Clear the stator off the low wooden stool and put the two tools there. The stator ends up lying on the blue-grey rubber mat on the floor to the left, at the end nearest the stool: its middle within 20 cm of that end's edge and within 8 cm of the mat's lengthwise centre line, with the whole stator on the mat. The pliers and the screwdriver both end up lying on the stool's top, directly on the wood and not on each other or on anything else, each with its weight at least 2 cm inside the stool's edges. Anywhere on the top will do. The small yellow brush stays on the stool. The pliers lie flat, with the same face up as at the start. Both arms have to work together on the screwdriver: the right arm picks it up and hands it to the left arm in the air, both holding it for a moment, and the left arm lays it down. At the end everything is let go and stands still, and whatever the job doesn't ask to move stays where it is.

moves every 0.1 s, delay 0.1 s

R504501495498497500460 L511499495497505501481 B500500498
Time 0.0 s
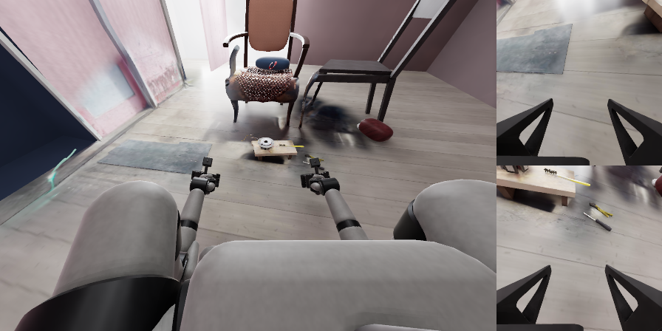C546 R587661382514568572598480499089e576605266 L444659383486566573598522499089e454605266

R509504488495494499460 L525495491495510503481
R513506483494491498475 L534494488494514503490
R514509480493490498500 L535495486493515503500
R513510479492490499500 L531495485493515505500
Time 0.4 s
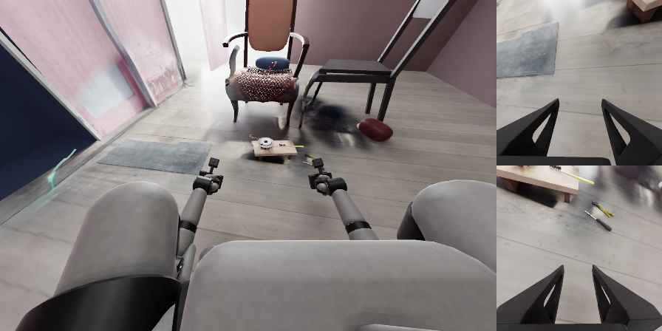C546 R592662378507571570597479512048e582604263 L455658378494573569595525482069e451604264

R512508480492490499500 L532494486493515505500
R512507481493491498500 L532494486493515504500
R513507481493491498500 L531490489493515504500
R511508480492490499500 L531490489493516505500
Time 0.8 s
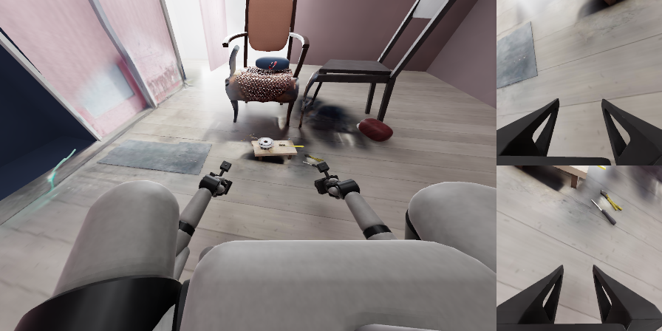C546 R596663371499578563594479527048e591600260 L468658370504580559588526460069e445601265

R512508481492490499500 L532491489493516505500
R513507481493490498500 L531491488493516505500
R512507481493490498500 L530491489493516504500
R512507482493490499500 L531490489494516504500
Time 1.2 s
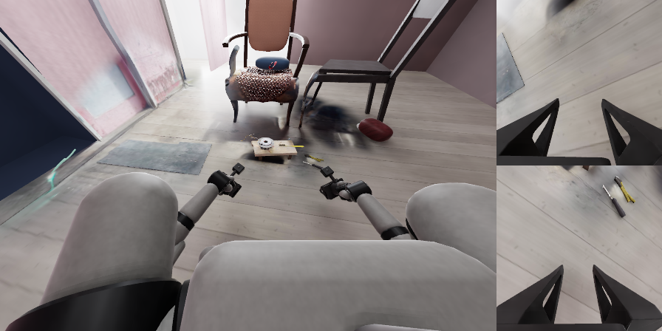C546 R601665365494583555590480540048e598595258 L480657365510586549576525441069e442596269

R511506482494490499500 L530490489494515505500
R513506482494490499500 L531491488493516505500
R513508480493490499500 L531491489493516504500
R514509480492490498500 L528492490493515505500
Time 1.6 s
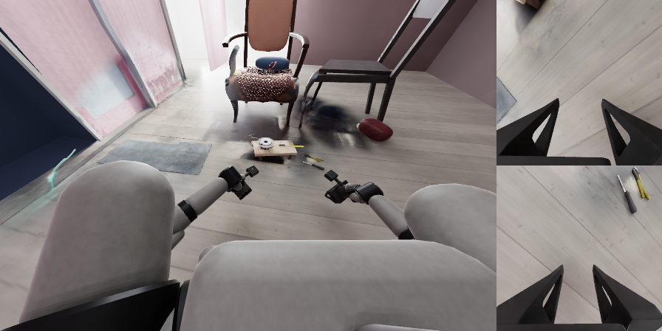C546 R605667359487587547582484554048e605590256 L493654359516592537559521422069e440589277

R515508481493490498500 L530492489493515505500
R515507482493490498500 L534491489493515504500
R516505483493490497500 L533490490493515504500
R515505482493490497500 L533491489493515504500
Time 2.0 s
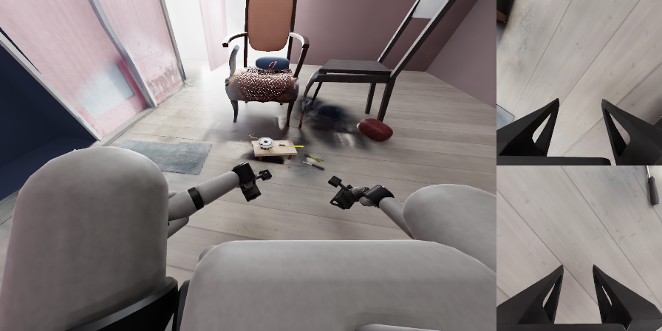C546 R610670350481592534573490568048e610584255 L506653352516597520538513408069e444580287

R516504483494490497500 L534490489494515504500
R512503490496494498500 L521492495497509502500
R510504490496495498500 L519493496498508502500
R508504490496494499500 L519496493496509503500
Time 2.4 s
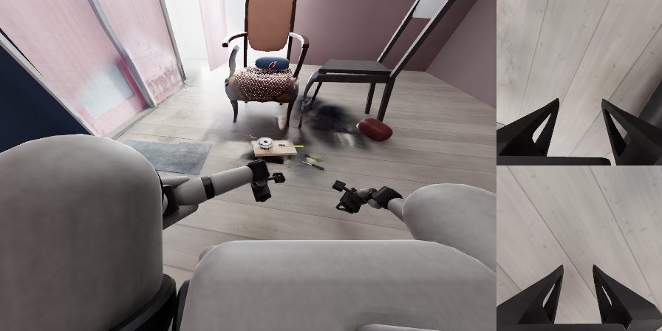C546 R614671345479594526565494576048e612580256 L515651348515598511524507403069e449575295

R510504489496494499500 L524495491496510502500
R508502493498496498500 L517493497499506500500
R506502494498497498500 L511496498499504501500
R506503494498496499500 L511498495498505502500
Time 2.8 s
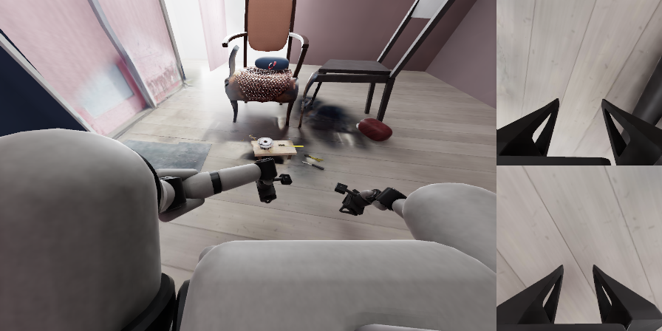C546 R616672343479595521561496579048e613579256 L521650346513599505516503401069e453572298

R506503494498496499500 L514497494498506501500
R507502494498498498500 L513495497499505500500
R504502495498498499500 L510497498499504501500
R504502495498497499500 L509498497499504501500
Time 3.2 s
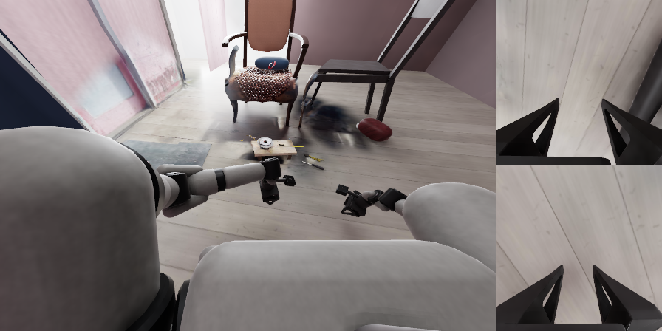C546 R618673341478596518558498582048e614578256 L524650344512599502511501401069e456570300

R505502495498497499500 L511497496499505501500
R505502495498498499500 L510497496499504501500
R504501497 L507497498499503500500
R502501498 L504498499
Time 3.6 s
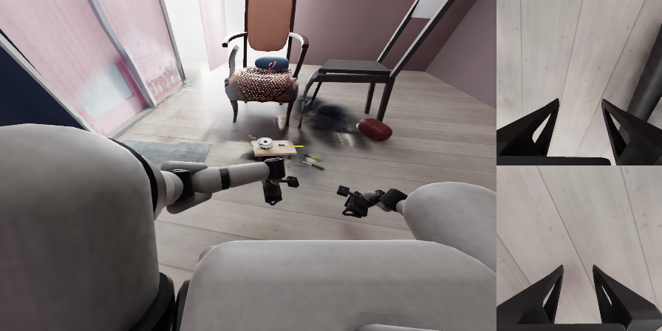C546 R619673340478596516556499583048e614577256 L527649343511599500508499400069e458569301

R502501499
R502502498 L502500499
R502501498 L502500499
R501501499 L502500499
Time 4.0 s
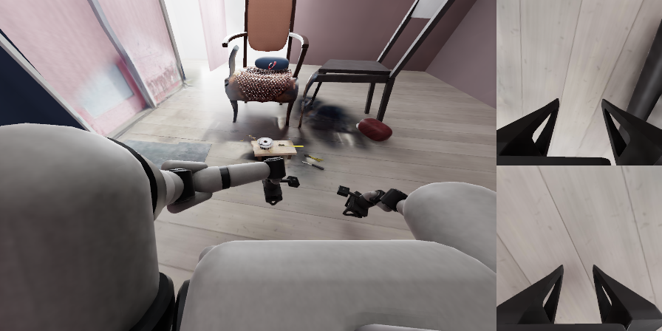C546 R619673339479596516556499583048e614577257 L527649343511599499507498400069e458569301

L502499500
hold
hold
hold
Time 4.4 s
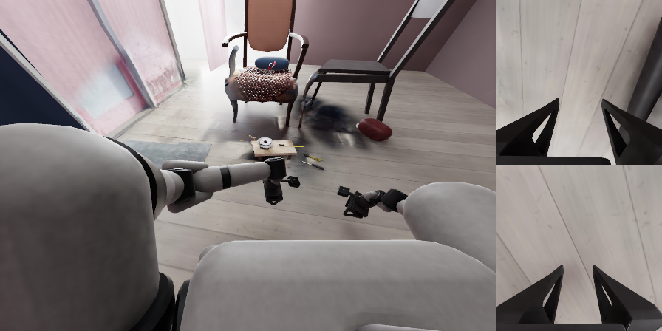C546 R619673339479597515555499583048e614577257 L527649343511599499506499400069e458569302

B505500501
B510500500
B515500500
B518500500
B519500500
B519499500
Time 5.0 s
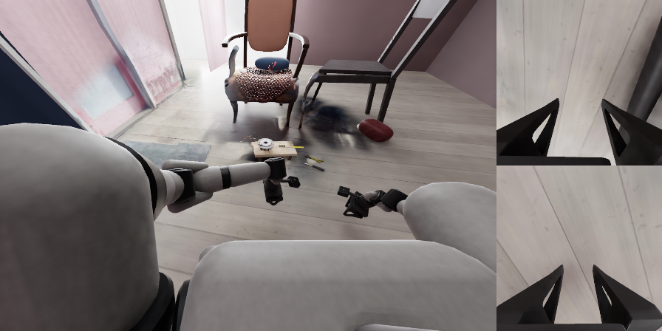C546 R614677340479597515555499584048e609581257 L522653343511599499507499400069e453573301

B519499500
B519499500
B519499500
B519499500
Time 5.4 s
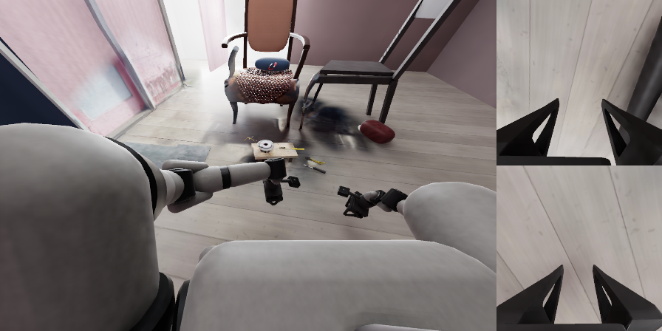C546 R616674340479597515555499583048e611578257 L524650343511599499506499400069e455570302

B518499500
B518499500
B518499500
B519499500
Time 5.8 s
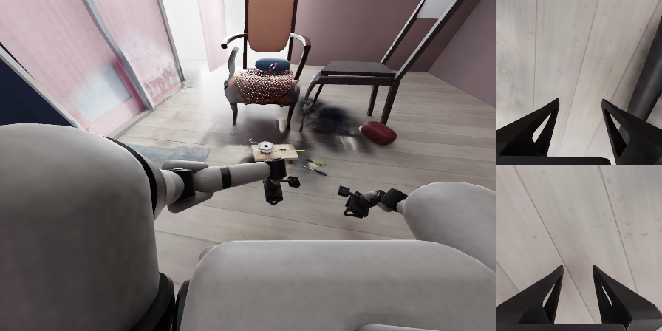C546 R617670340479597515556499583048e611574257 L525646344511599499505499400069e456565302

B519499500
B519499500
B519499500
B519499500
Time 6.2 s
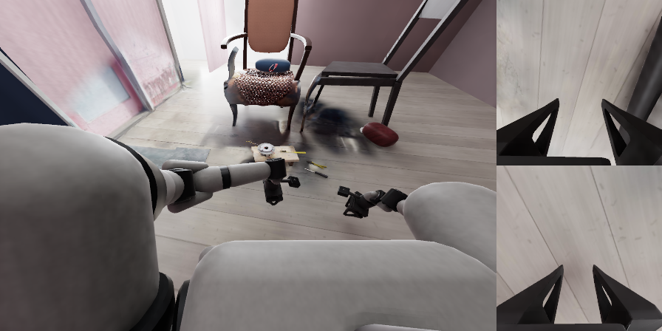C546 R619672343479597515555499584048e614576260 L526648346511599499507499400069e458568303

B519499500
B519499500
B519499500
B519499500
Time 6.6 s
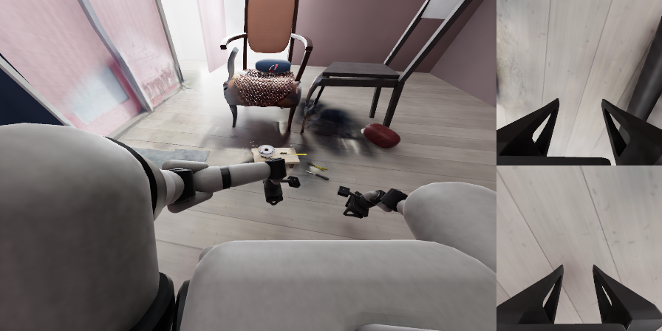C546 R619673338479597515555499583048e614578256 L527650342511599499506499400069e458569300

B519498500
B519498500
B519498500
B519499500
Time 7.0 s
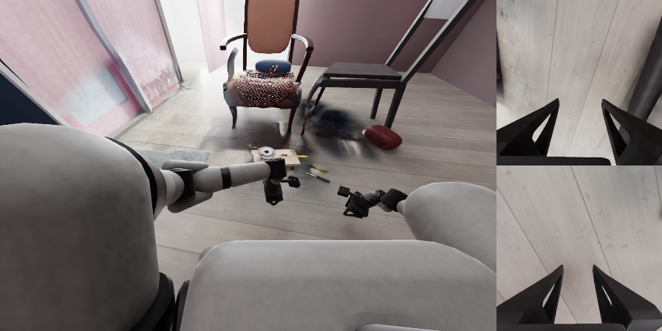C546 R618671338479597515556499583048e613575255 L526647342511599499506499400069e457567300

B519499500
B519499500
B519499500
B519499500
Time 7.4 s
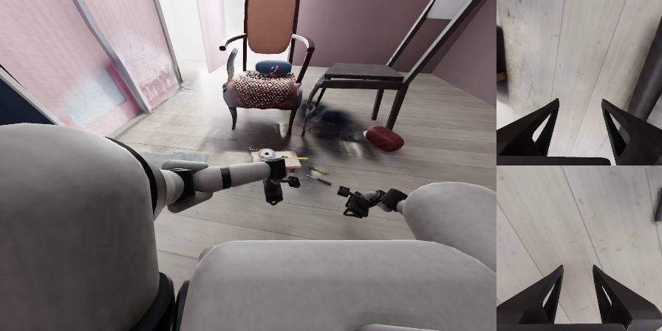C546 R618673341479597515555499583048e613577258 L526649344511599499506499400069e457569302

B518499500
B518499500
B519499500
B519499500
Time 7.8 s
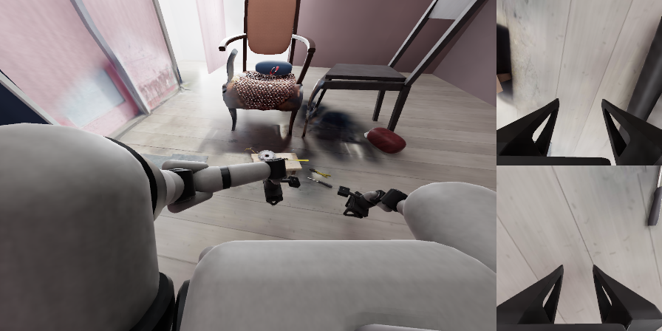C546 R620673337479597515556499583048e614577255 L528649341511599499506499400069e459569299

B519499500
B519499500
B519499500
B519499500
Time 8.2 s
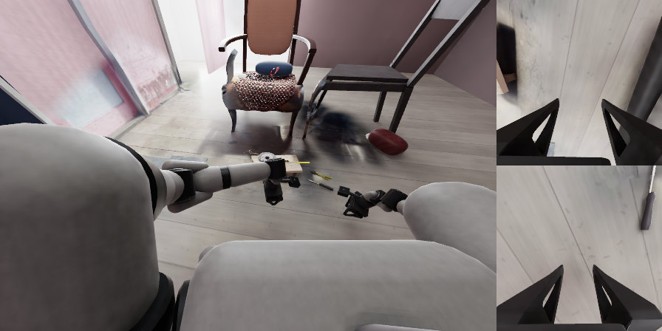C546 R616672340479597515555499583048e611576257 L524648343511599499506499400069e455568301

B519499500
B519498500
B519498500
B519498500
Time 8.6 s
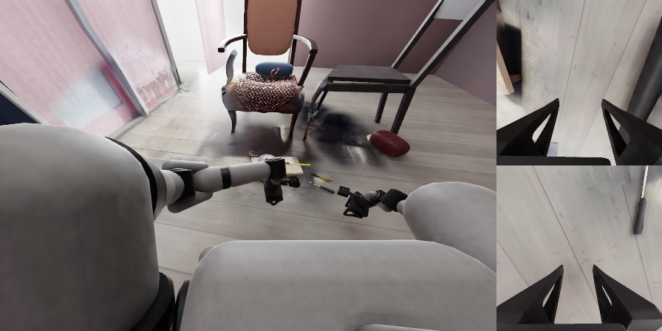C546 R616672338479597515555499583048e610577256 L524648342511599499506499400069e455568300

B519499500
B519499500
B519499500
B519499500
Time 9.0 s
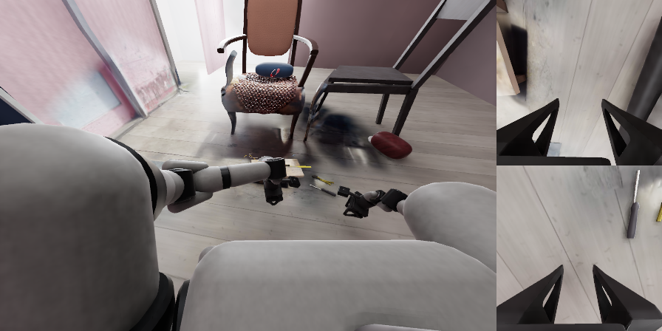C546 R620671341479597515555499584048e615575258 L527647344511599499507499400069e459567302

B518499500
B518499500
B518499500
B519499500
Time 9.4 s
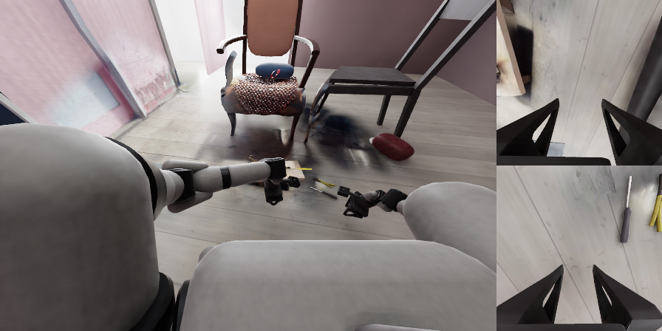C546 R618671341479597515555499583048e612575258 L525647345511599499506499400069e457567303

B519499500
B519499500
B519499500
B519499500
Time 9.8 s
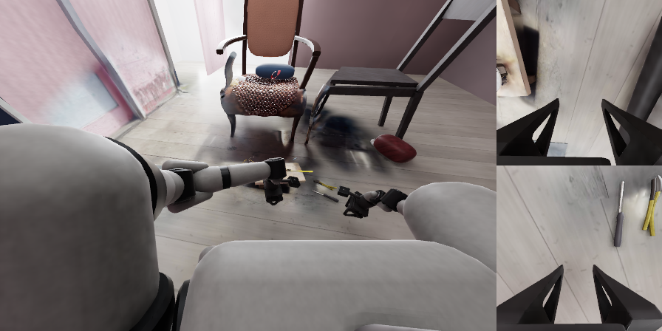C546 R622675340479597515555499584048e617579257 L529651343511599499507499400069e461571301

B519499500
B519498500
B519498500
B519498500
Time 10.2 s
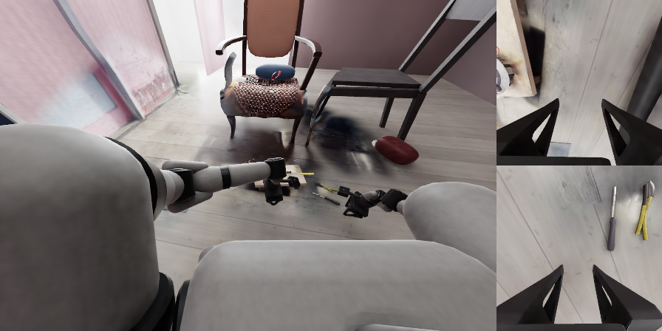C546 R618673339479597515556499583048e613577257 L526649344511599499505499400069e457568302

B519499500
B519499500
B519499500
B519499500
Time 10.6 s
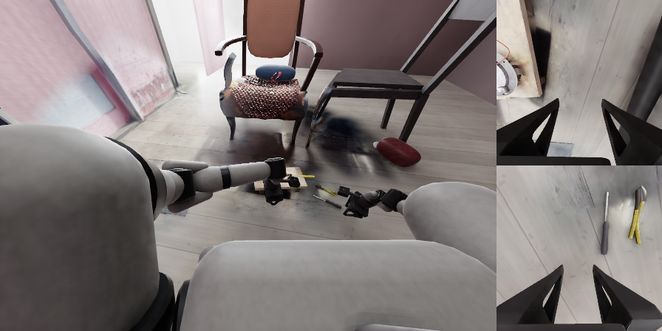C546 R619672339479597515555499584048e614576257 L527648342511599499507499400069e458567300

B519499500
B519499500
B519499500
B519499500
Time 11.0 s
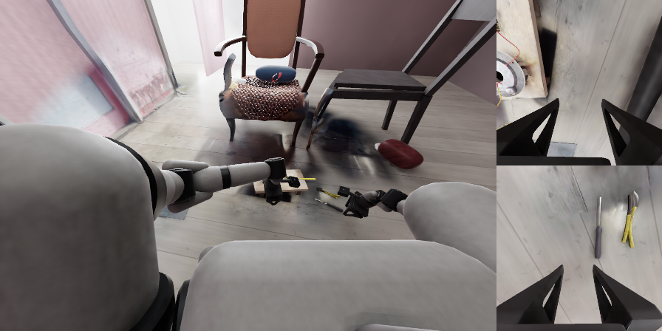C545 R616672338479597515556499583048e611576255 L524648342511599499506499400069e455568300

B519499500
B518499500
B518499500
B518499500
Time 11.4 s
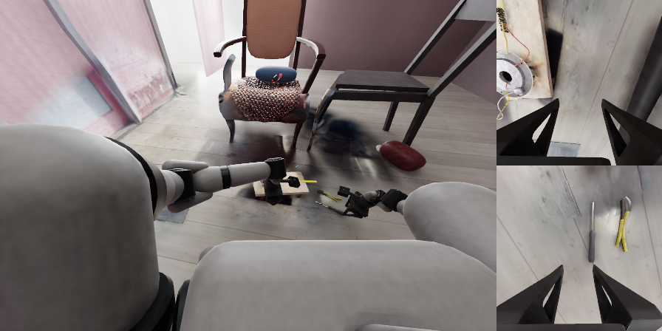C546 R618672339479597515555499583048e613576257 L526648343511599499506499400069e457568301

B519499500
B519499500
B519498500
B519498500
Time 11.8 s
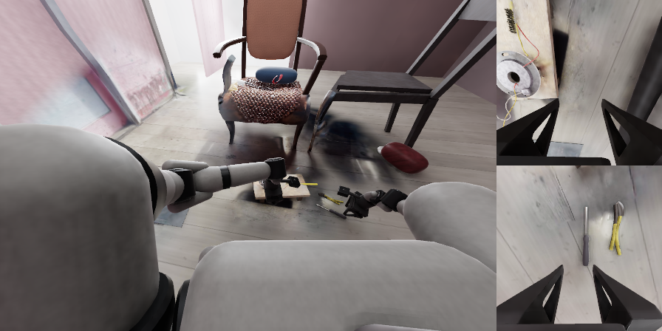C546 R620675339479597515556499583048e614579256 L527651343511599499506499400069e458570301

B519498500
B519499500
B519499500
B519499500
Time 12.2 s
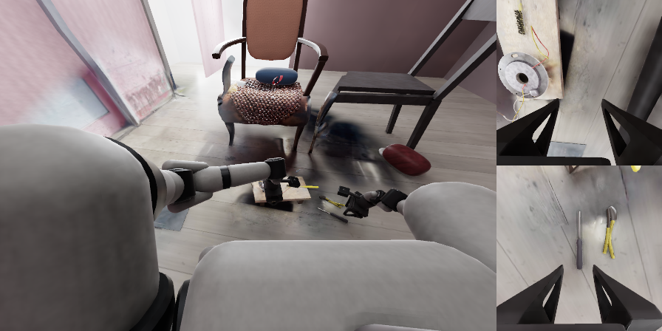C546 R620670337479597515555499584048e615574255 L527646340511599499506499400069e459566298

B519499500
B519499500
B519499500
B519499500
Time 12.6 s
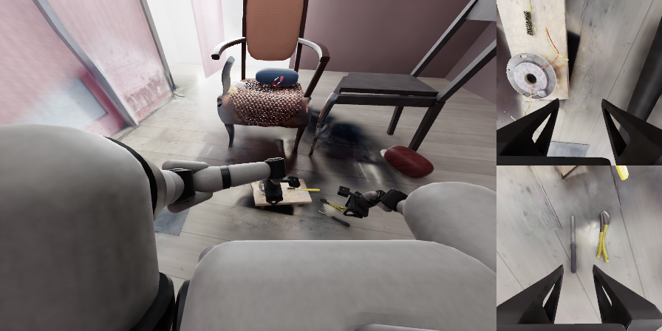C547 R620674339479597515556499583048e614578256 L528650343511599499505499400069e459570302

B519499500
B519499500
B519499500
B519499500
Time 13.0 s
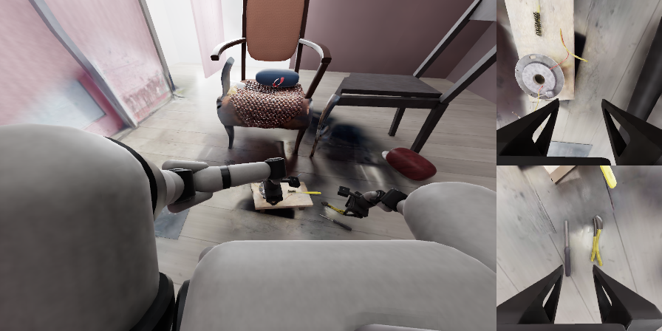C546 R620675342479597515555499583048e615580259 L528652346511599499506499400069e459571304

B519499500
B519499500
B519499500
B519498500
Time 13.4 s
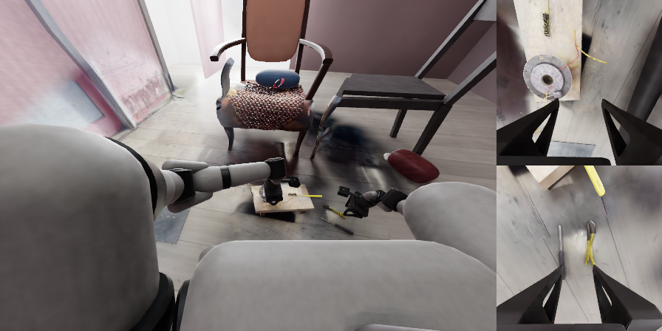C546 R618673341479597515555499584048e613578258 L526650344511599499507499400069e457569302

B519498500
B519498500
B519499500
B518499500
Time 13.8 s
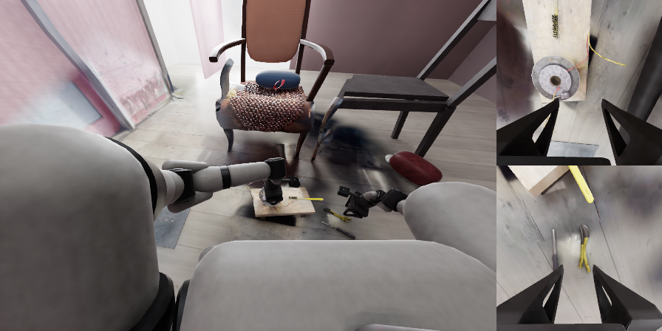C547 R617673341479597515555499584048e612577258 L525649344511599499506499400069e456569302

B518499500
B518499500
B514499500
B509499500
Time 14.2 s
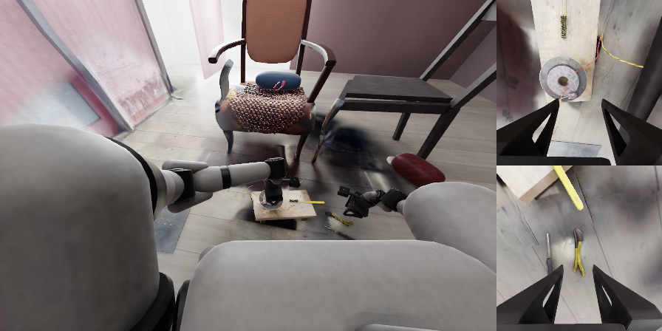C546 R618672337479597515555499583048e612576254 L526648341511599499506499400069e457567298

hold
hold
hold
hold
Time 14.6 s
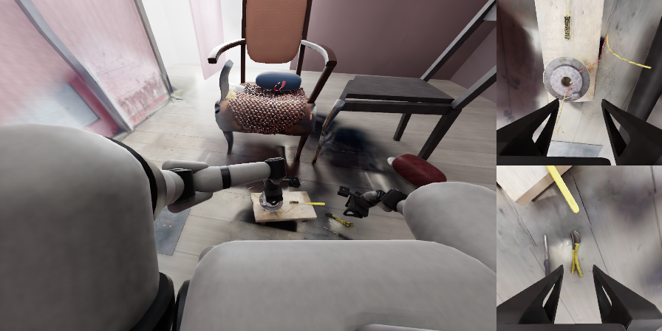C546 R618672340479597515556499583048e612577258 L526648344511599499506499400069e457568302

R499509499 L500507499
R499517498500499500500 L501515498
R497522498 L501519499
R495520500 L502518498
R496514503 L502514500502500500500
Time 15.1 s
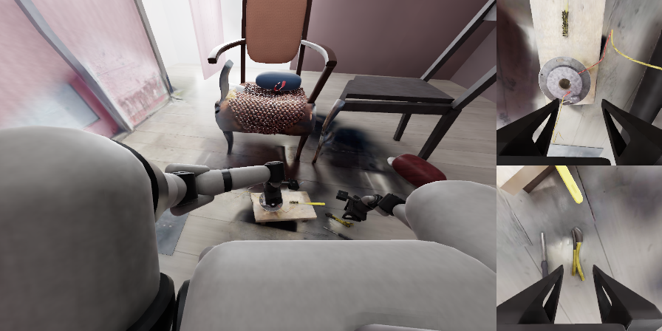C546 R618679338479597514555500584048e609580259 L526653344511599499506498400069e458570302

R497506505 L502508500
R498505504 L502507501
R500506503502499500500 L501507502
R499508502 L501508501
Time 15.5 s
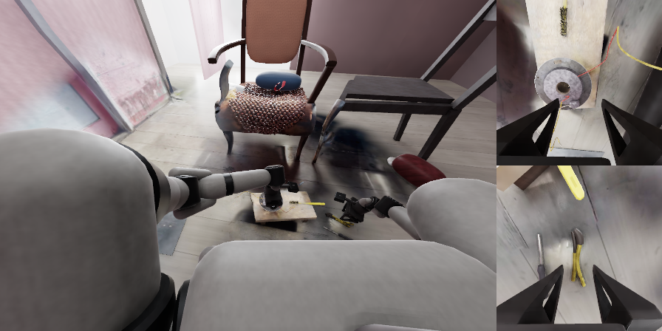C546 R618683339478597515554499584048e607583261 L526657343511599499506499400069e459573301

R499508501 L501507501
R499506503 L502507501
R499506504 L502507501
R499504504 L502505501
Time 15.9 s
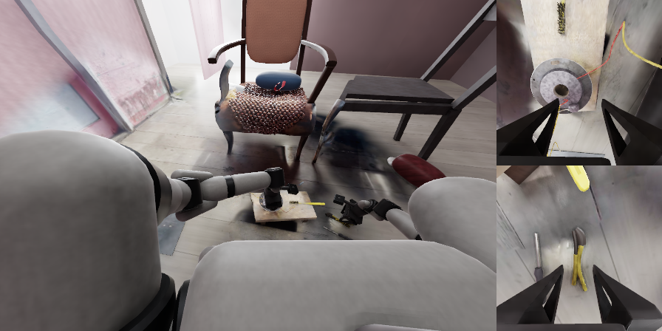C546 R618687338478597514554500584048e605584262 L526660343511599499506499400069e460574300

R499501504 L501503502
R500499504 L500501502
R501499503
R500499503
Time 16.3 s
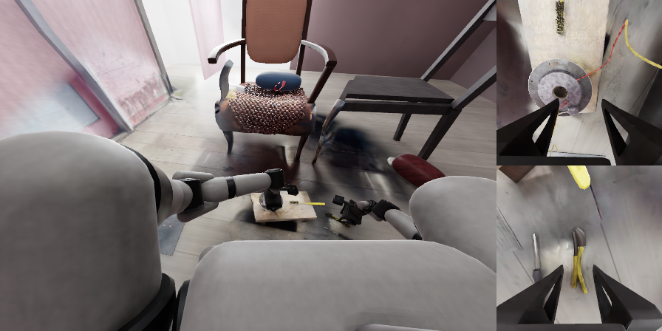C546 R617687338478596515554500584048e604585262 L527661343511599499506499400069e461574300

R500499503
R500499502
R500499502
hold
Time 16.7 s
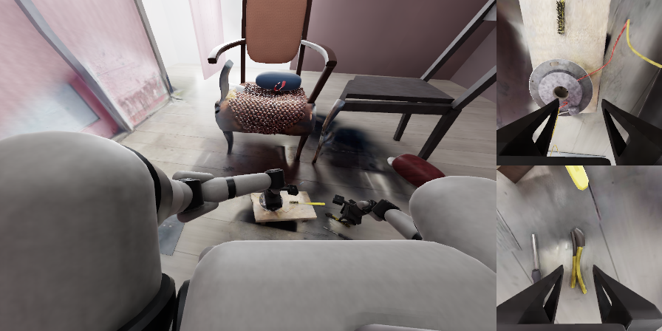C546 R617687339478596515554499584048e604585262 L527661343511599500506500400069e461574300

hold
hold
hold
R500505500 L502504499
R499509500 L504508499
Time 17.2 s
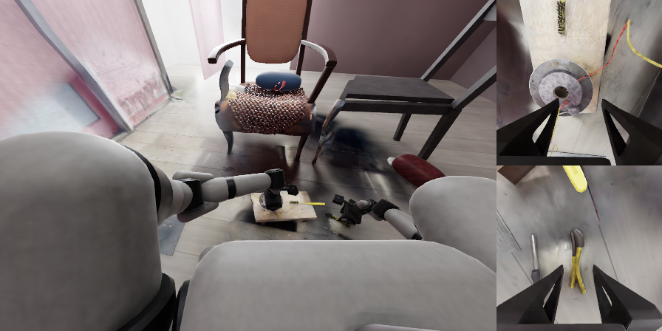C546 R618688339479596516554498584048e604585263 L527661344511599501505500400069e461575300

R498510501 L504511498
R498507502 L503510499
R499505502 L502508500
R500505502 L502507500
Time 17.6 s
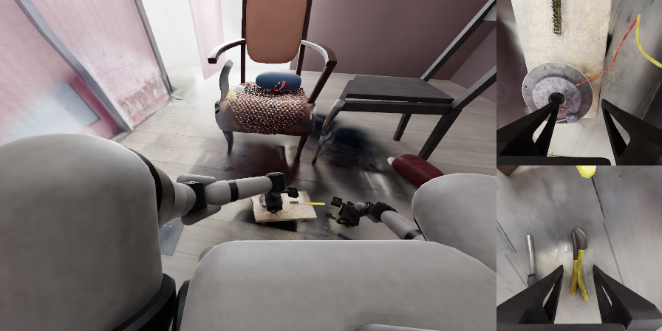C546 R617691338478596515554499584048e601587265 L527666343510599500505500400069e463577299

R501505502 L502506501
R500505502 L502506501
R500503502 L501505502
R500501502 L501502501
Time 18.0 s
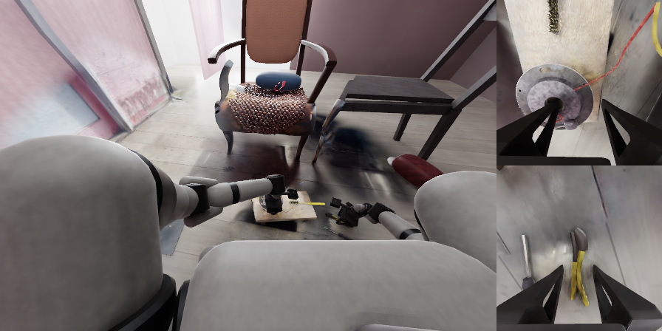C546 R617694338478597515554499584048e600588267 L528668343510599500505500400069e464578299

hold
R501499502 L501499502
L501499502
L501499502
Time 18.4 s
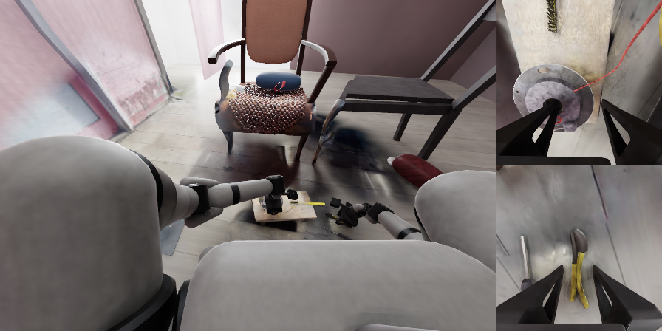C546 R617694339478596515554499584048e599588268 L528668343511599500505500400069e464578299

hold
hold
hold
R500500500500499500460 L500499500500500500460
R500500500500499500460 L500499500500500500460
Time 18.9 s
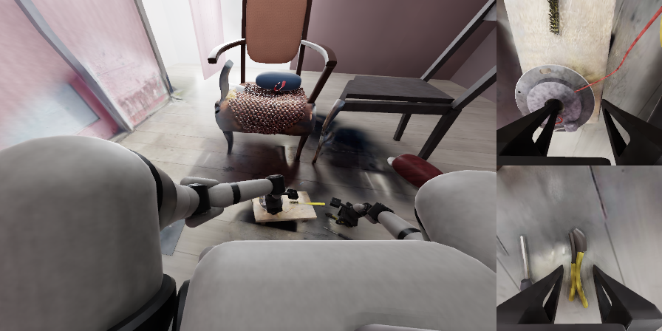C546 R617694339478596515554499584034e599588268 L528668343510599501505500400054e464578299

R500499500500500500466 L500500499500500500460
R500499500500500500476 L500500498499500500460
R499500500500500500476 L500500498499500500460
R500500499500500500476 L500500499500500500460
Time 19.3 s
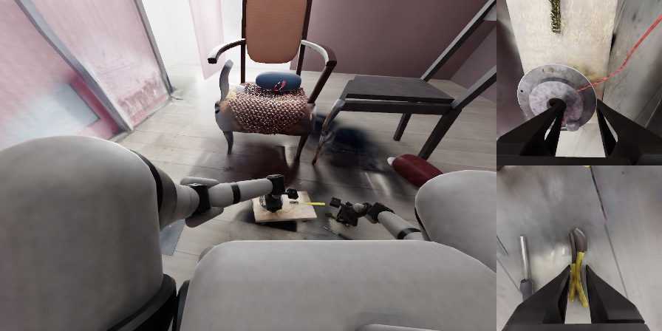C546 R617694339478596515553499585025e600588267 L528668343510599501505500400050e464578299

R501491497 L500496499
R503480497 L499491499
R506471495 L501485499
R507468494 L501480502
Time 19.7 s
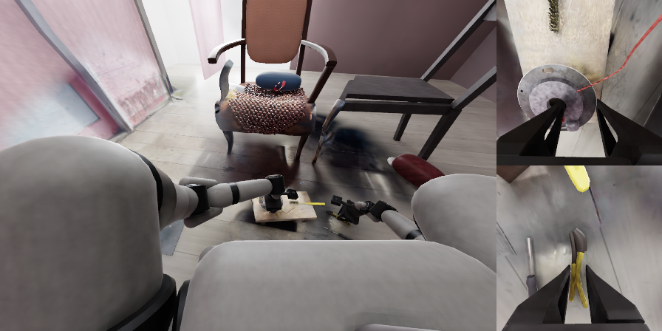C546 R617686340478596517554497584025e604585263 L527668341510600499506499400050e463578299

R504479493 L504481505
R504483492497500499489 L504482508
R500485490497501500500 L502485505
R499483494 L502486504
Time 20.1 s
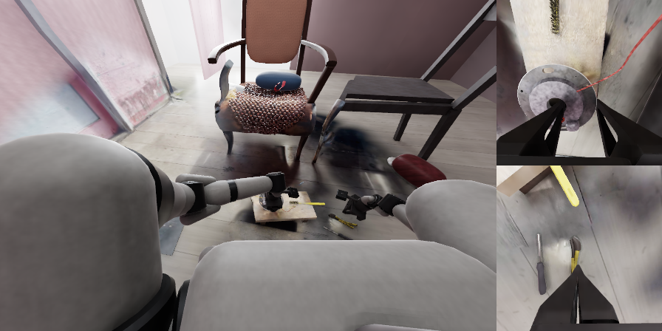C546 R618677340479596517553497584000e610580259 L527664342510599499506499400050e462576299

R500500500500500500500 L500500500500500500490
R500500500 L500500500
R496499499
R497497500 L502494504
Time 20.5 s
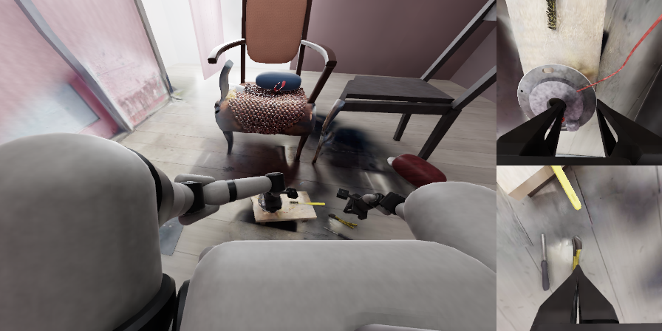C546 R616675340478596517553497585000e611578258 L526664340509600498507497400050e461576299

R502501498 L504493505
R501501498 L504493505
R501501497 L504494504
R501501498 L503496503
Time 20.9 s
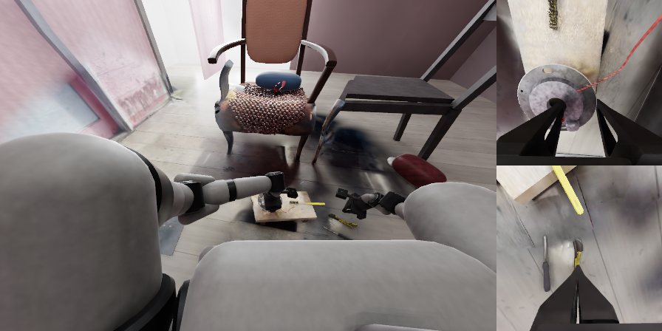C546 R617674340479596517553497585000e612577257 L526663341510600499506498400050e461576299

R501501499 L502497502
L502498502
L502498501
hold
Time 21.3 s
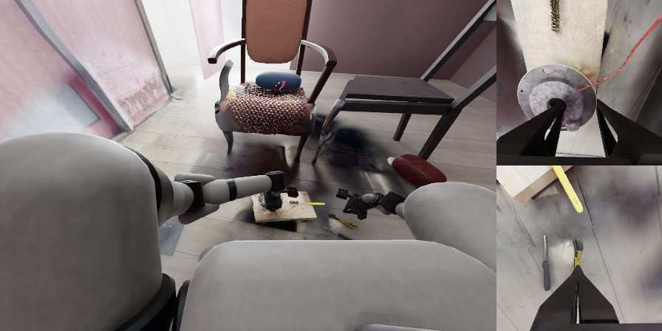C546 R617675340479596516553497585000e612577257 L527663342510599499506498400050e461576300

hold
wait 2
R503510498500499500540
R506518497499499500540
R504519497499499501540
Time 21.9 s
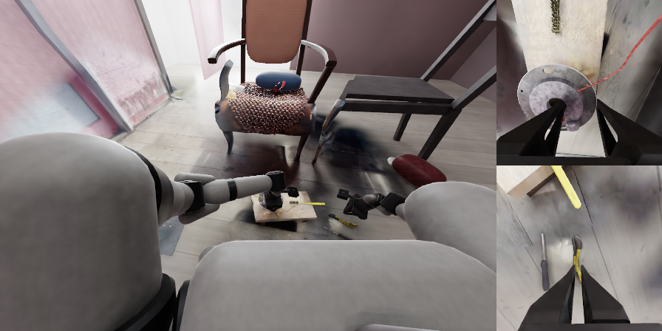C546 R620678339480597516554497584030e610579258 L527663342510599499506498400050e461575300

R497515499500499502519
R498511501500498501506
R500509501
R500507501
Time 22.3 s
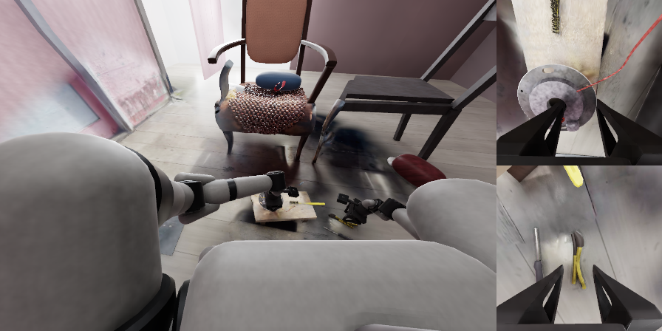C546 R621683338479596516554498584048e607582260 L527663342510599499506498400050e461575300

R498506501
R498506501
R499506500
R499506500
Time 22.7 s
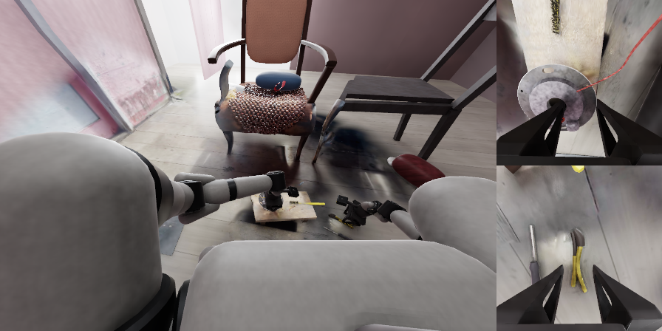C546 R621687337479596515554498584048e605584262 L527663342510599499506498400050e461575300

R499503501
R499499503
R499497504
R499498502
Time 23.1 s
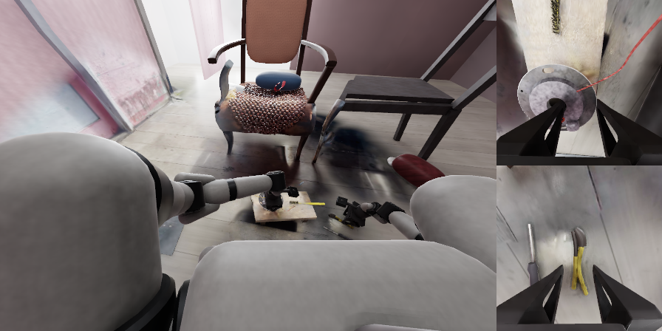C546 R621688337478596515554499584048e604585263 L527663342510599499506499400050e461575300

R499499501
R498499501
hold
hold
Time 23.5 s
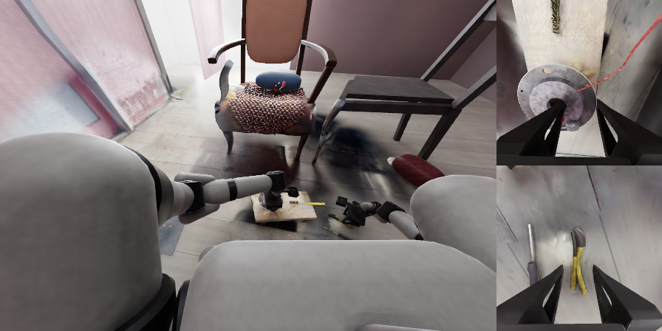C546 R621688337478596515553499585048e604585263 L527663342510599499506499400050e461575300

hold
R500505501
R500509501
R499510500
R499506501500500500500
R500505502
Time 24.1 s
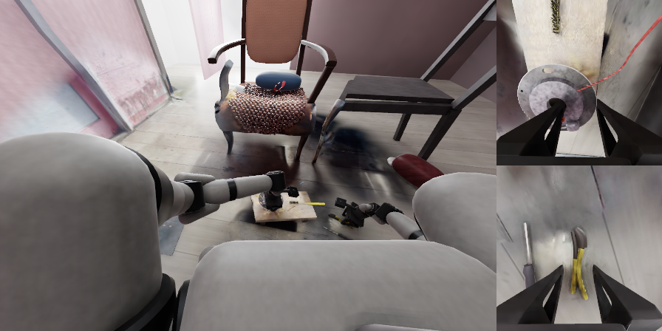C546 R621691337478597514553499585048e602586266 L527663342510599499506499400050e461575300

R501505503
R500507502
R499507501
R499503502
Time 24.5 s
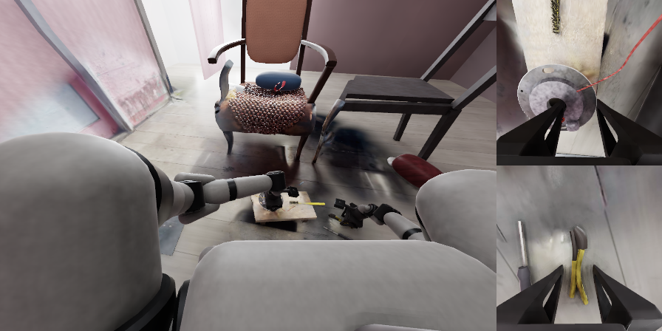C546 R621694337478597514552500585048e599587269 L527663342510599499506499400050e461575300

R501500503
R501499503
R501500502
hold
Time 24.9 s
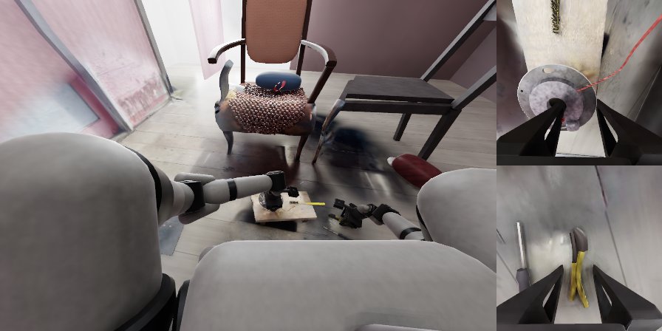C546 R621694337478597514552499585048e599587270 L527663342510599499506499400050e461575300

hold
hold
hold
R501500500500500500460
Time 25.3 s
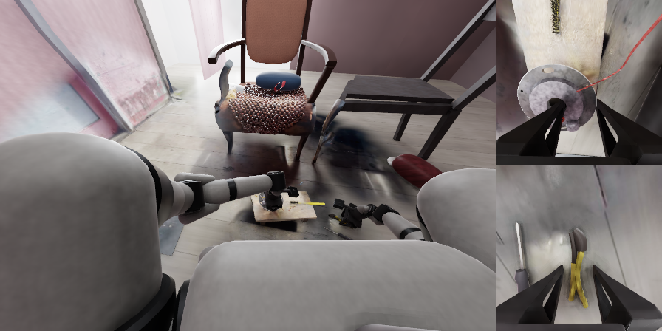C546 R621694338478597515553499585048e599587270 L527663342510599499506499400050e461575300

R501500500500500500460
R500500500500500500466
R500499500500500500475
R500499500500500500475
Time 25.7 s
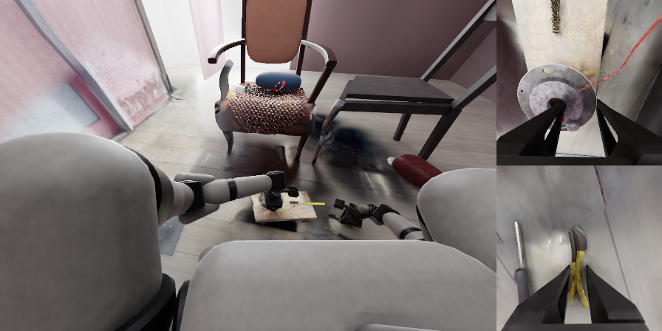C546 R621694337478597515553499585026e598587270 L527663342510599499506499400050e461575300

R499500500500499500475
hold
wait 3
R500487500 L500498500
R500474501 L500496500
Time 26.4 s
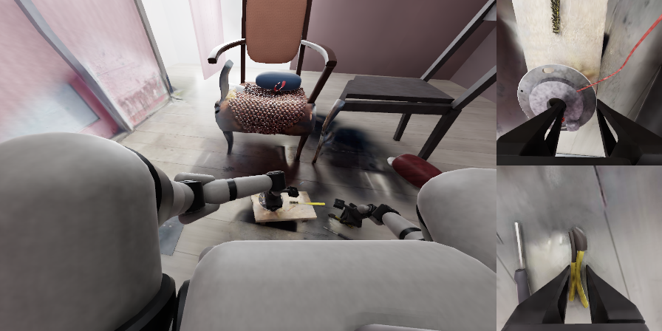C546 R620693338478596515552499585026e600587269 L527662342510599499506499400050e461575300

R503466499 L500494500
R507467494 L500493499
R505481492 L499496498
R502485493 L499497498
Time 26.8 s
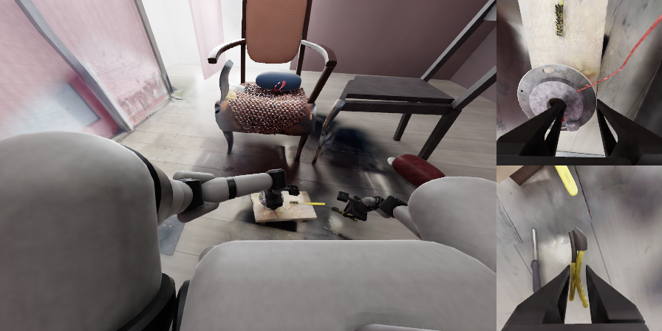C546 R622678341479596517551495586026e609580261 L527660342510599500506500400050e461574300

R499486492497501501490 L499498497
R500483496 L500498497
R502486498 L500498498
R501488498 L500499497
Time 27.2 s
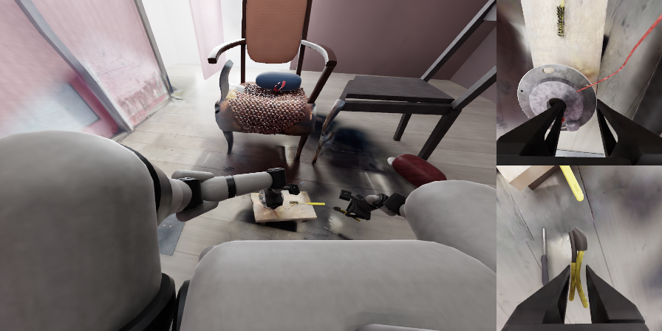C546 R620674339479597515551498586026e613575258 L527659342510599500506499400050e460574300

R501489498 L499500497
R501492497 L500500497
R502492498 L500500497
R501492499 L500500497
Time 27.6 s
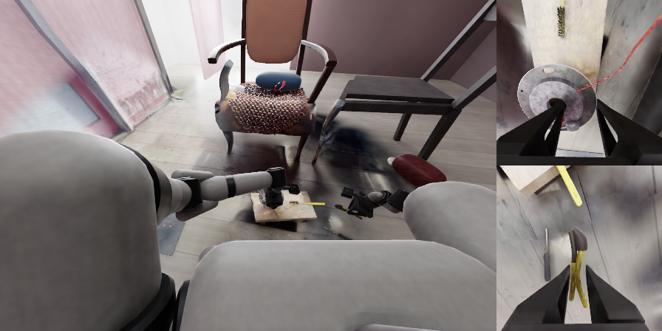C546 R620670338478597515551498586025e614572257 L527658343510599500506499400050e460574300

R501491500 L500500497
R501492499 L500500497
R501495499 L499500498
R501498499
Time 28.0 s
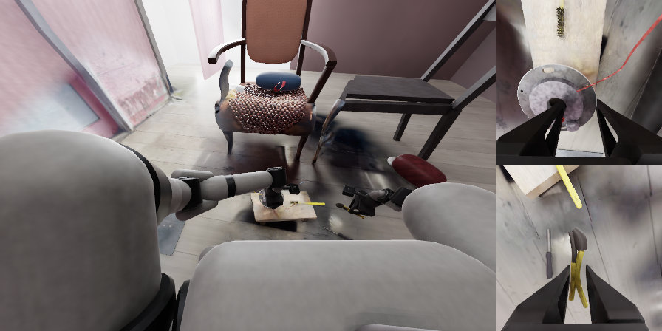C546 R621667338478597514551499586025e616570257 L527658342510599499506499400050e460573300

hold
hold
hold
R494495502500499501490 L488500499500498500490
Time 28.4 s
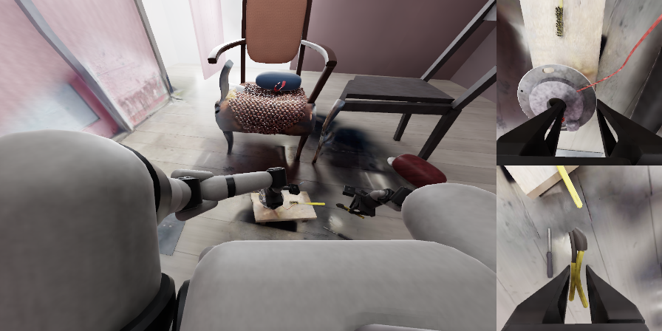C546 R621667338478597514551499586025e616570257 L527658342510599499506499400050e458573300

R487491503500497500490 L475500498500496500490
R481489504500495500490 L463501500500494501490
R479489505500494500490 L458502503501493501490
R478493505500494500490 L460501503502493500490
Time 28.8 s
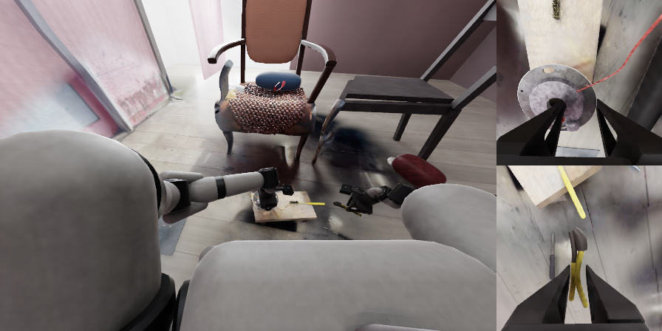C546 R614664340477596513547499588025e616568257 L516658340510599498511497401050e451573297

R476496506500493500490 L462501500502494500490
R476498505499493500490 L463501499501494500490
R474498506499493500490 L462501500501494500490
R473498507500493501490 L461501502501494501490
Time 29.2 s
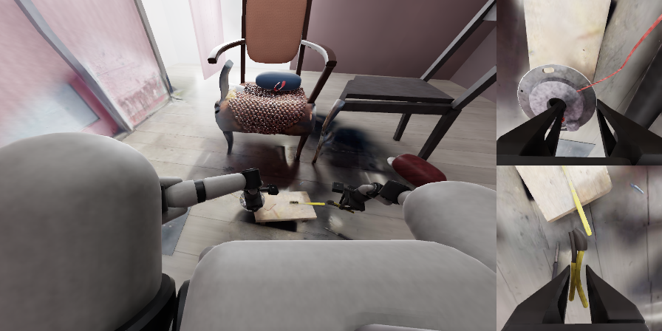C546 R605663341476597511539499592025e616569258 L501658338510600499519497402050e440571292

R474499508500493501490 L462501502501494500490
R475499507500492500490 L463501502502494500490
R473499507500492500490 L463500501502494500490
R473499508500492500490 L462501500501494500490
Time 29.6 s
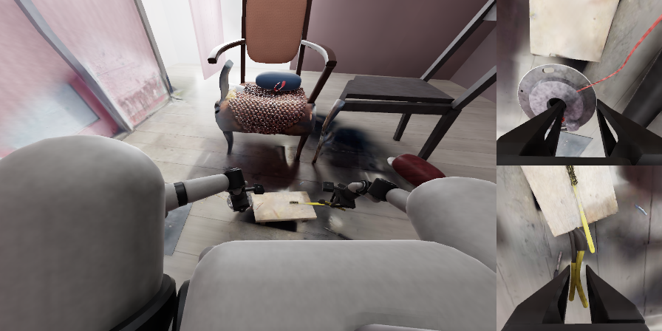C546 R596662344475597508529499596025e614571260 L487658338510600500527498404050e431568287

R474499508500493500490 L461501501501495500490
R473498508500493501490 L460501502502495500490
R473498507500493500490 L461500501502494500490
R473499507500492500490 L461501501502494501490
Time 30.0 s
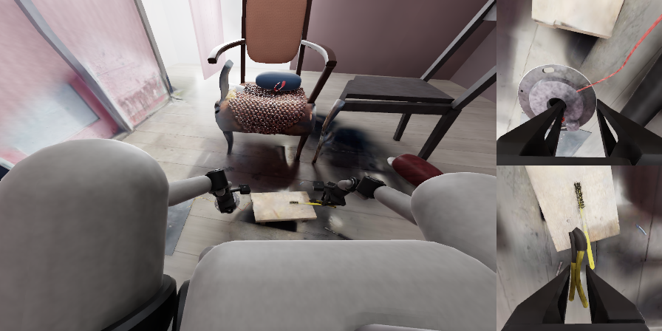C546 R586663346475597506520499598025e611574263 L473658337510599501533498406050e423565281

R473499508500492501490 L461503500501494501490
R474499508500492500490 L461504500502494501490
R475499507500492500490 L460504501502494501490
R474499507500492501490 L460506501501495501490
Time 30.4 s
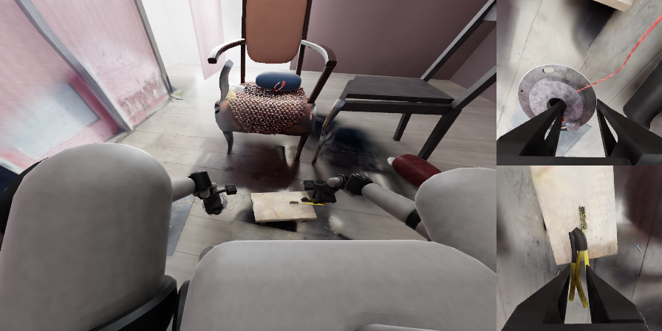C546 R577662348474597504512499599025e609576266 L461659336510600502539498408050e419562277

R475499507500492500490 L459507501501494500490
R474499507500492500490 L458508499501494501490
R473499507500492500490 L455509498501494502490
R474499507500493500490 L457509499501494502490
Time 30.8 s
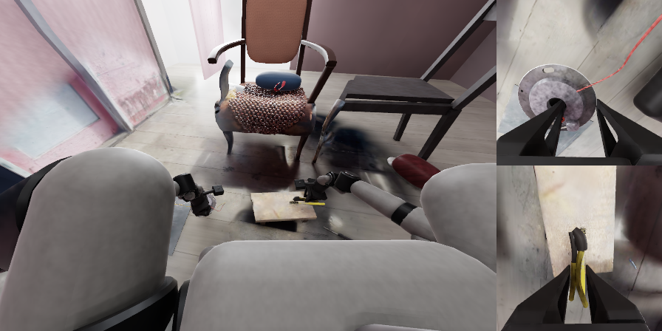C546 R567662351474596501501500600025e605579270 L446662335510599502546497411050e415559272

R474499507499492500490 L457507501501493501490
R473499507500492500490 L456507501502493501490
R473498508500492500490 L456507500502494502490
R473499507500492500490 L456507498501494502490
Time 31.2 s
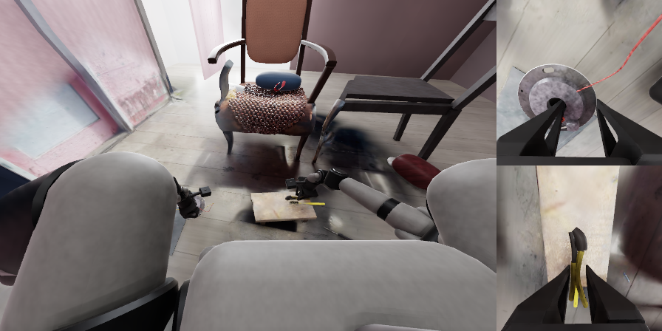C546 R558663353474596498493500600025e601580274 L434664335511599504551498414050e413558270

R474499507500492500490 L456507498501494502490
R473499507500492500490 L455506499500494501490
R473499506500492500490 L456506498500494501490
R473500507500492500490 L457506497500493501490
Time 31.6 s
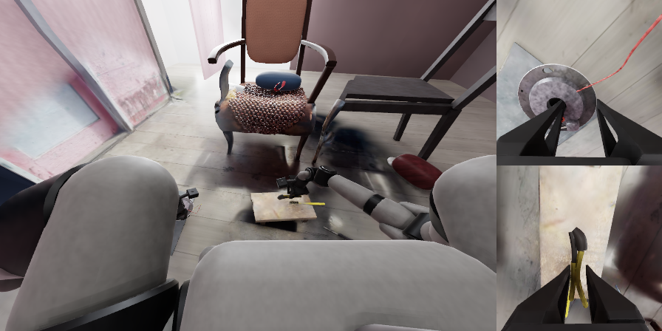C546 R547663356474596495482500598025e595582279 L418668334510599505558499418050e412558268

R473502507500493500490 L457507496500493501490
R473504506500494500490 L457507496500494501490
R472504505500493500490 L458506497501494501490
R474506505500494500490 L460507498501495501490
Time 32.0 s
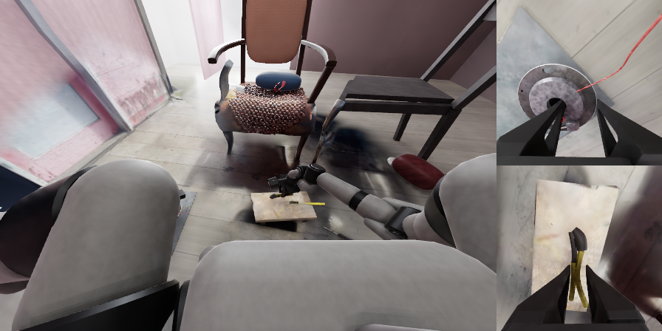C546 R539664358474596494476500597025e589584283 L405670333509599506564499423050e412560267

R474507506500495500490 L460509498500495501490
R483504504500496500490 L473506498500496501490
R485506502500497500490 L479509498500497501490
R488509504 L480512499501498500490
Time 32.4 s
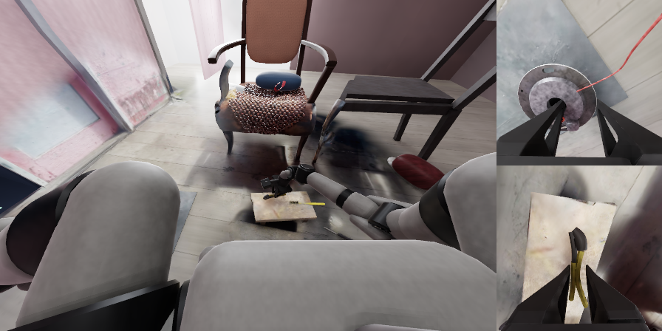C546 R532668360474596492471501596025e582586287 L394674332509599506568498427050e414564268

R487510503500497500490 L478512499501497501490
R490507503 L484512496
R494505503 L491512498
R497504503 L495510499
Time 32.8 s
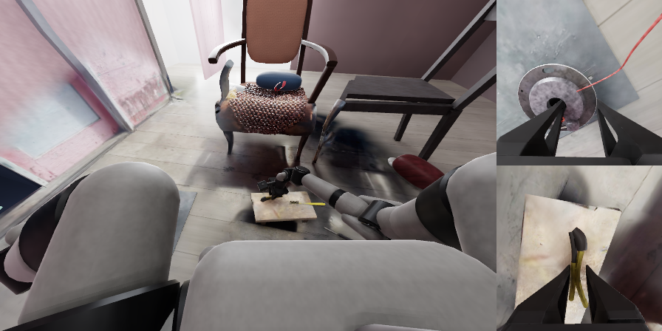C546 R529672359474596490469502595025e578586289 L389679332508599507570499428050e416569270

R498504503 L496507499
R498504503 L492505499
R498503502 L490505498
R498502502 L491504498
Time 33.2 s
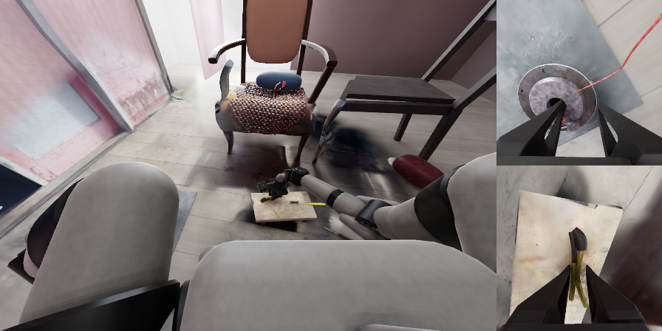C546 R529674360475596490469502595025e577587289 L390683332508599507569499428050e419573271

R498503502 L494503498
R497505501 L494503499
R497503501 L492502498
R497501501 L492500497
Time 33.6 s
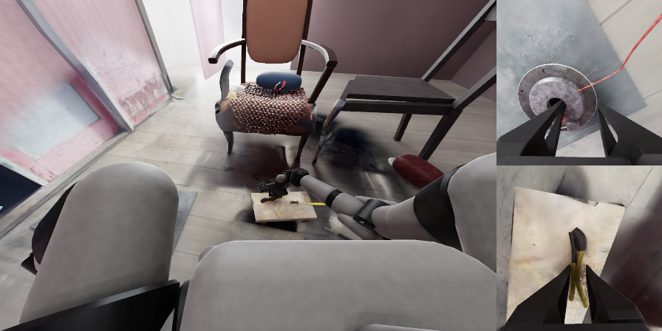C546 R529676360475596490469502595025e576587290 L390685333509599507569499428050e420574272

R498500501 L492499497
R498500501 L492499497
R498500501 L492499497
R498500501 L492499497
R498499501 L492499497
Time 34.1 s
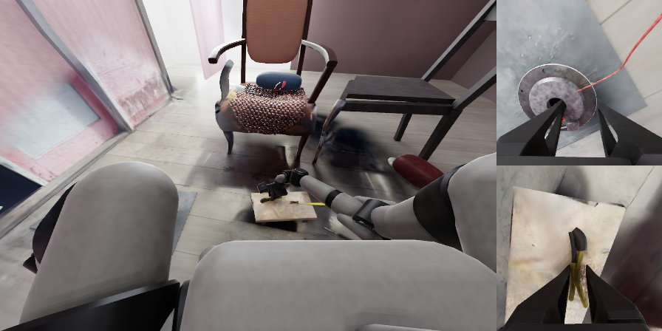C546 R529676360475596491469501595025e575587290 L390685333509599507569499428050e420574272

L493499497
L496499498
L497499499
L498499499
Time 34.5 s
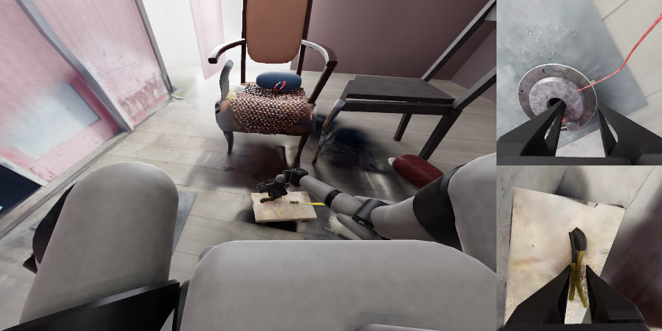C546 R528676360475596491469501595025e575587290 L389685332508599507570499428050e420574272

hold
hold
hold
hold
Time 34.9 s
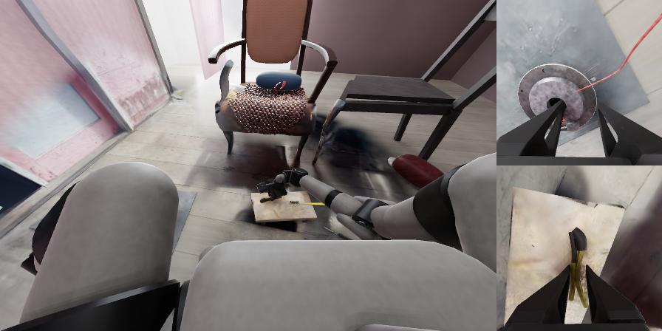C546 R528676360475596491469501595025e575587290 L388684331508599507570500428050e420574272

hold
R500500500500500500519 L501501500500500500515
R500500500500500500519 L501501500500500500515
R500500500500500500517 L501500500500500500514
L503502498
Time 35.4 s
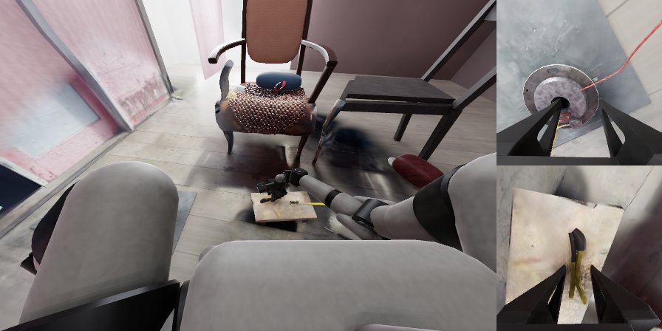C546 R528675360475596491469501595042e575587290 L387683333506599508570501428063e420574272

L505505496
L506505497
L504503498
R500492499 L503490497
R500484499 L501477497
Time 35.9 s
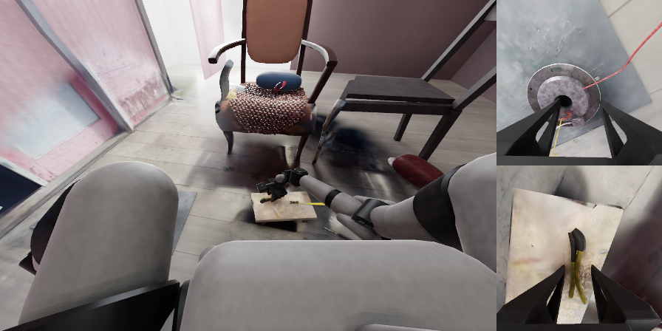C546 R528674361474596492468500595042e576587290 L389682333509599508570500428063e418571271

R505480497499501499500 L493466496499500500500
R510481493499502499500 L489461495
R516485490498504498500 L499461498499499499500
R521489487498505498500 L506463501500499498500
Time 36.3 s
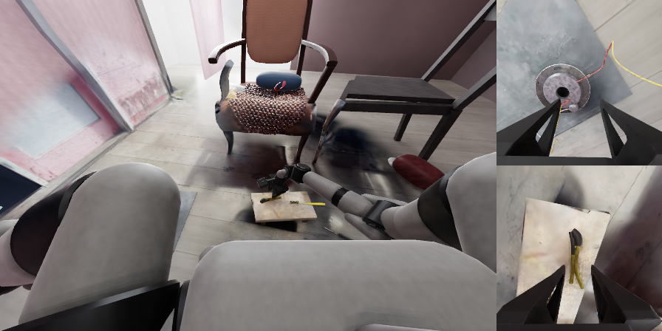C546 R529666361475597494470498595043e581585288 L389671332511599507570498429064e412562267

R523493484497506498500 L510466502499499497500
R524496483497506498500 L512468501499499496500
R523500481497506498500 L518471502499499494500
R523500481497506498500 L522474502498499493500
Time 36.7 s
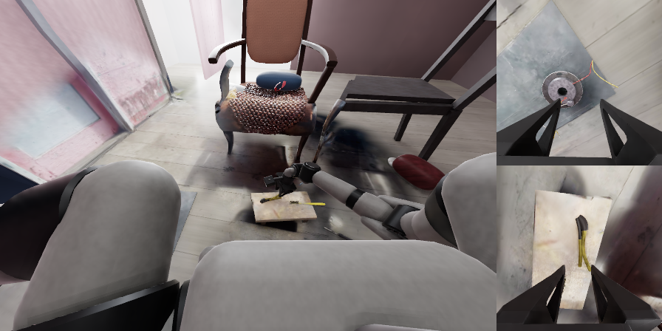C546 R538661358477597496477499597043e590583283 L395658334517598508571494430064e409552265

R523501482497507498500 L528480503497499493500
R523502484498507498500 L532485503497499493500
R523503484499507498500 L535492503498499493500
R523503484498507498500 L535497503498499493500
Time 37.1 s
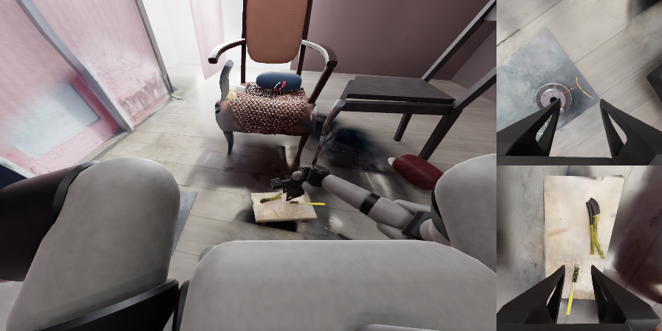C546 R547661352479598497487501599043e597581278 L409650336527596506571484431064e408547265

R524503484498507498500 L535499504498499493500
R524502486499508498500 L538500506498499492500
R524502485499508498500 L539500506499499492500
R523502484498508498500 L539500506499499492500
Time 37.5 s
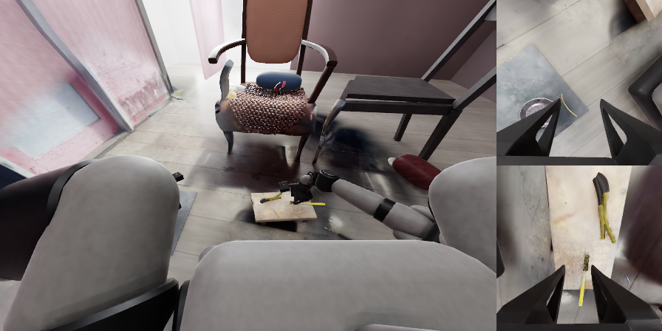C546 R555661347482598498496501600043e602579273 L423650338537593505570475433064e409549267

R524502485498508498500 L538500507499499493500
R524502486498507498500 L537499507499499493500
R524502485498507498500 L538498508499499493500
R523502485499508498500 L537498508499498493500
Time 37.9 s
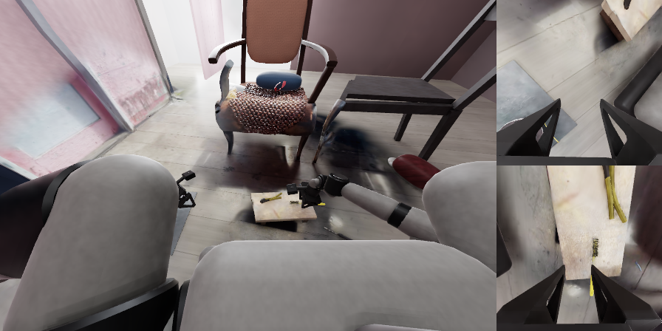C546 R565661342484599499506502600043e607576268 L438650340546589503568467435064e411554269

R523502485499508498500 L538499508499498493500
R523503484498507498500 L538499508499499493500
R523502484498507498500 L537498509499499492500
R523501484498508498500 L537497510500499492500
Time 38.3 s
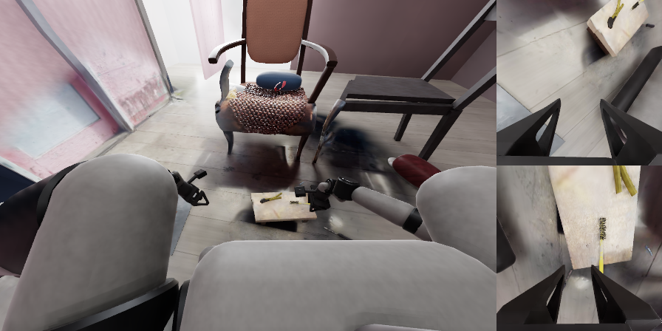C546 R572661339487599500514502599043e610573265 L451651342554584502566459437064e413559271

R523502484498508498500 L536498509500498493500
R523502484499507498500 L536498508499498493500
R523502484499507498500 L537498508499499493500
R523502484498507498500 L537499508499499493500
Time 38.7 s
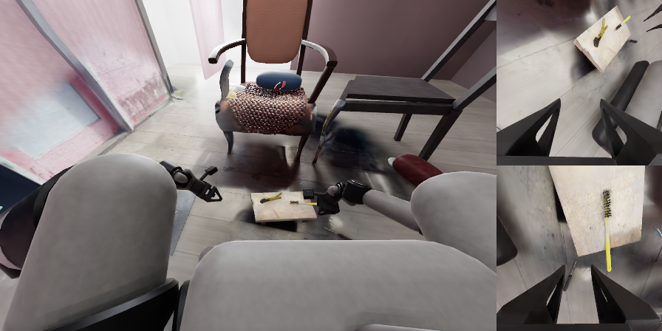C546 R582661334490599502525501597043e614569261 L468649346563577503562452438064e417565274

R523502484498508498500 L536500508499498492500
R522502484498508498500 L534501508498497492500
R522502483498507498500 L534502506498498493500
R523502483498507498500 L535500506498498493500
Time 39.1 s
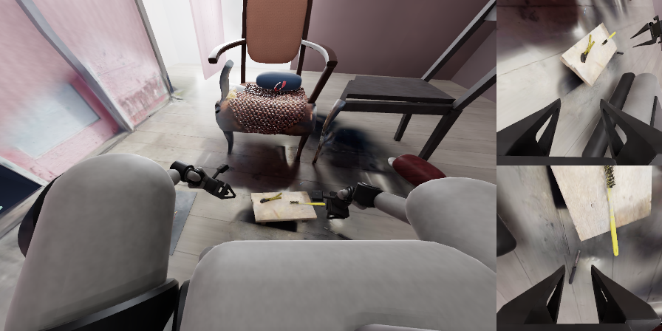C546 R591661329492600502534501594043e617565258 L483649349571570503557444440064e422572277

R523502484498507498500 L535499507499498493500
R523503484498507498500 L534500508499498493500
R522505484498506498500 L535501507498498493500
R522507484498506498500 L536501507498498493500
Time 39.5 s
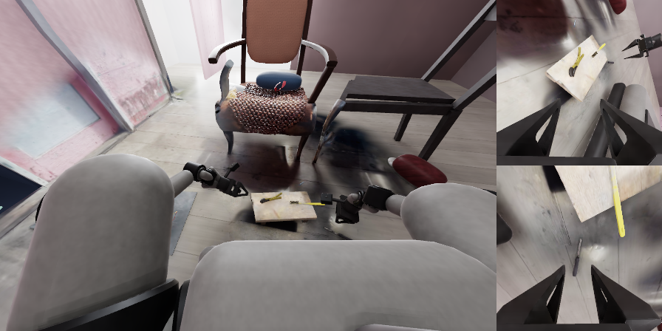C546 R599662324495600502542501591043e619560256 L497648352578562503552438442064e429578280

R522510484499506498500 L536500507498498493500
R522512485499505499500 L536500507498498493500
R519514485498504499500 L535500508498498493500
R519515487498504499500 L535500508499498493500
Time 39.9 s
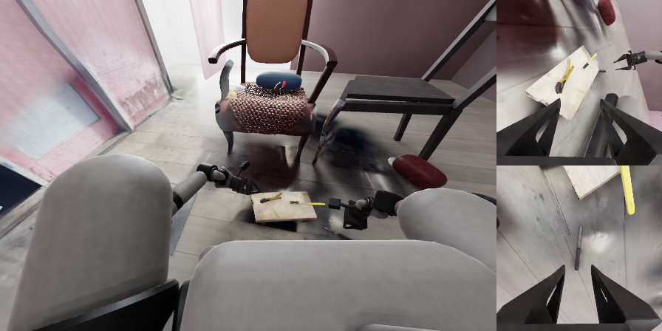C546 R608666320498600501548500588043e620559254 L512648354584554504547431444064e437584283

R516517488499503500500 L535500508499498493500
R516518489499503500500 L535501507499498493500
R514519488499503500500 L536500508499498493500
R514518489499503500500 L536499508499498493500
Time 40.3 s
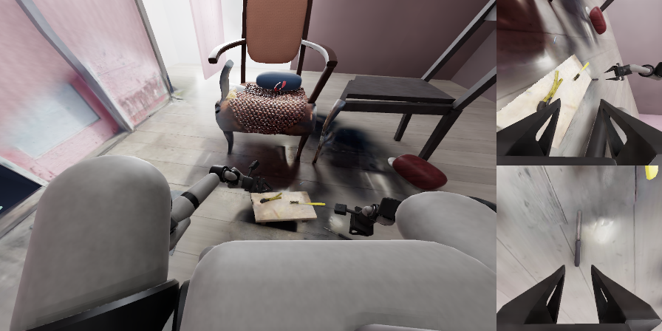C546 R614672316498600501551501586043e620561253 L526648356589546504541425447064e447588286

R514516490 L533499508500499493500
R512514492500502499500 L528499507500499494500
R509512493 L522499505499499495500
R505507495 L513498503500499497500
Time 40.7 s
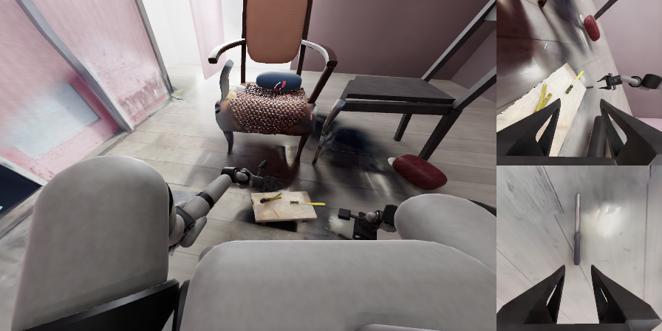C546 R619677313499600501553500585043e619564252 L537648359592540505537422448064e454590288

R504506496499501500500 L510499503500500497500
R505506497 L510501503
R505506496 L511500502500500497500
R503505496499501500500 L510497502
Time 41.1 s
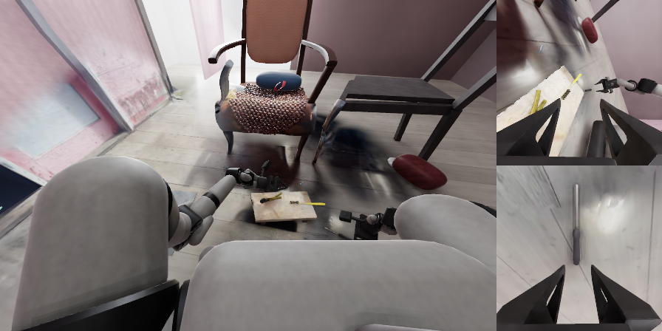C546 R621680313500600501554499584043e618566251 L542648359593536506534421449064e458591289

R503505496 L507499502
R503505495 L506500503500499498500
R503505494499501501500 L507500503
R503505495 L507500503500500498500
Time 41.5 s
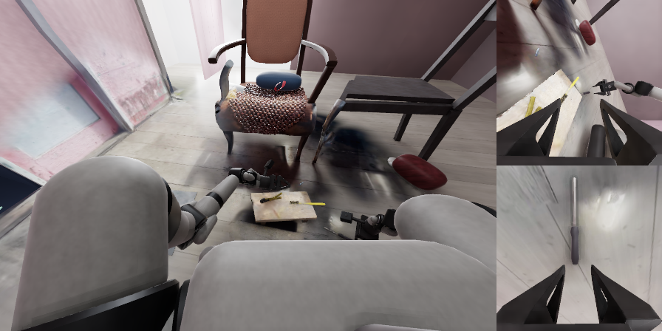C546 R623681312500600501554499584043e618567251 L545647360594534507533420449064e461591290

R501504495 L505501501
R500502496
R499501497
R499501498
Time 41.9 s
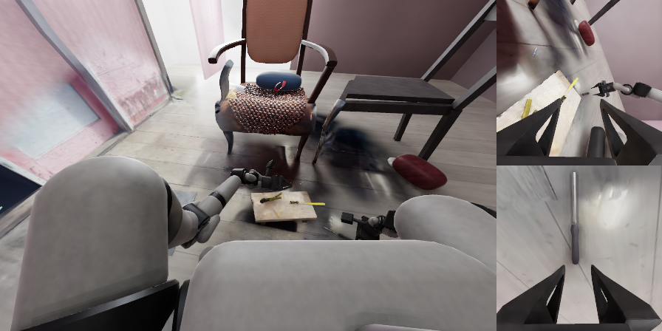C546 R623682312500600501555499584043e618567251 L547648360594533506532420450064e462591290

R499501498
R499501498
R500500498
R500500498
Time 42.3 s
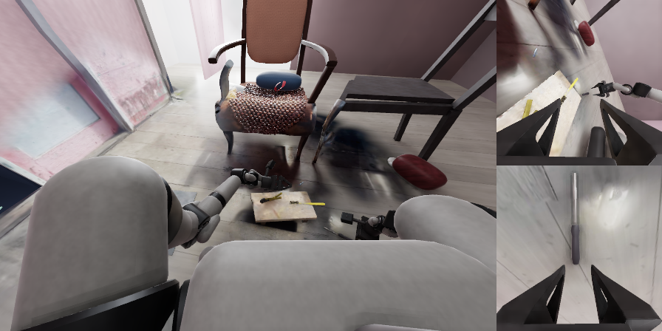C546 R623682311499600501555500584043e617568251 L546648360594533506531420450064e462591290

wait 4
R501509497500501500500
R502516495
R500518494
R497515497
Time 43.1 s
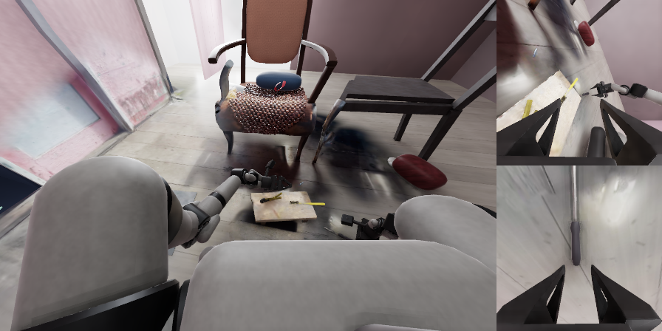C546 R624686310499600500556500583043e616571250 L546648360594533506531420450064e462591290

R498512500
R498509501500501500500
R498508501
R499506503
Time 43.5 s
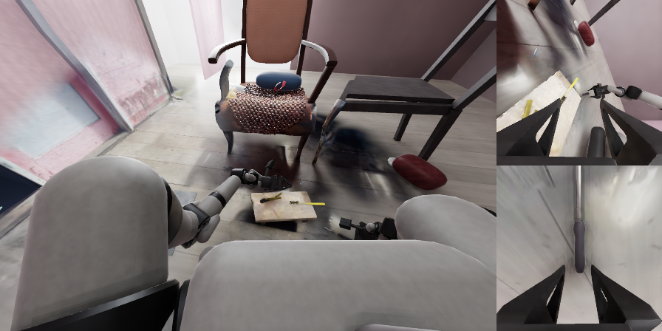C546 R624690309499600500557500582043e614575250 L546648360594533506531420450064e462591290

R501505502
R499505502
R499505502
R498503502
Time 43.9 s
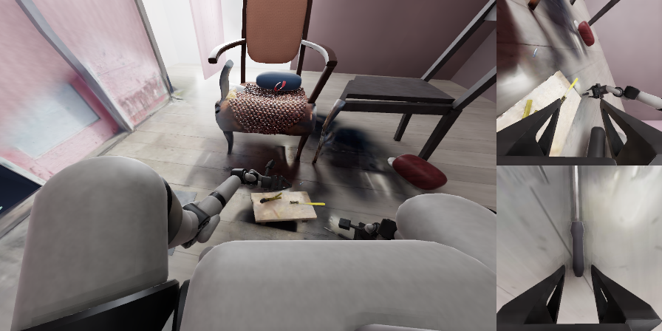C546 R624693309500600500557500582043e613577250 L546648360594533506531420450064e462591290

R499501502
R499500502
hold
hold
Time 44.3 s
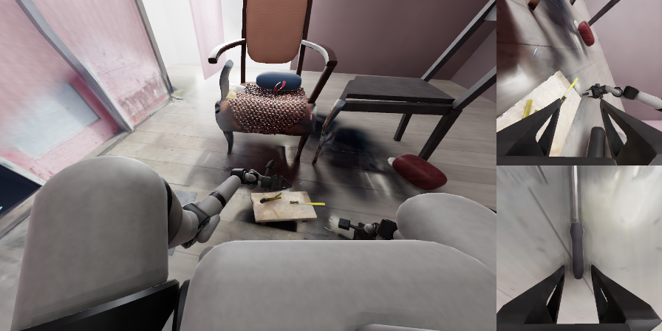C546 R624693309499600500557500582043e612578250 L546648360594533506531420450064e462591290

hold
R499500501500499500460
R500500500500499500460
R500500500500500500472
R500500500500500500481
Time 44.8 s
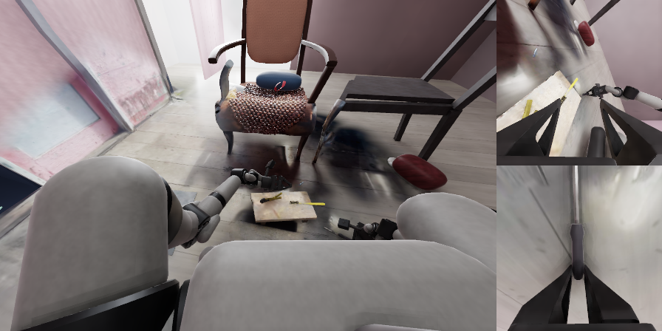C546 R624693309499600500556500583019e613577250 L546648360594533506531420450064e462591290

R500500500500500500481
R500500500500500500481
R500485500
R500469500
R502451501500499499490
R506443499500499497490
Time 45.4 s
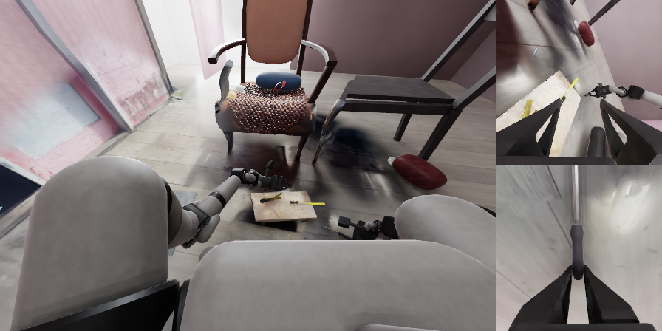C546 R621683309497600500556502583019e617568251 L546648360594533506531420450064e462591290

R508449500500498497490
R508460500500498497490
R506479500
R500493501
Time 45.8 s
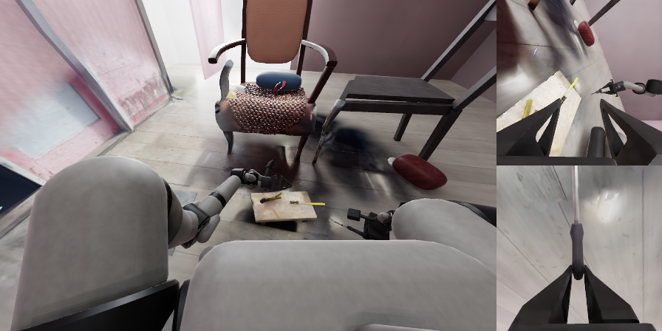C546 R623667309500600499554501584019e622551254 L546648360594533506531420450064e462591290

R499499502
hold
hold
R490497508501504505490 L500500500500500500486
R479495515501508509490 L500500500500500500486
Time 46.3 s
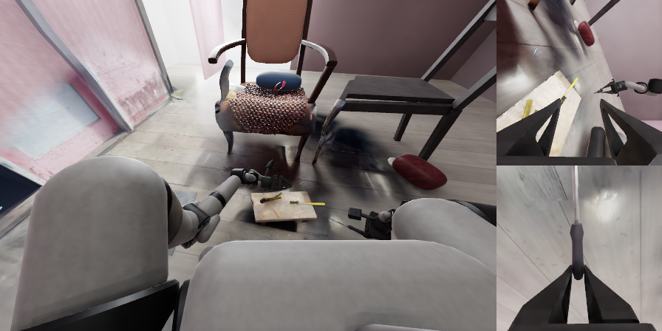C546 R622667309498600499556502583019e622550255 L546648360594533506531420450057e462591290

R472494521501510512490 L500500500500500500493
R473492525501511513490
R474493523501512513490
R473493522501512513490
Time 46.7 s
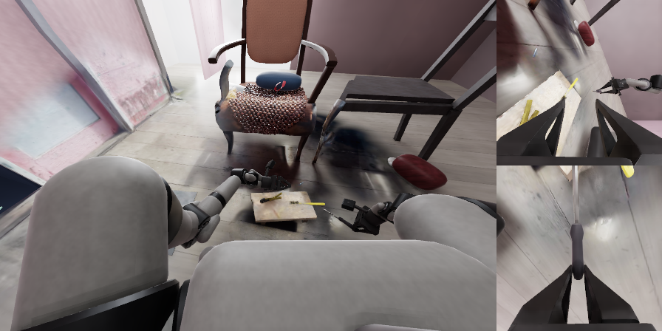C546 R612665317483598502565510575019e621554255 L546648360594533506531420450049e462591290

R471493522500511513490
R472492523500511513490
R471492523501511514490
R471493521501511514490
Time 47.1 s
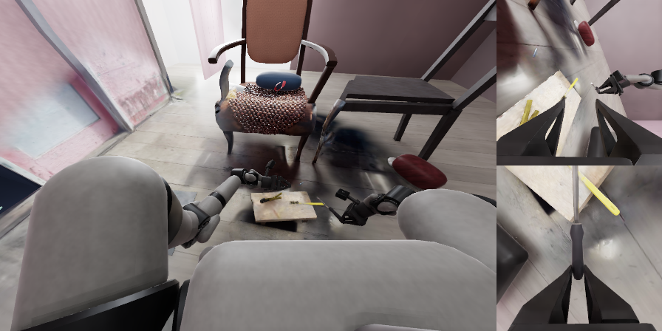C546 R599662326464593508574524563019e619561255 L546648360594533506531420450049e462591290

R470494519501511514490
R468494518501512514490
R468495517500512514490
R469496517500512513490
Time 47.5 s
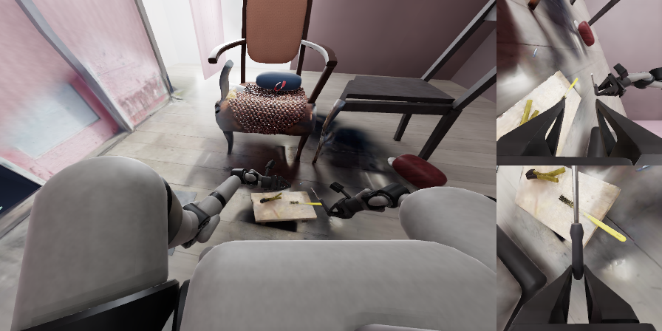C546 R588661332450585514577537553019e617567255 L546648360594533506531420450049e462591290

R469496516501512513490
R468496516501512514490
R469497514501512514490
R468500511500512515490
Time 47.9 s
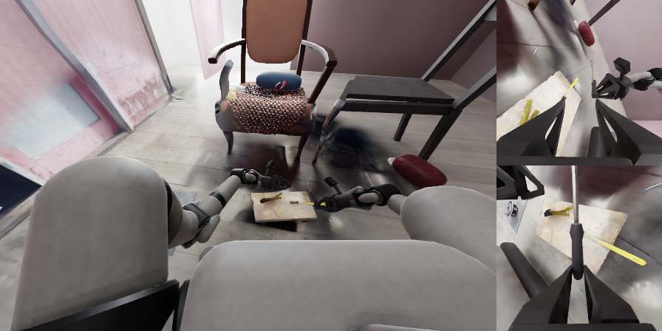C546 R574658340436572527576552540019e612577255 L546648360594533506531420450049e462591290

R467499511500512515490
R468498513500513515490
R468497513500512514490
R468498513500512514490
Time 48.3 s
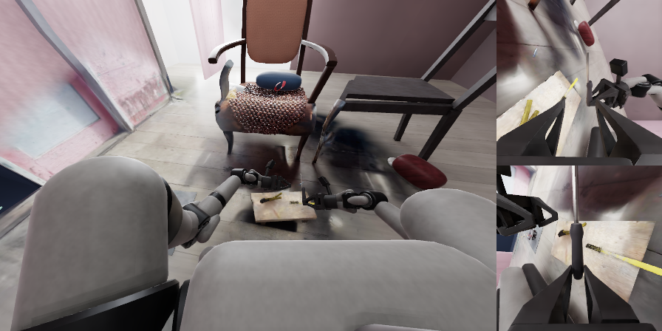C546 R562658344429560537570565529019e607585253 L546648360594533506531420450049e462591290

R468496513500511513490
R470495512501510511490
R481496508501506507490
R484494505500503505490
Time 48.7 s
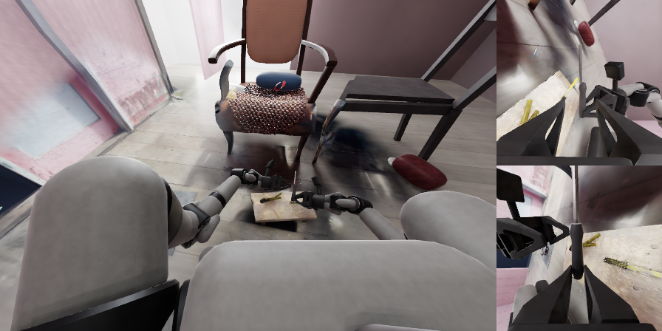C546 R550657349426549547563575520019e599594251 L546648360594533506531420450049e462591290

R484493505500502503490
R482492504500502503490
R486494502
R489494501
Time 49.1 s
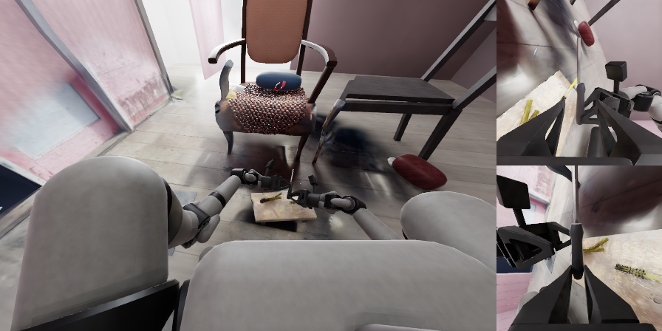C546 R545654351427546550561577518019e596596251 L546648360594533506531420450049e462591290

R490495501
R489495500
R490496499
R491495500
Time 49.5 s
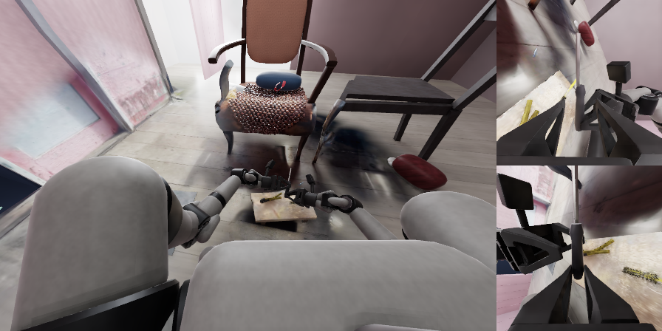C546 R543653352427546550561577518019e595597251 L546648360594533506531420450049e462591290

R490495499
R491496499
R494497499
R497499499
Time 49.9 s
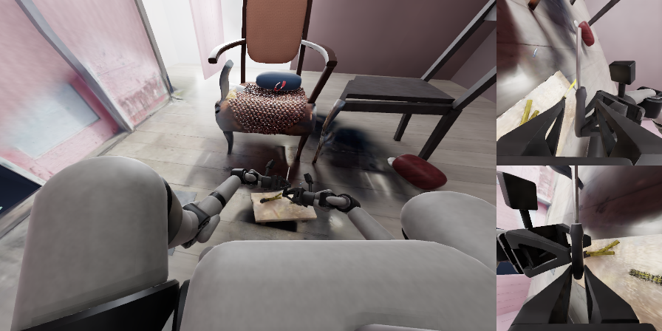C546 R540652352427546550561577518019e594598251 L546648360594533506531420450049e462591290

R498499499
R498499499
R498499499
hold
hold
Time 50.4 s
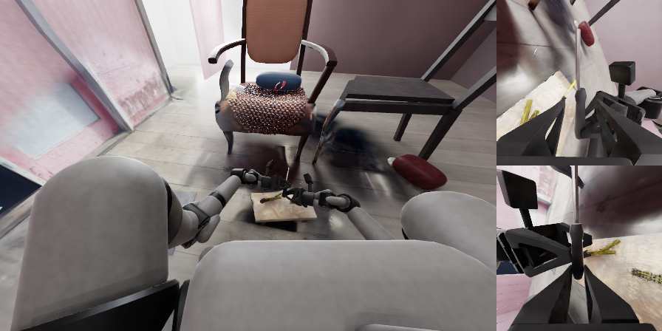C546 R540652352426546550560578518019e594598251 L546648360594533506531420450049e462591290

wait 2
L500500499500500500460
L500500500500500500460
L500499500500500500465
L500499500500500500483
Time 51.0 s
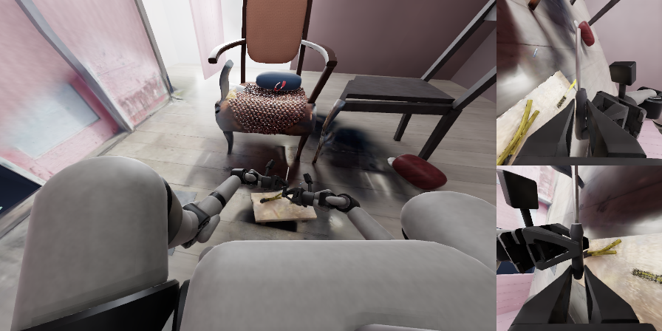C546 R540652352426546550560578518019e594598251 L546648360594533506531420450018e462591290

L500499500499500500483
L499500500499500500483
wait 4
R500500500501500500519
R500500500501500500519
R500499500500500500517
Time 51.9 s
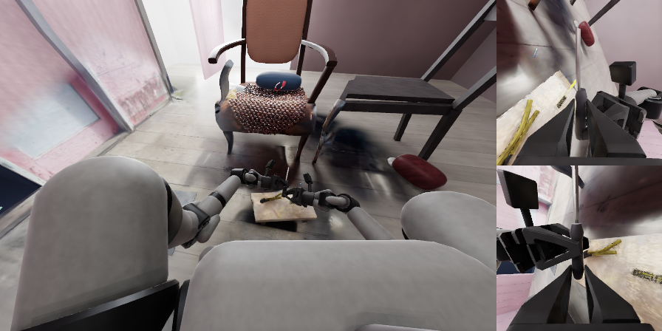C546 R540652352426546550560578518028e594598251 L546648361594533506532420450017e462591290

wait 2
L501500498
hold
R509495495
R518490489
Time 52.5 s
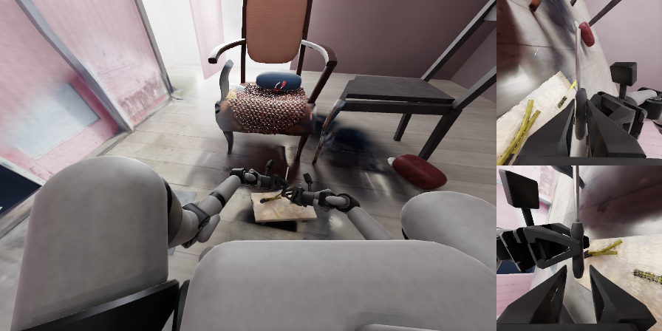C546 R539651351426545550559578519037e596597250 L546648361594533507532420450017e462591290

R526489484
R525490481
R525490482 L495505496503503507490
R528491486 L491509492506506514490
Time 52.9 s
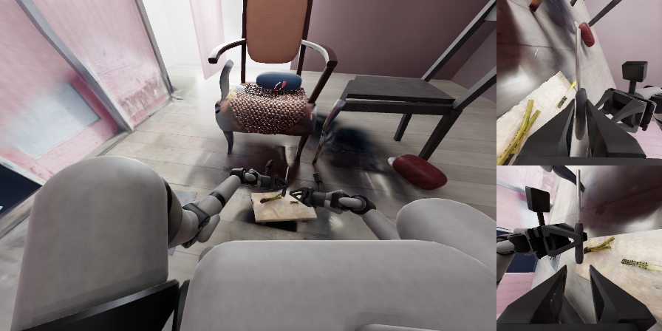C546 R549645347426545551560578518037e600594245 L546648360594534506532420449017e462591290

R529491490 L487511492508507518490
R528491491 L486509495508507517490
R529492494 L486510495508507518490
R530493496 L486510494508507518490
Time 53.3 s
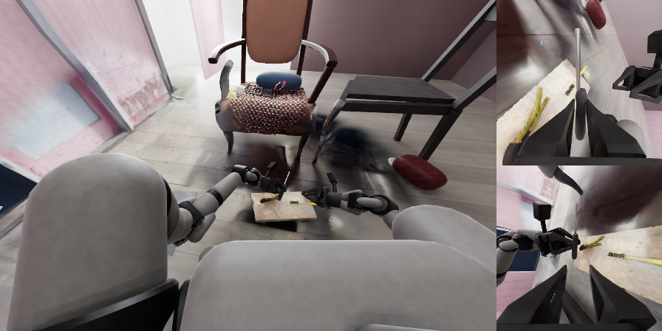C546 R561641344426545550560578519037e605589241 L542652356585552500542432439017e458589291

R532493497 L487508495509507517490
R533494497 L486509495509507517490
R519498497 L486509495508507518490
R506501497 L486508495508507518490
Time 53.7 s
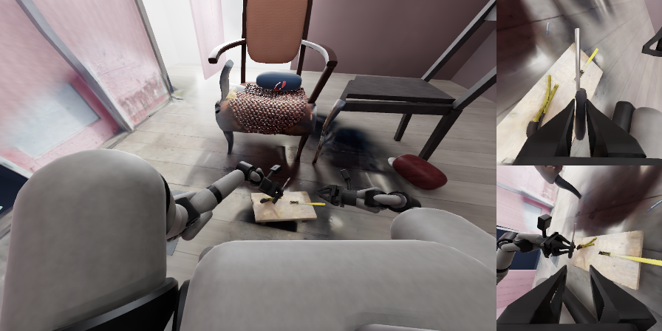C546 R573637344426545550560577519037e609585241 L538656352570571498549450429017e456586292

R500501497 L487507497509508517490
R500501498 L487507497509508517490
L486508496509507517490
L488507496509507517490
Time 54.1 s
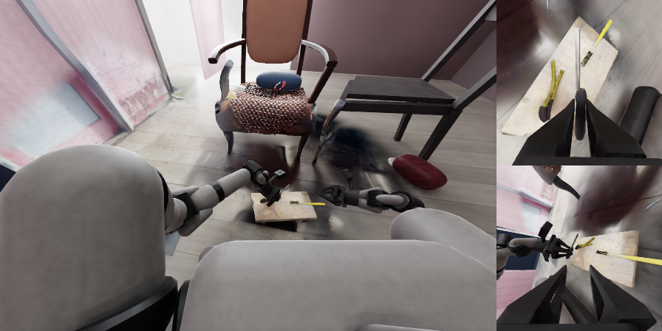C546 R574637343426545550560577518037e609584241 L532661348549587499550471418017e456583294

L488508496508507517490
L489508496508507516490
L491511497509508516490
L490514497508507515490
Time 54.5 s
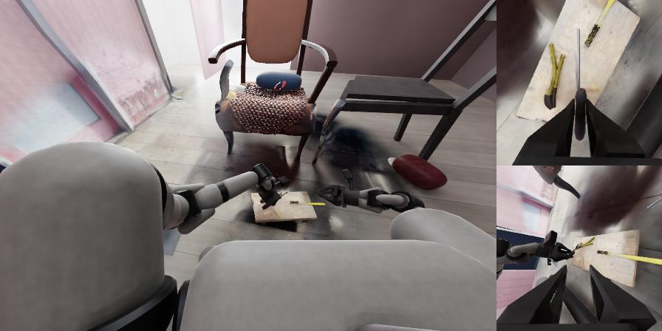C546 R573637343426545550560578518037e609584241 L528664345531595503546488412017e458582295

L493510499506504510490
L497508503504502504490
L499510504
L499512501
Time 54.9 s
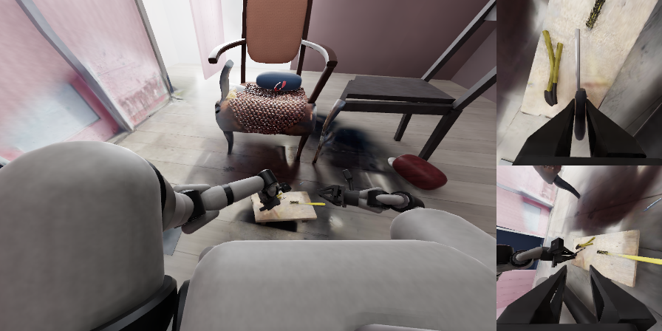C546 R573637343426545550560578518037e609584241 L525670345519598507542498409017e461582296

L502508501
L503507500
L503507501
L503506500
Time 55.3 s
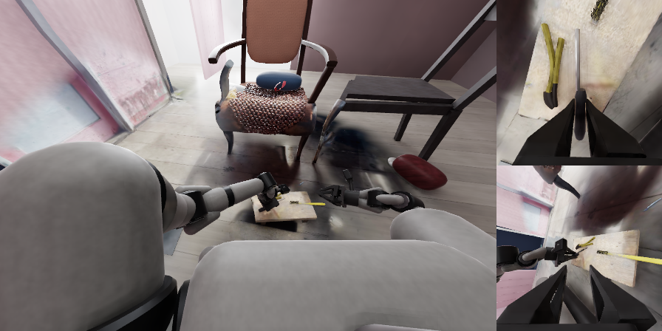C546 R573637343426545550560578518037e609584241 L524673345519598508542499409017e462582296

L503505500
L503505501
L502504501
L502501500
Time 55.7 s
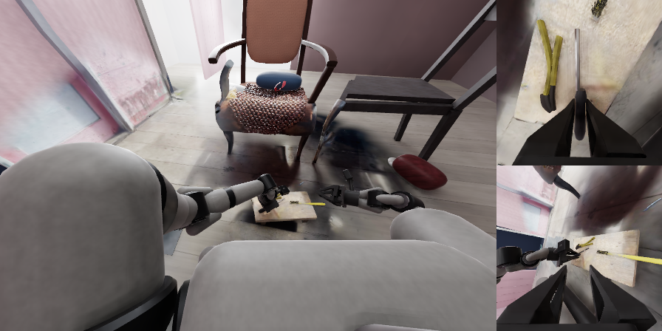C546 R573637343426545550560578518037e609584241 L525675345519598508542499409017e463583295

L503500501
L503500501
L502499501
L502499501
hold
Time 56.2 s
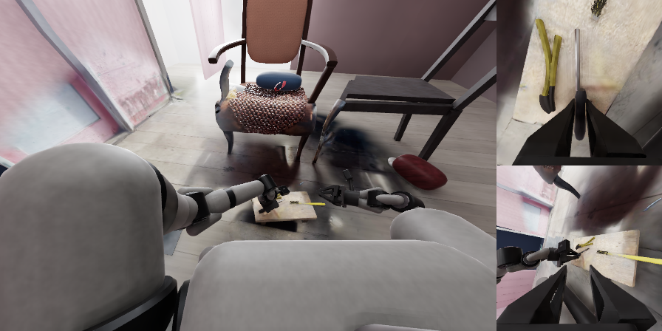C546 R573637343426545550560578518037e609584241 L525675345519598508542499409017e463583295

hold
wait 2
L500500500500500501517
L500500500500500501517
L501500500500500500515
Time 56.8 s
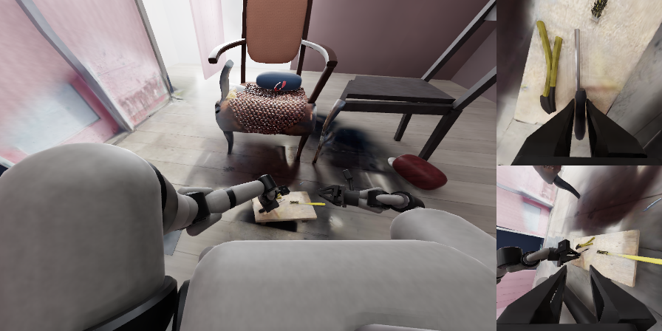C546 R573637343426545550560578518037e609584241 L526674345519598508541500409031e463583295

hold
L497501499
L498501500
hold
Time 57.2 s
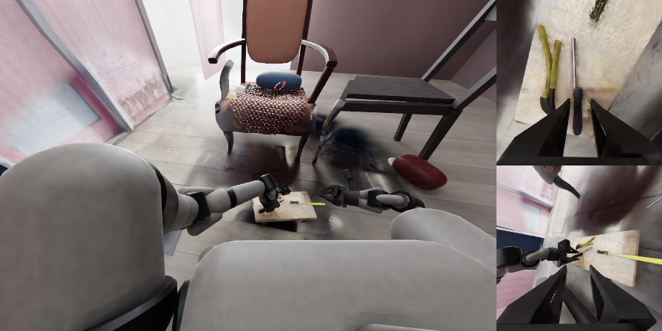C546 R573637343426545550560578518037e609584241 L526674345519598508541500409033e463583295

L499488500
L499474500
L500458500
L499449504
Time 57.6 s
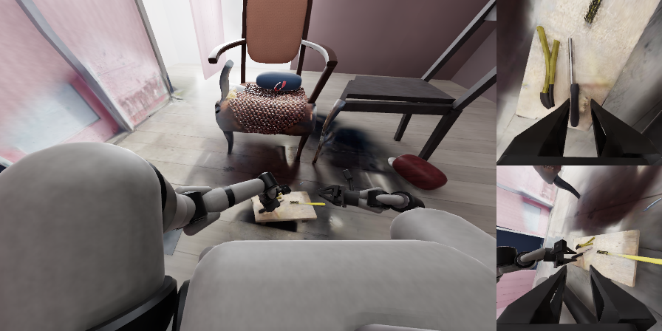C546 R573637343426545550560578518037e609584241 L526666343520598506541497409033e460581296

L498456506
L496467506
L496482505
L498493504
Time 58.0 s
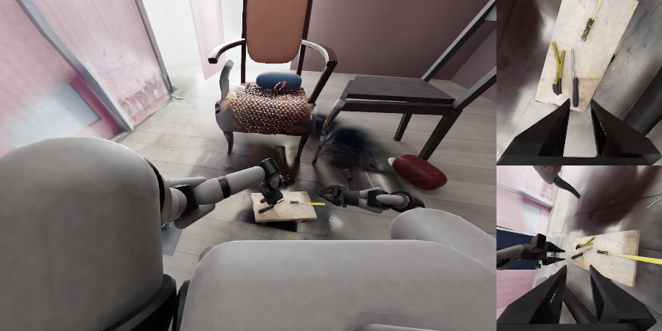C546 R573637343426545550560578518037e609584241 L526653344520598507540498409033e457578297

L498497503
L498498503
L498498503
L499497503
L499497502
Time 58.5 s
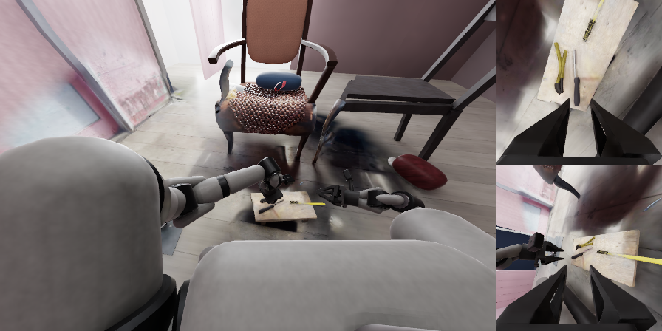C546 R573637343426545550560578518037e609584241 L526653344519598507541499409033e456577298

L500498501
hold
hold
hold
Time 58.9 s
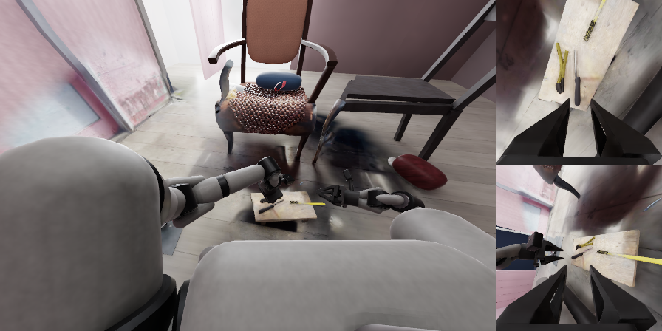C546 R573637343426545550560578518037e609584241 L526653345519598508541499409033e456577298

hold
hold
hold
hold
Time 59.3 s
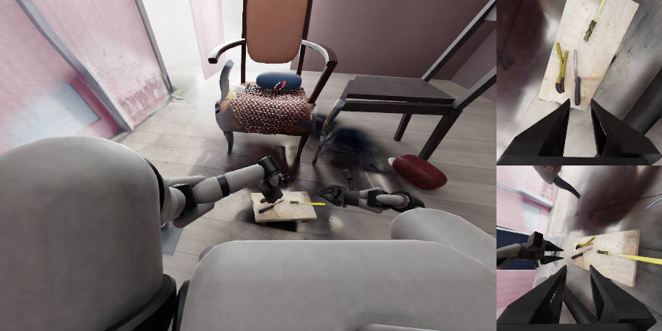C546 R573637343426545550560578518037e609584241 L526653345519598508541499409033e456577298

hold
hold
hold
hold
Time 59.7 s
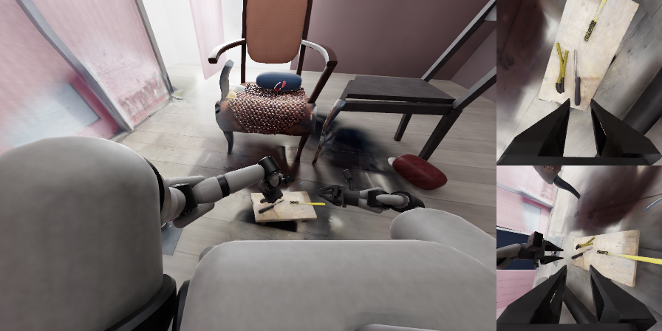C546 R573637343426545550560578518037e609584241 L526653345519598508541499409033e456577298

hold
hold
hold
hold
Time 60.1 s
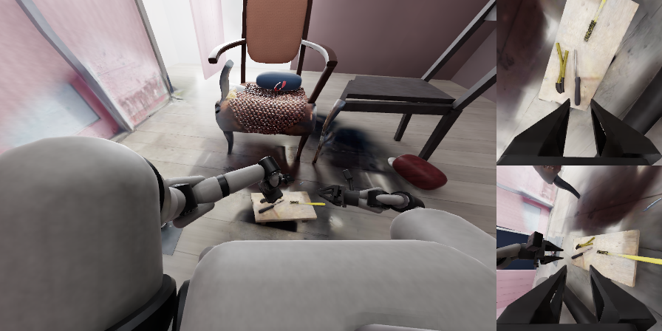C546 R573637343426545550560578518037e609584241 L526653345519598508541499409033e456577298

done
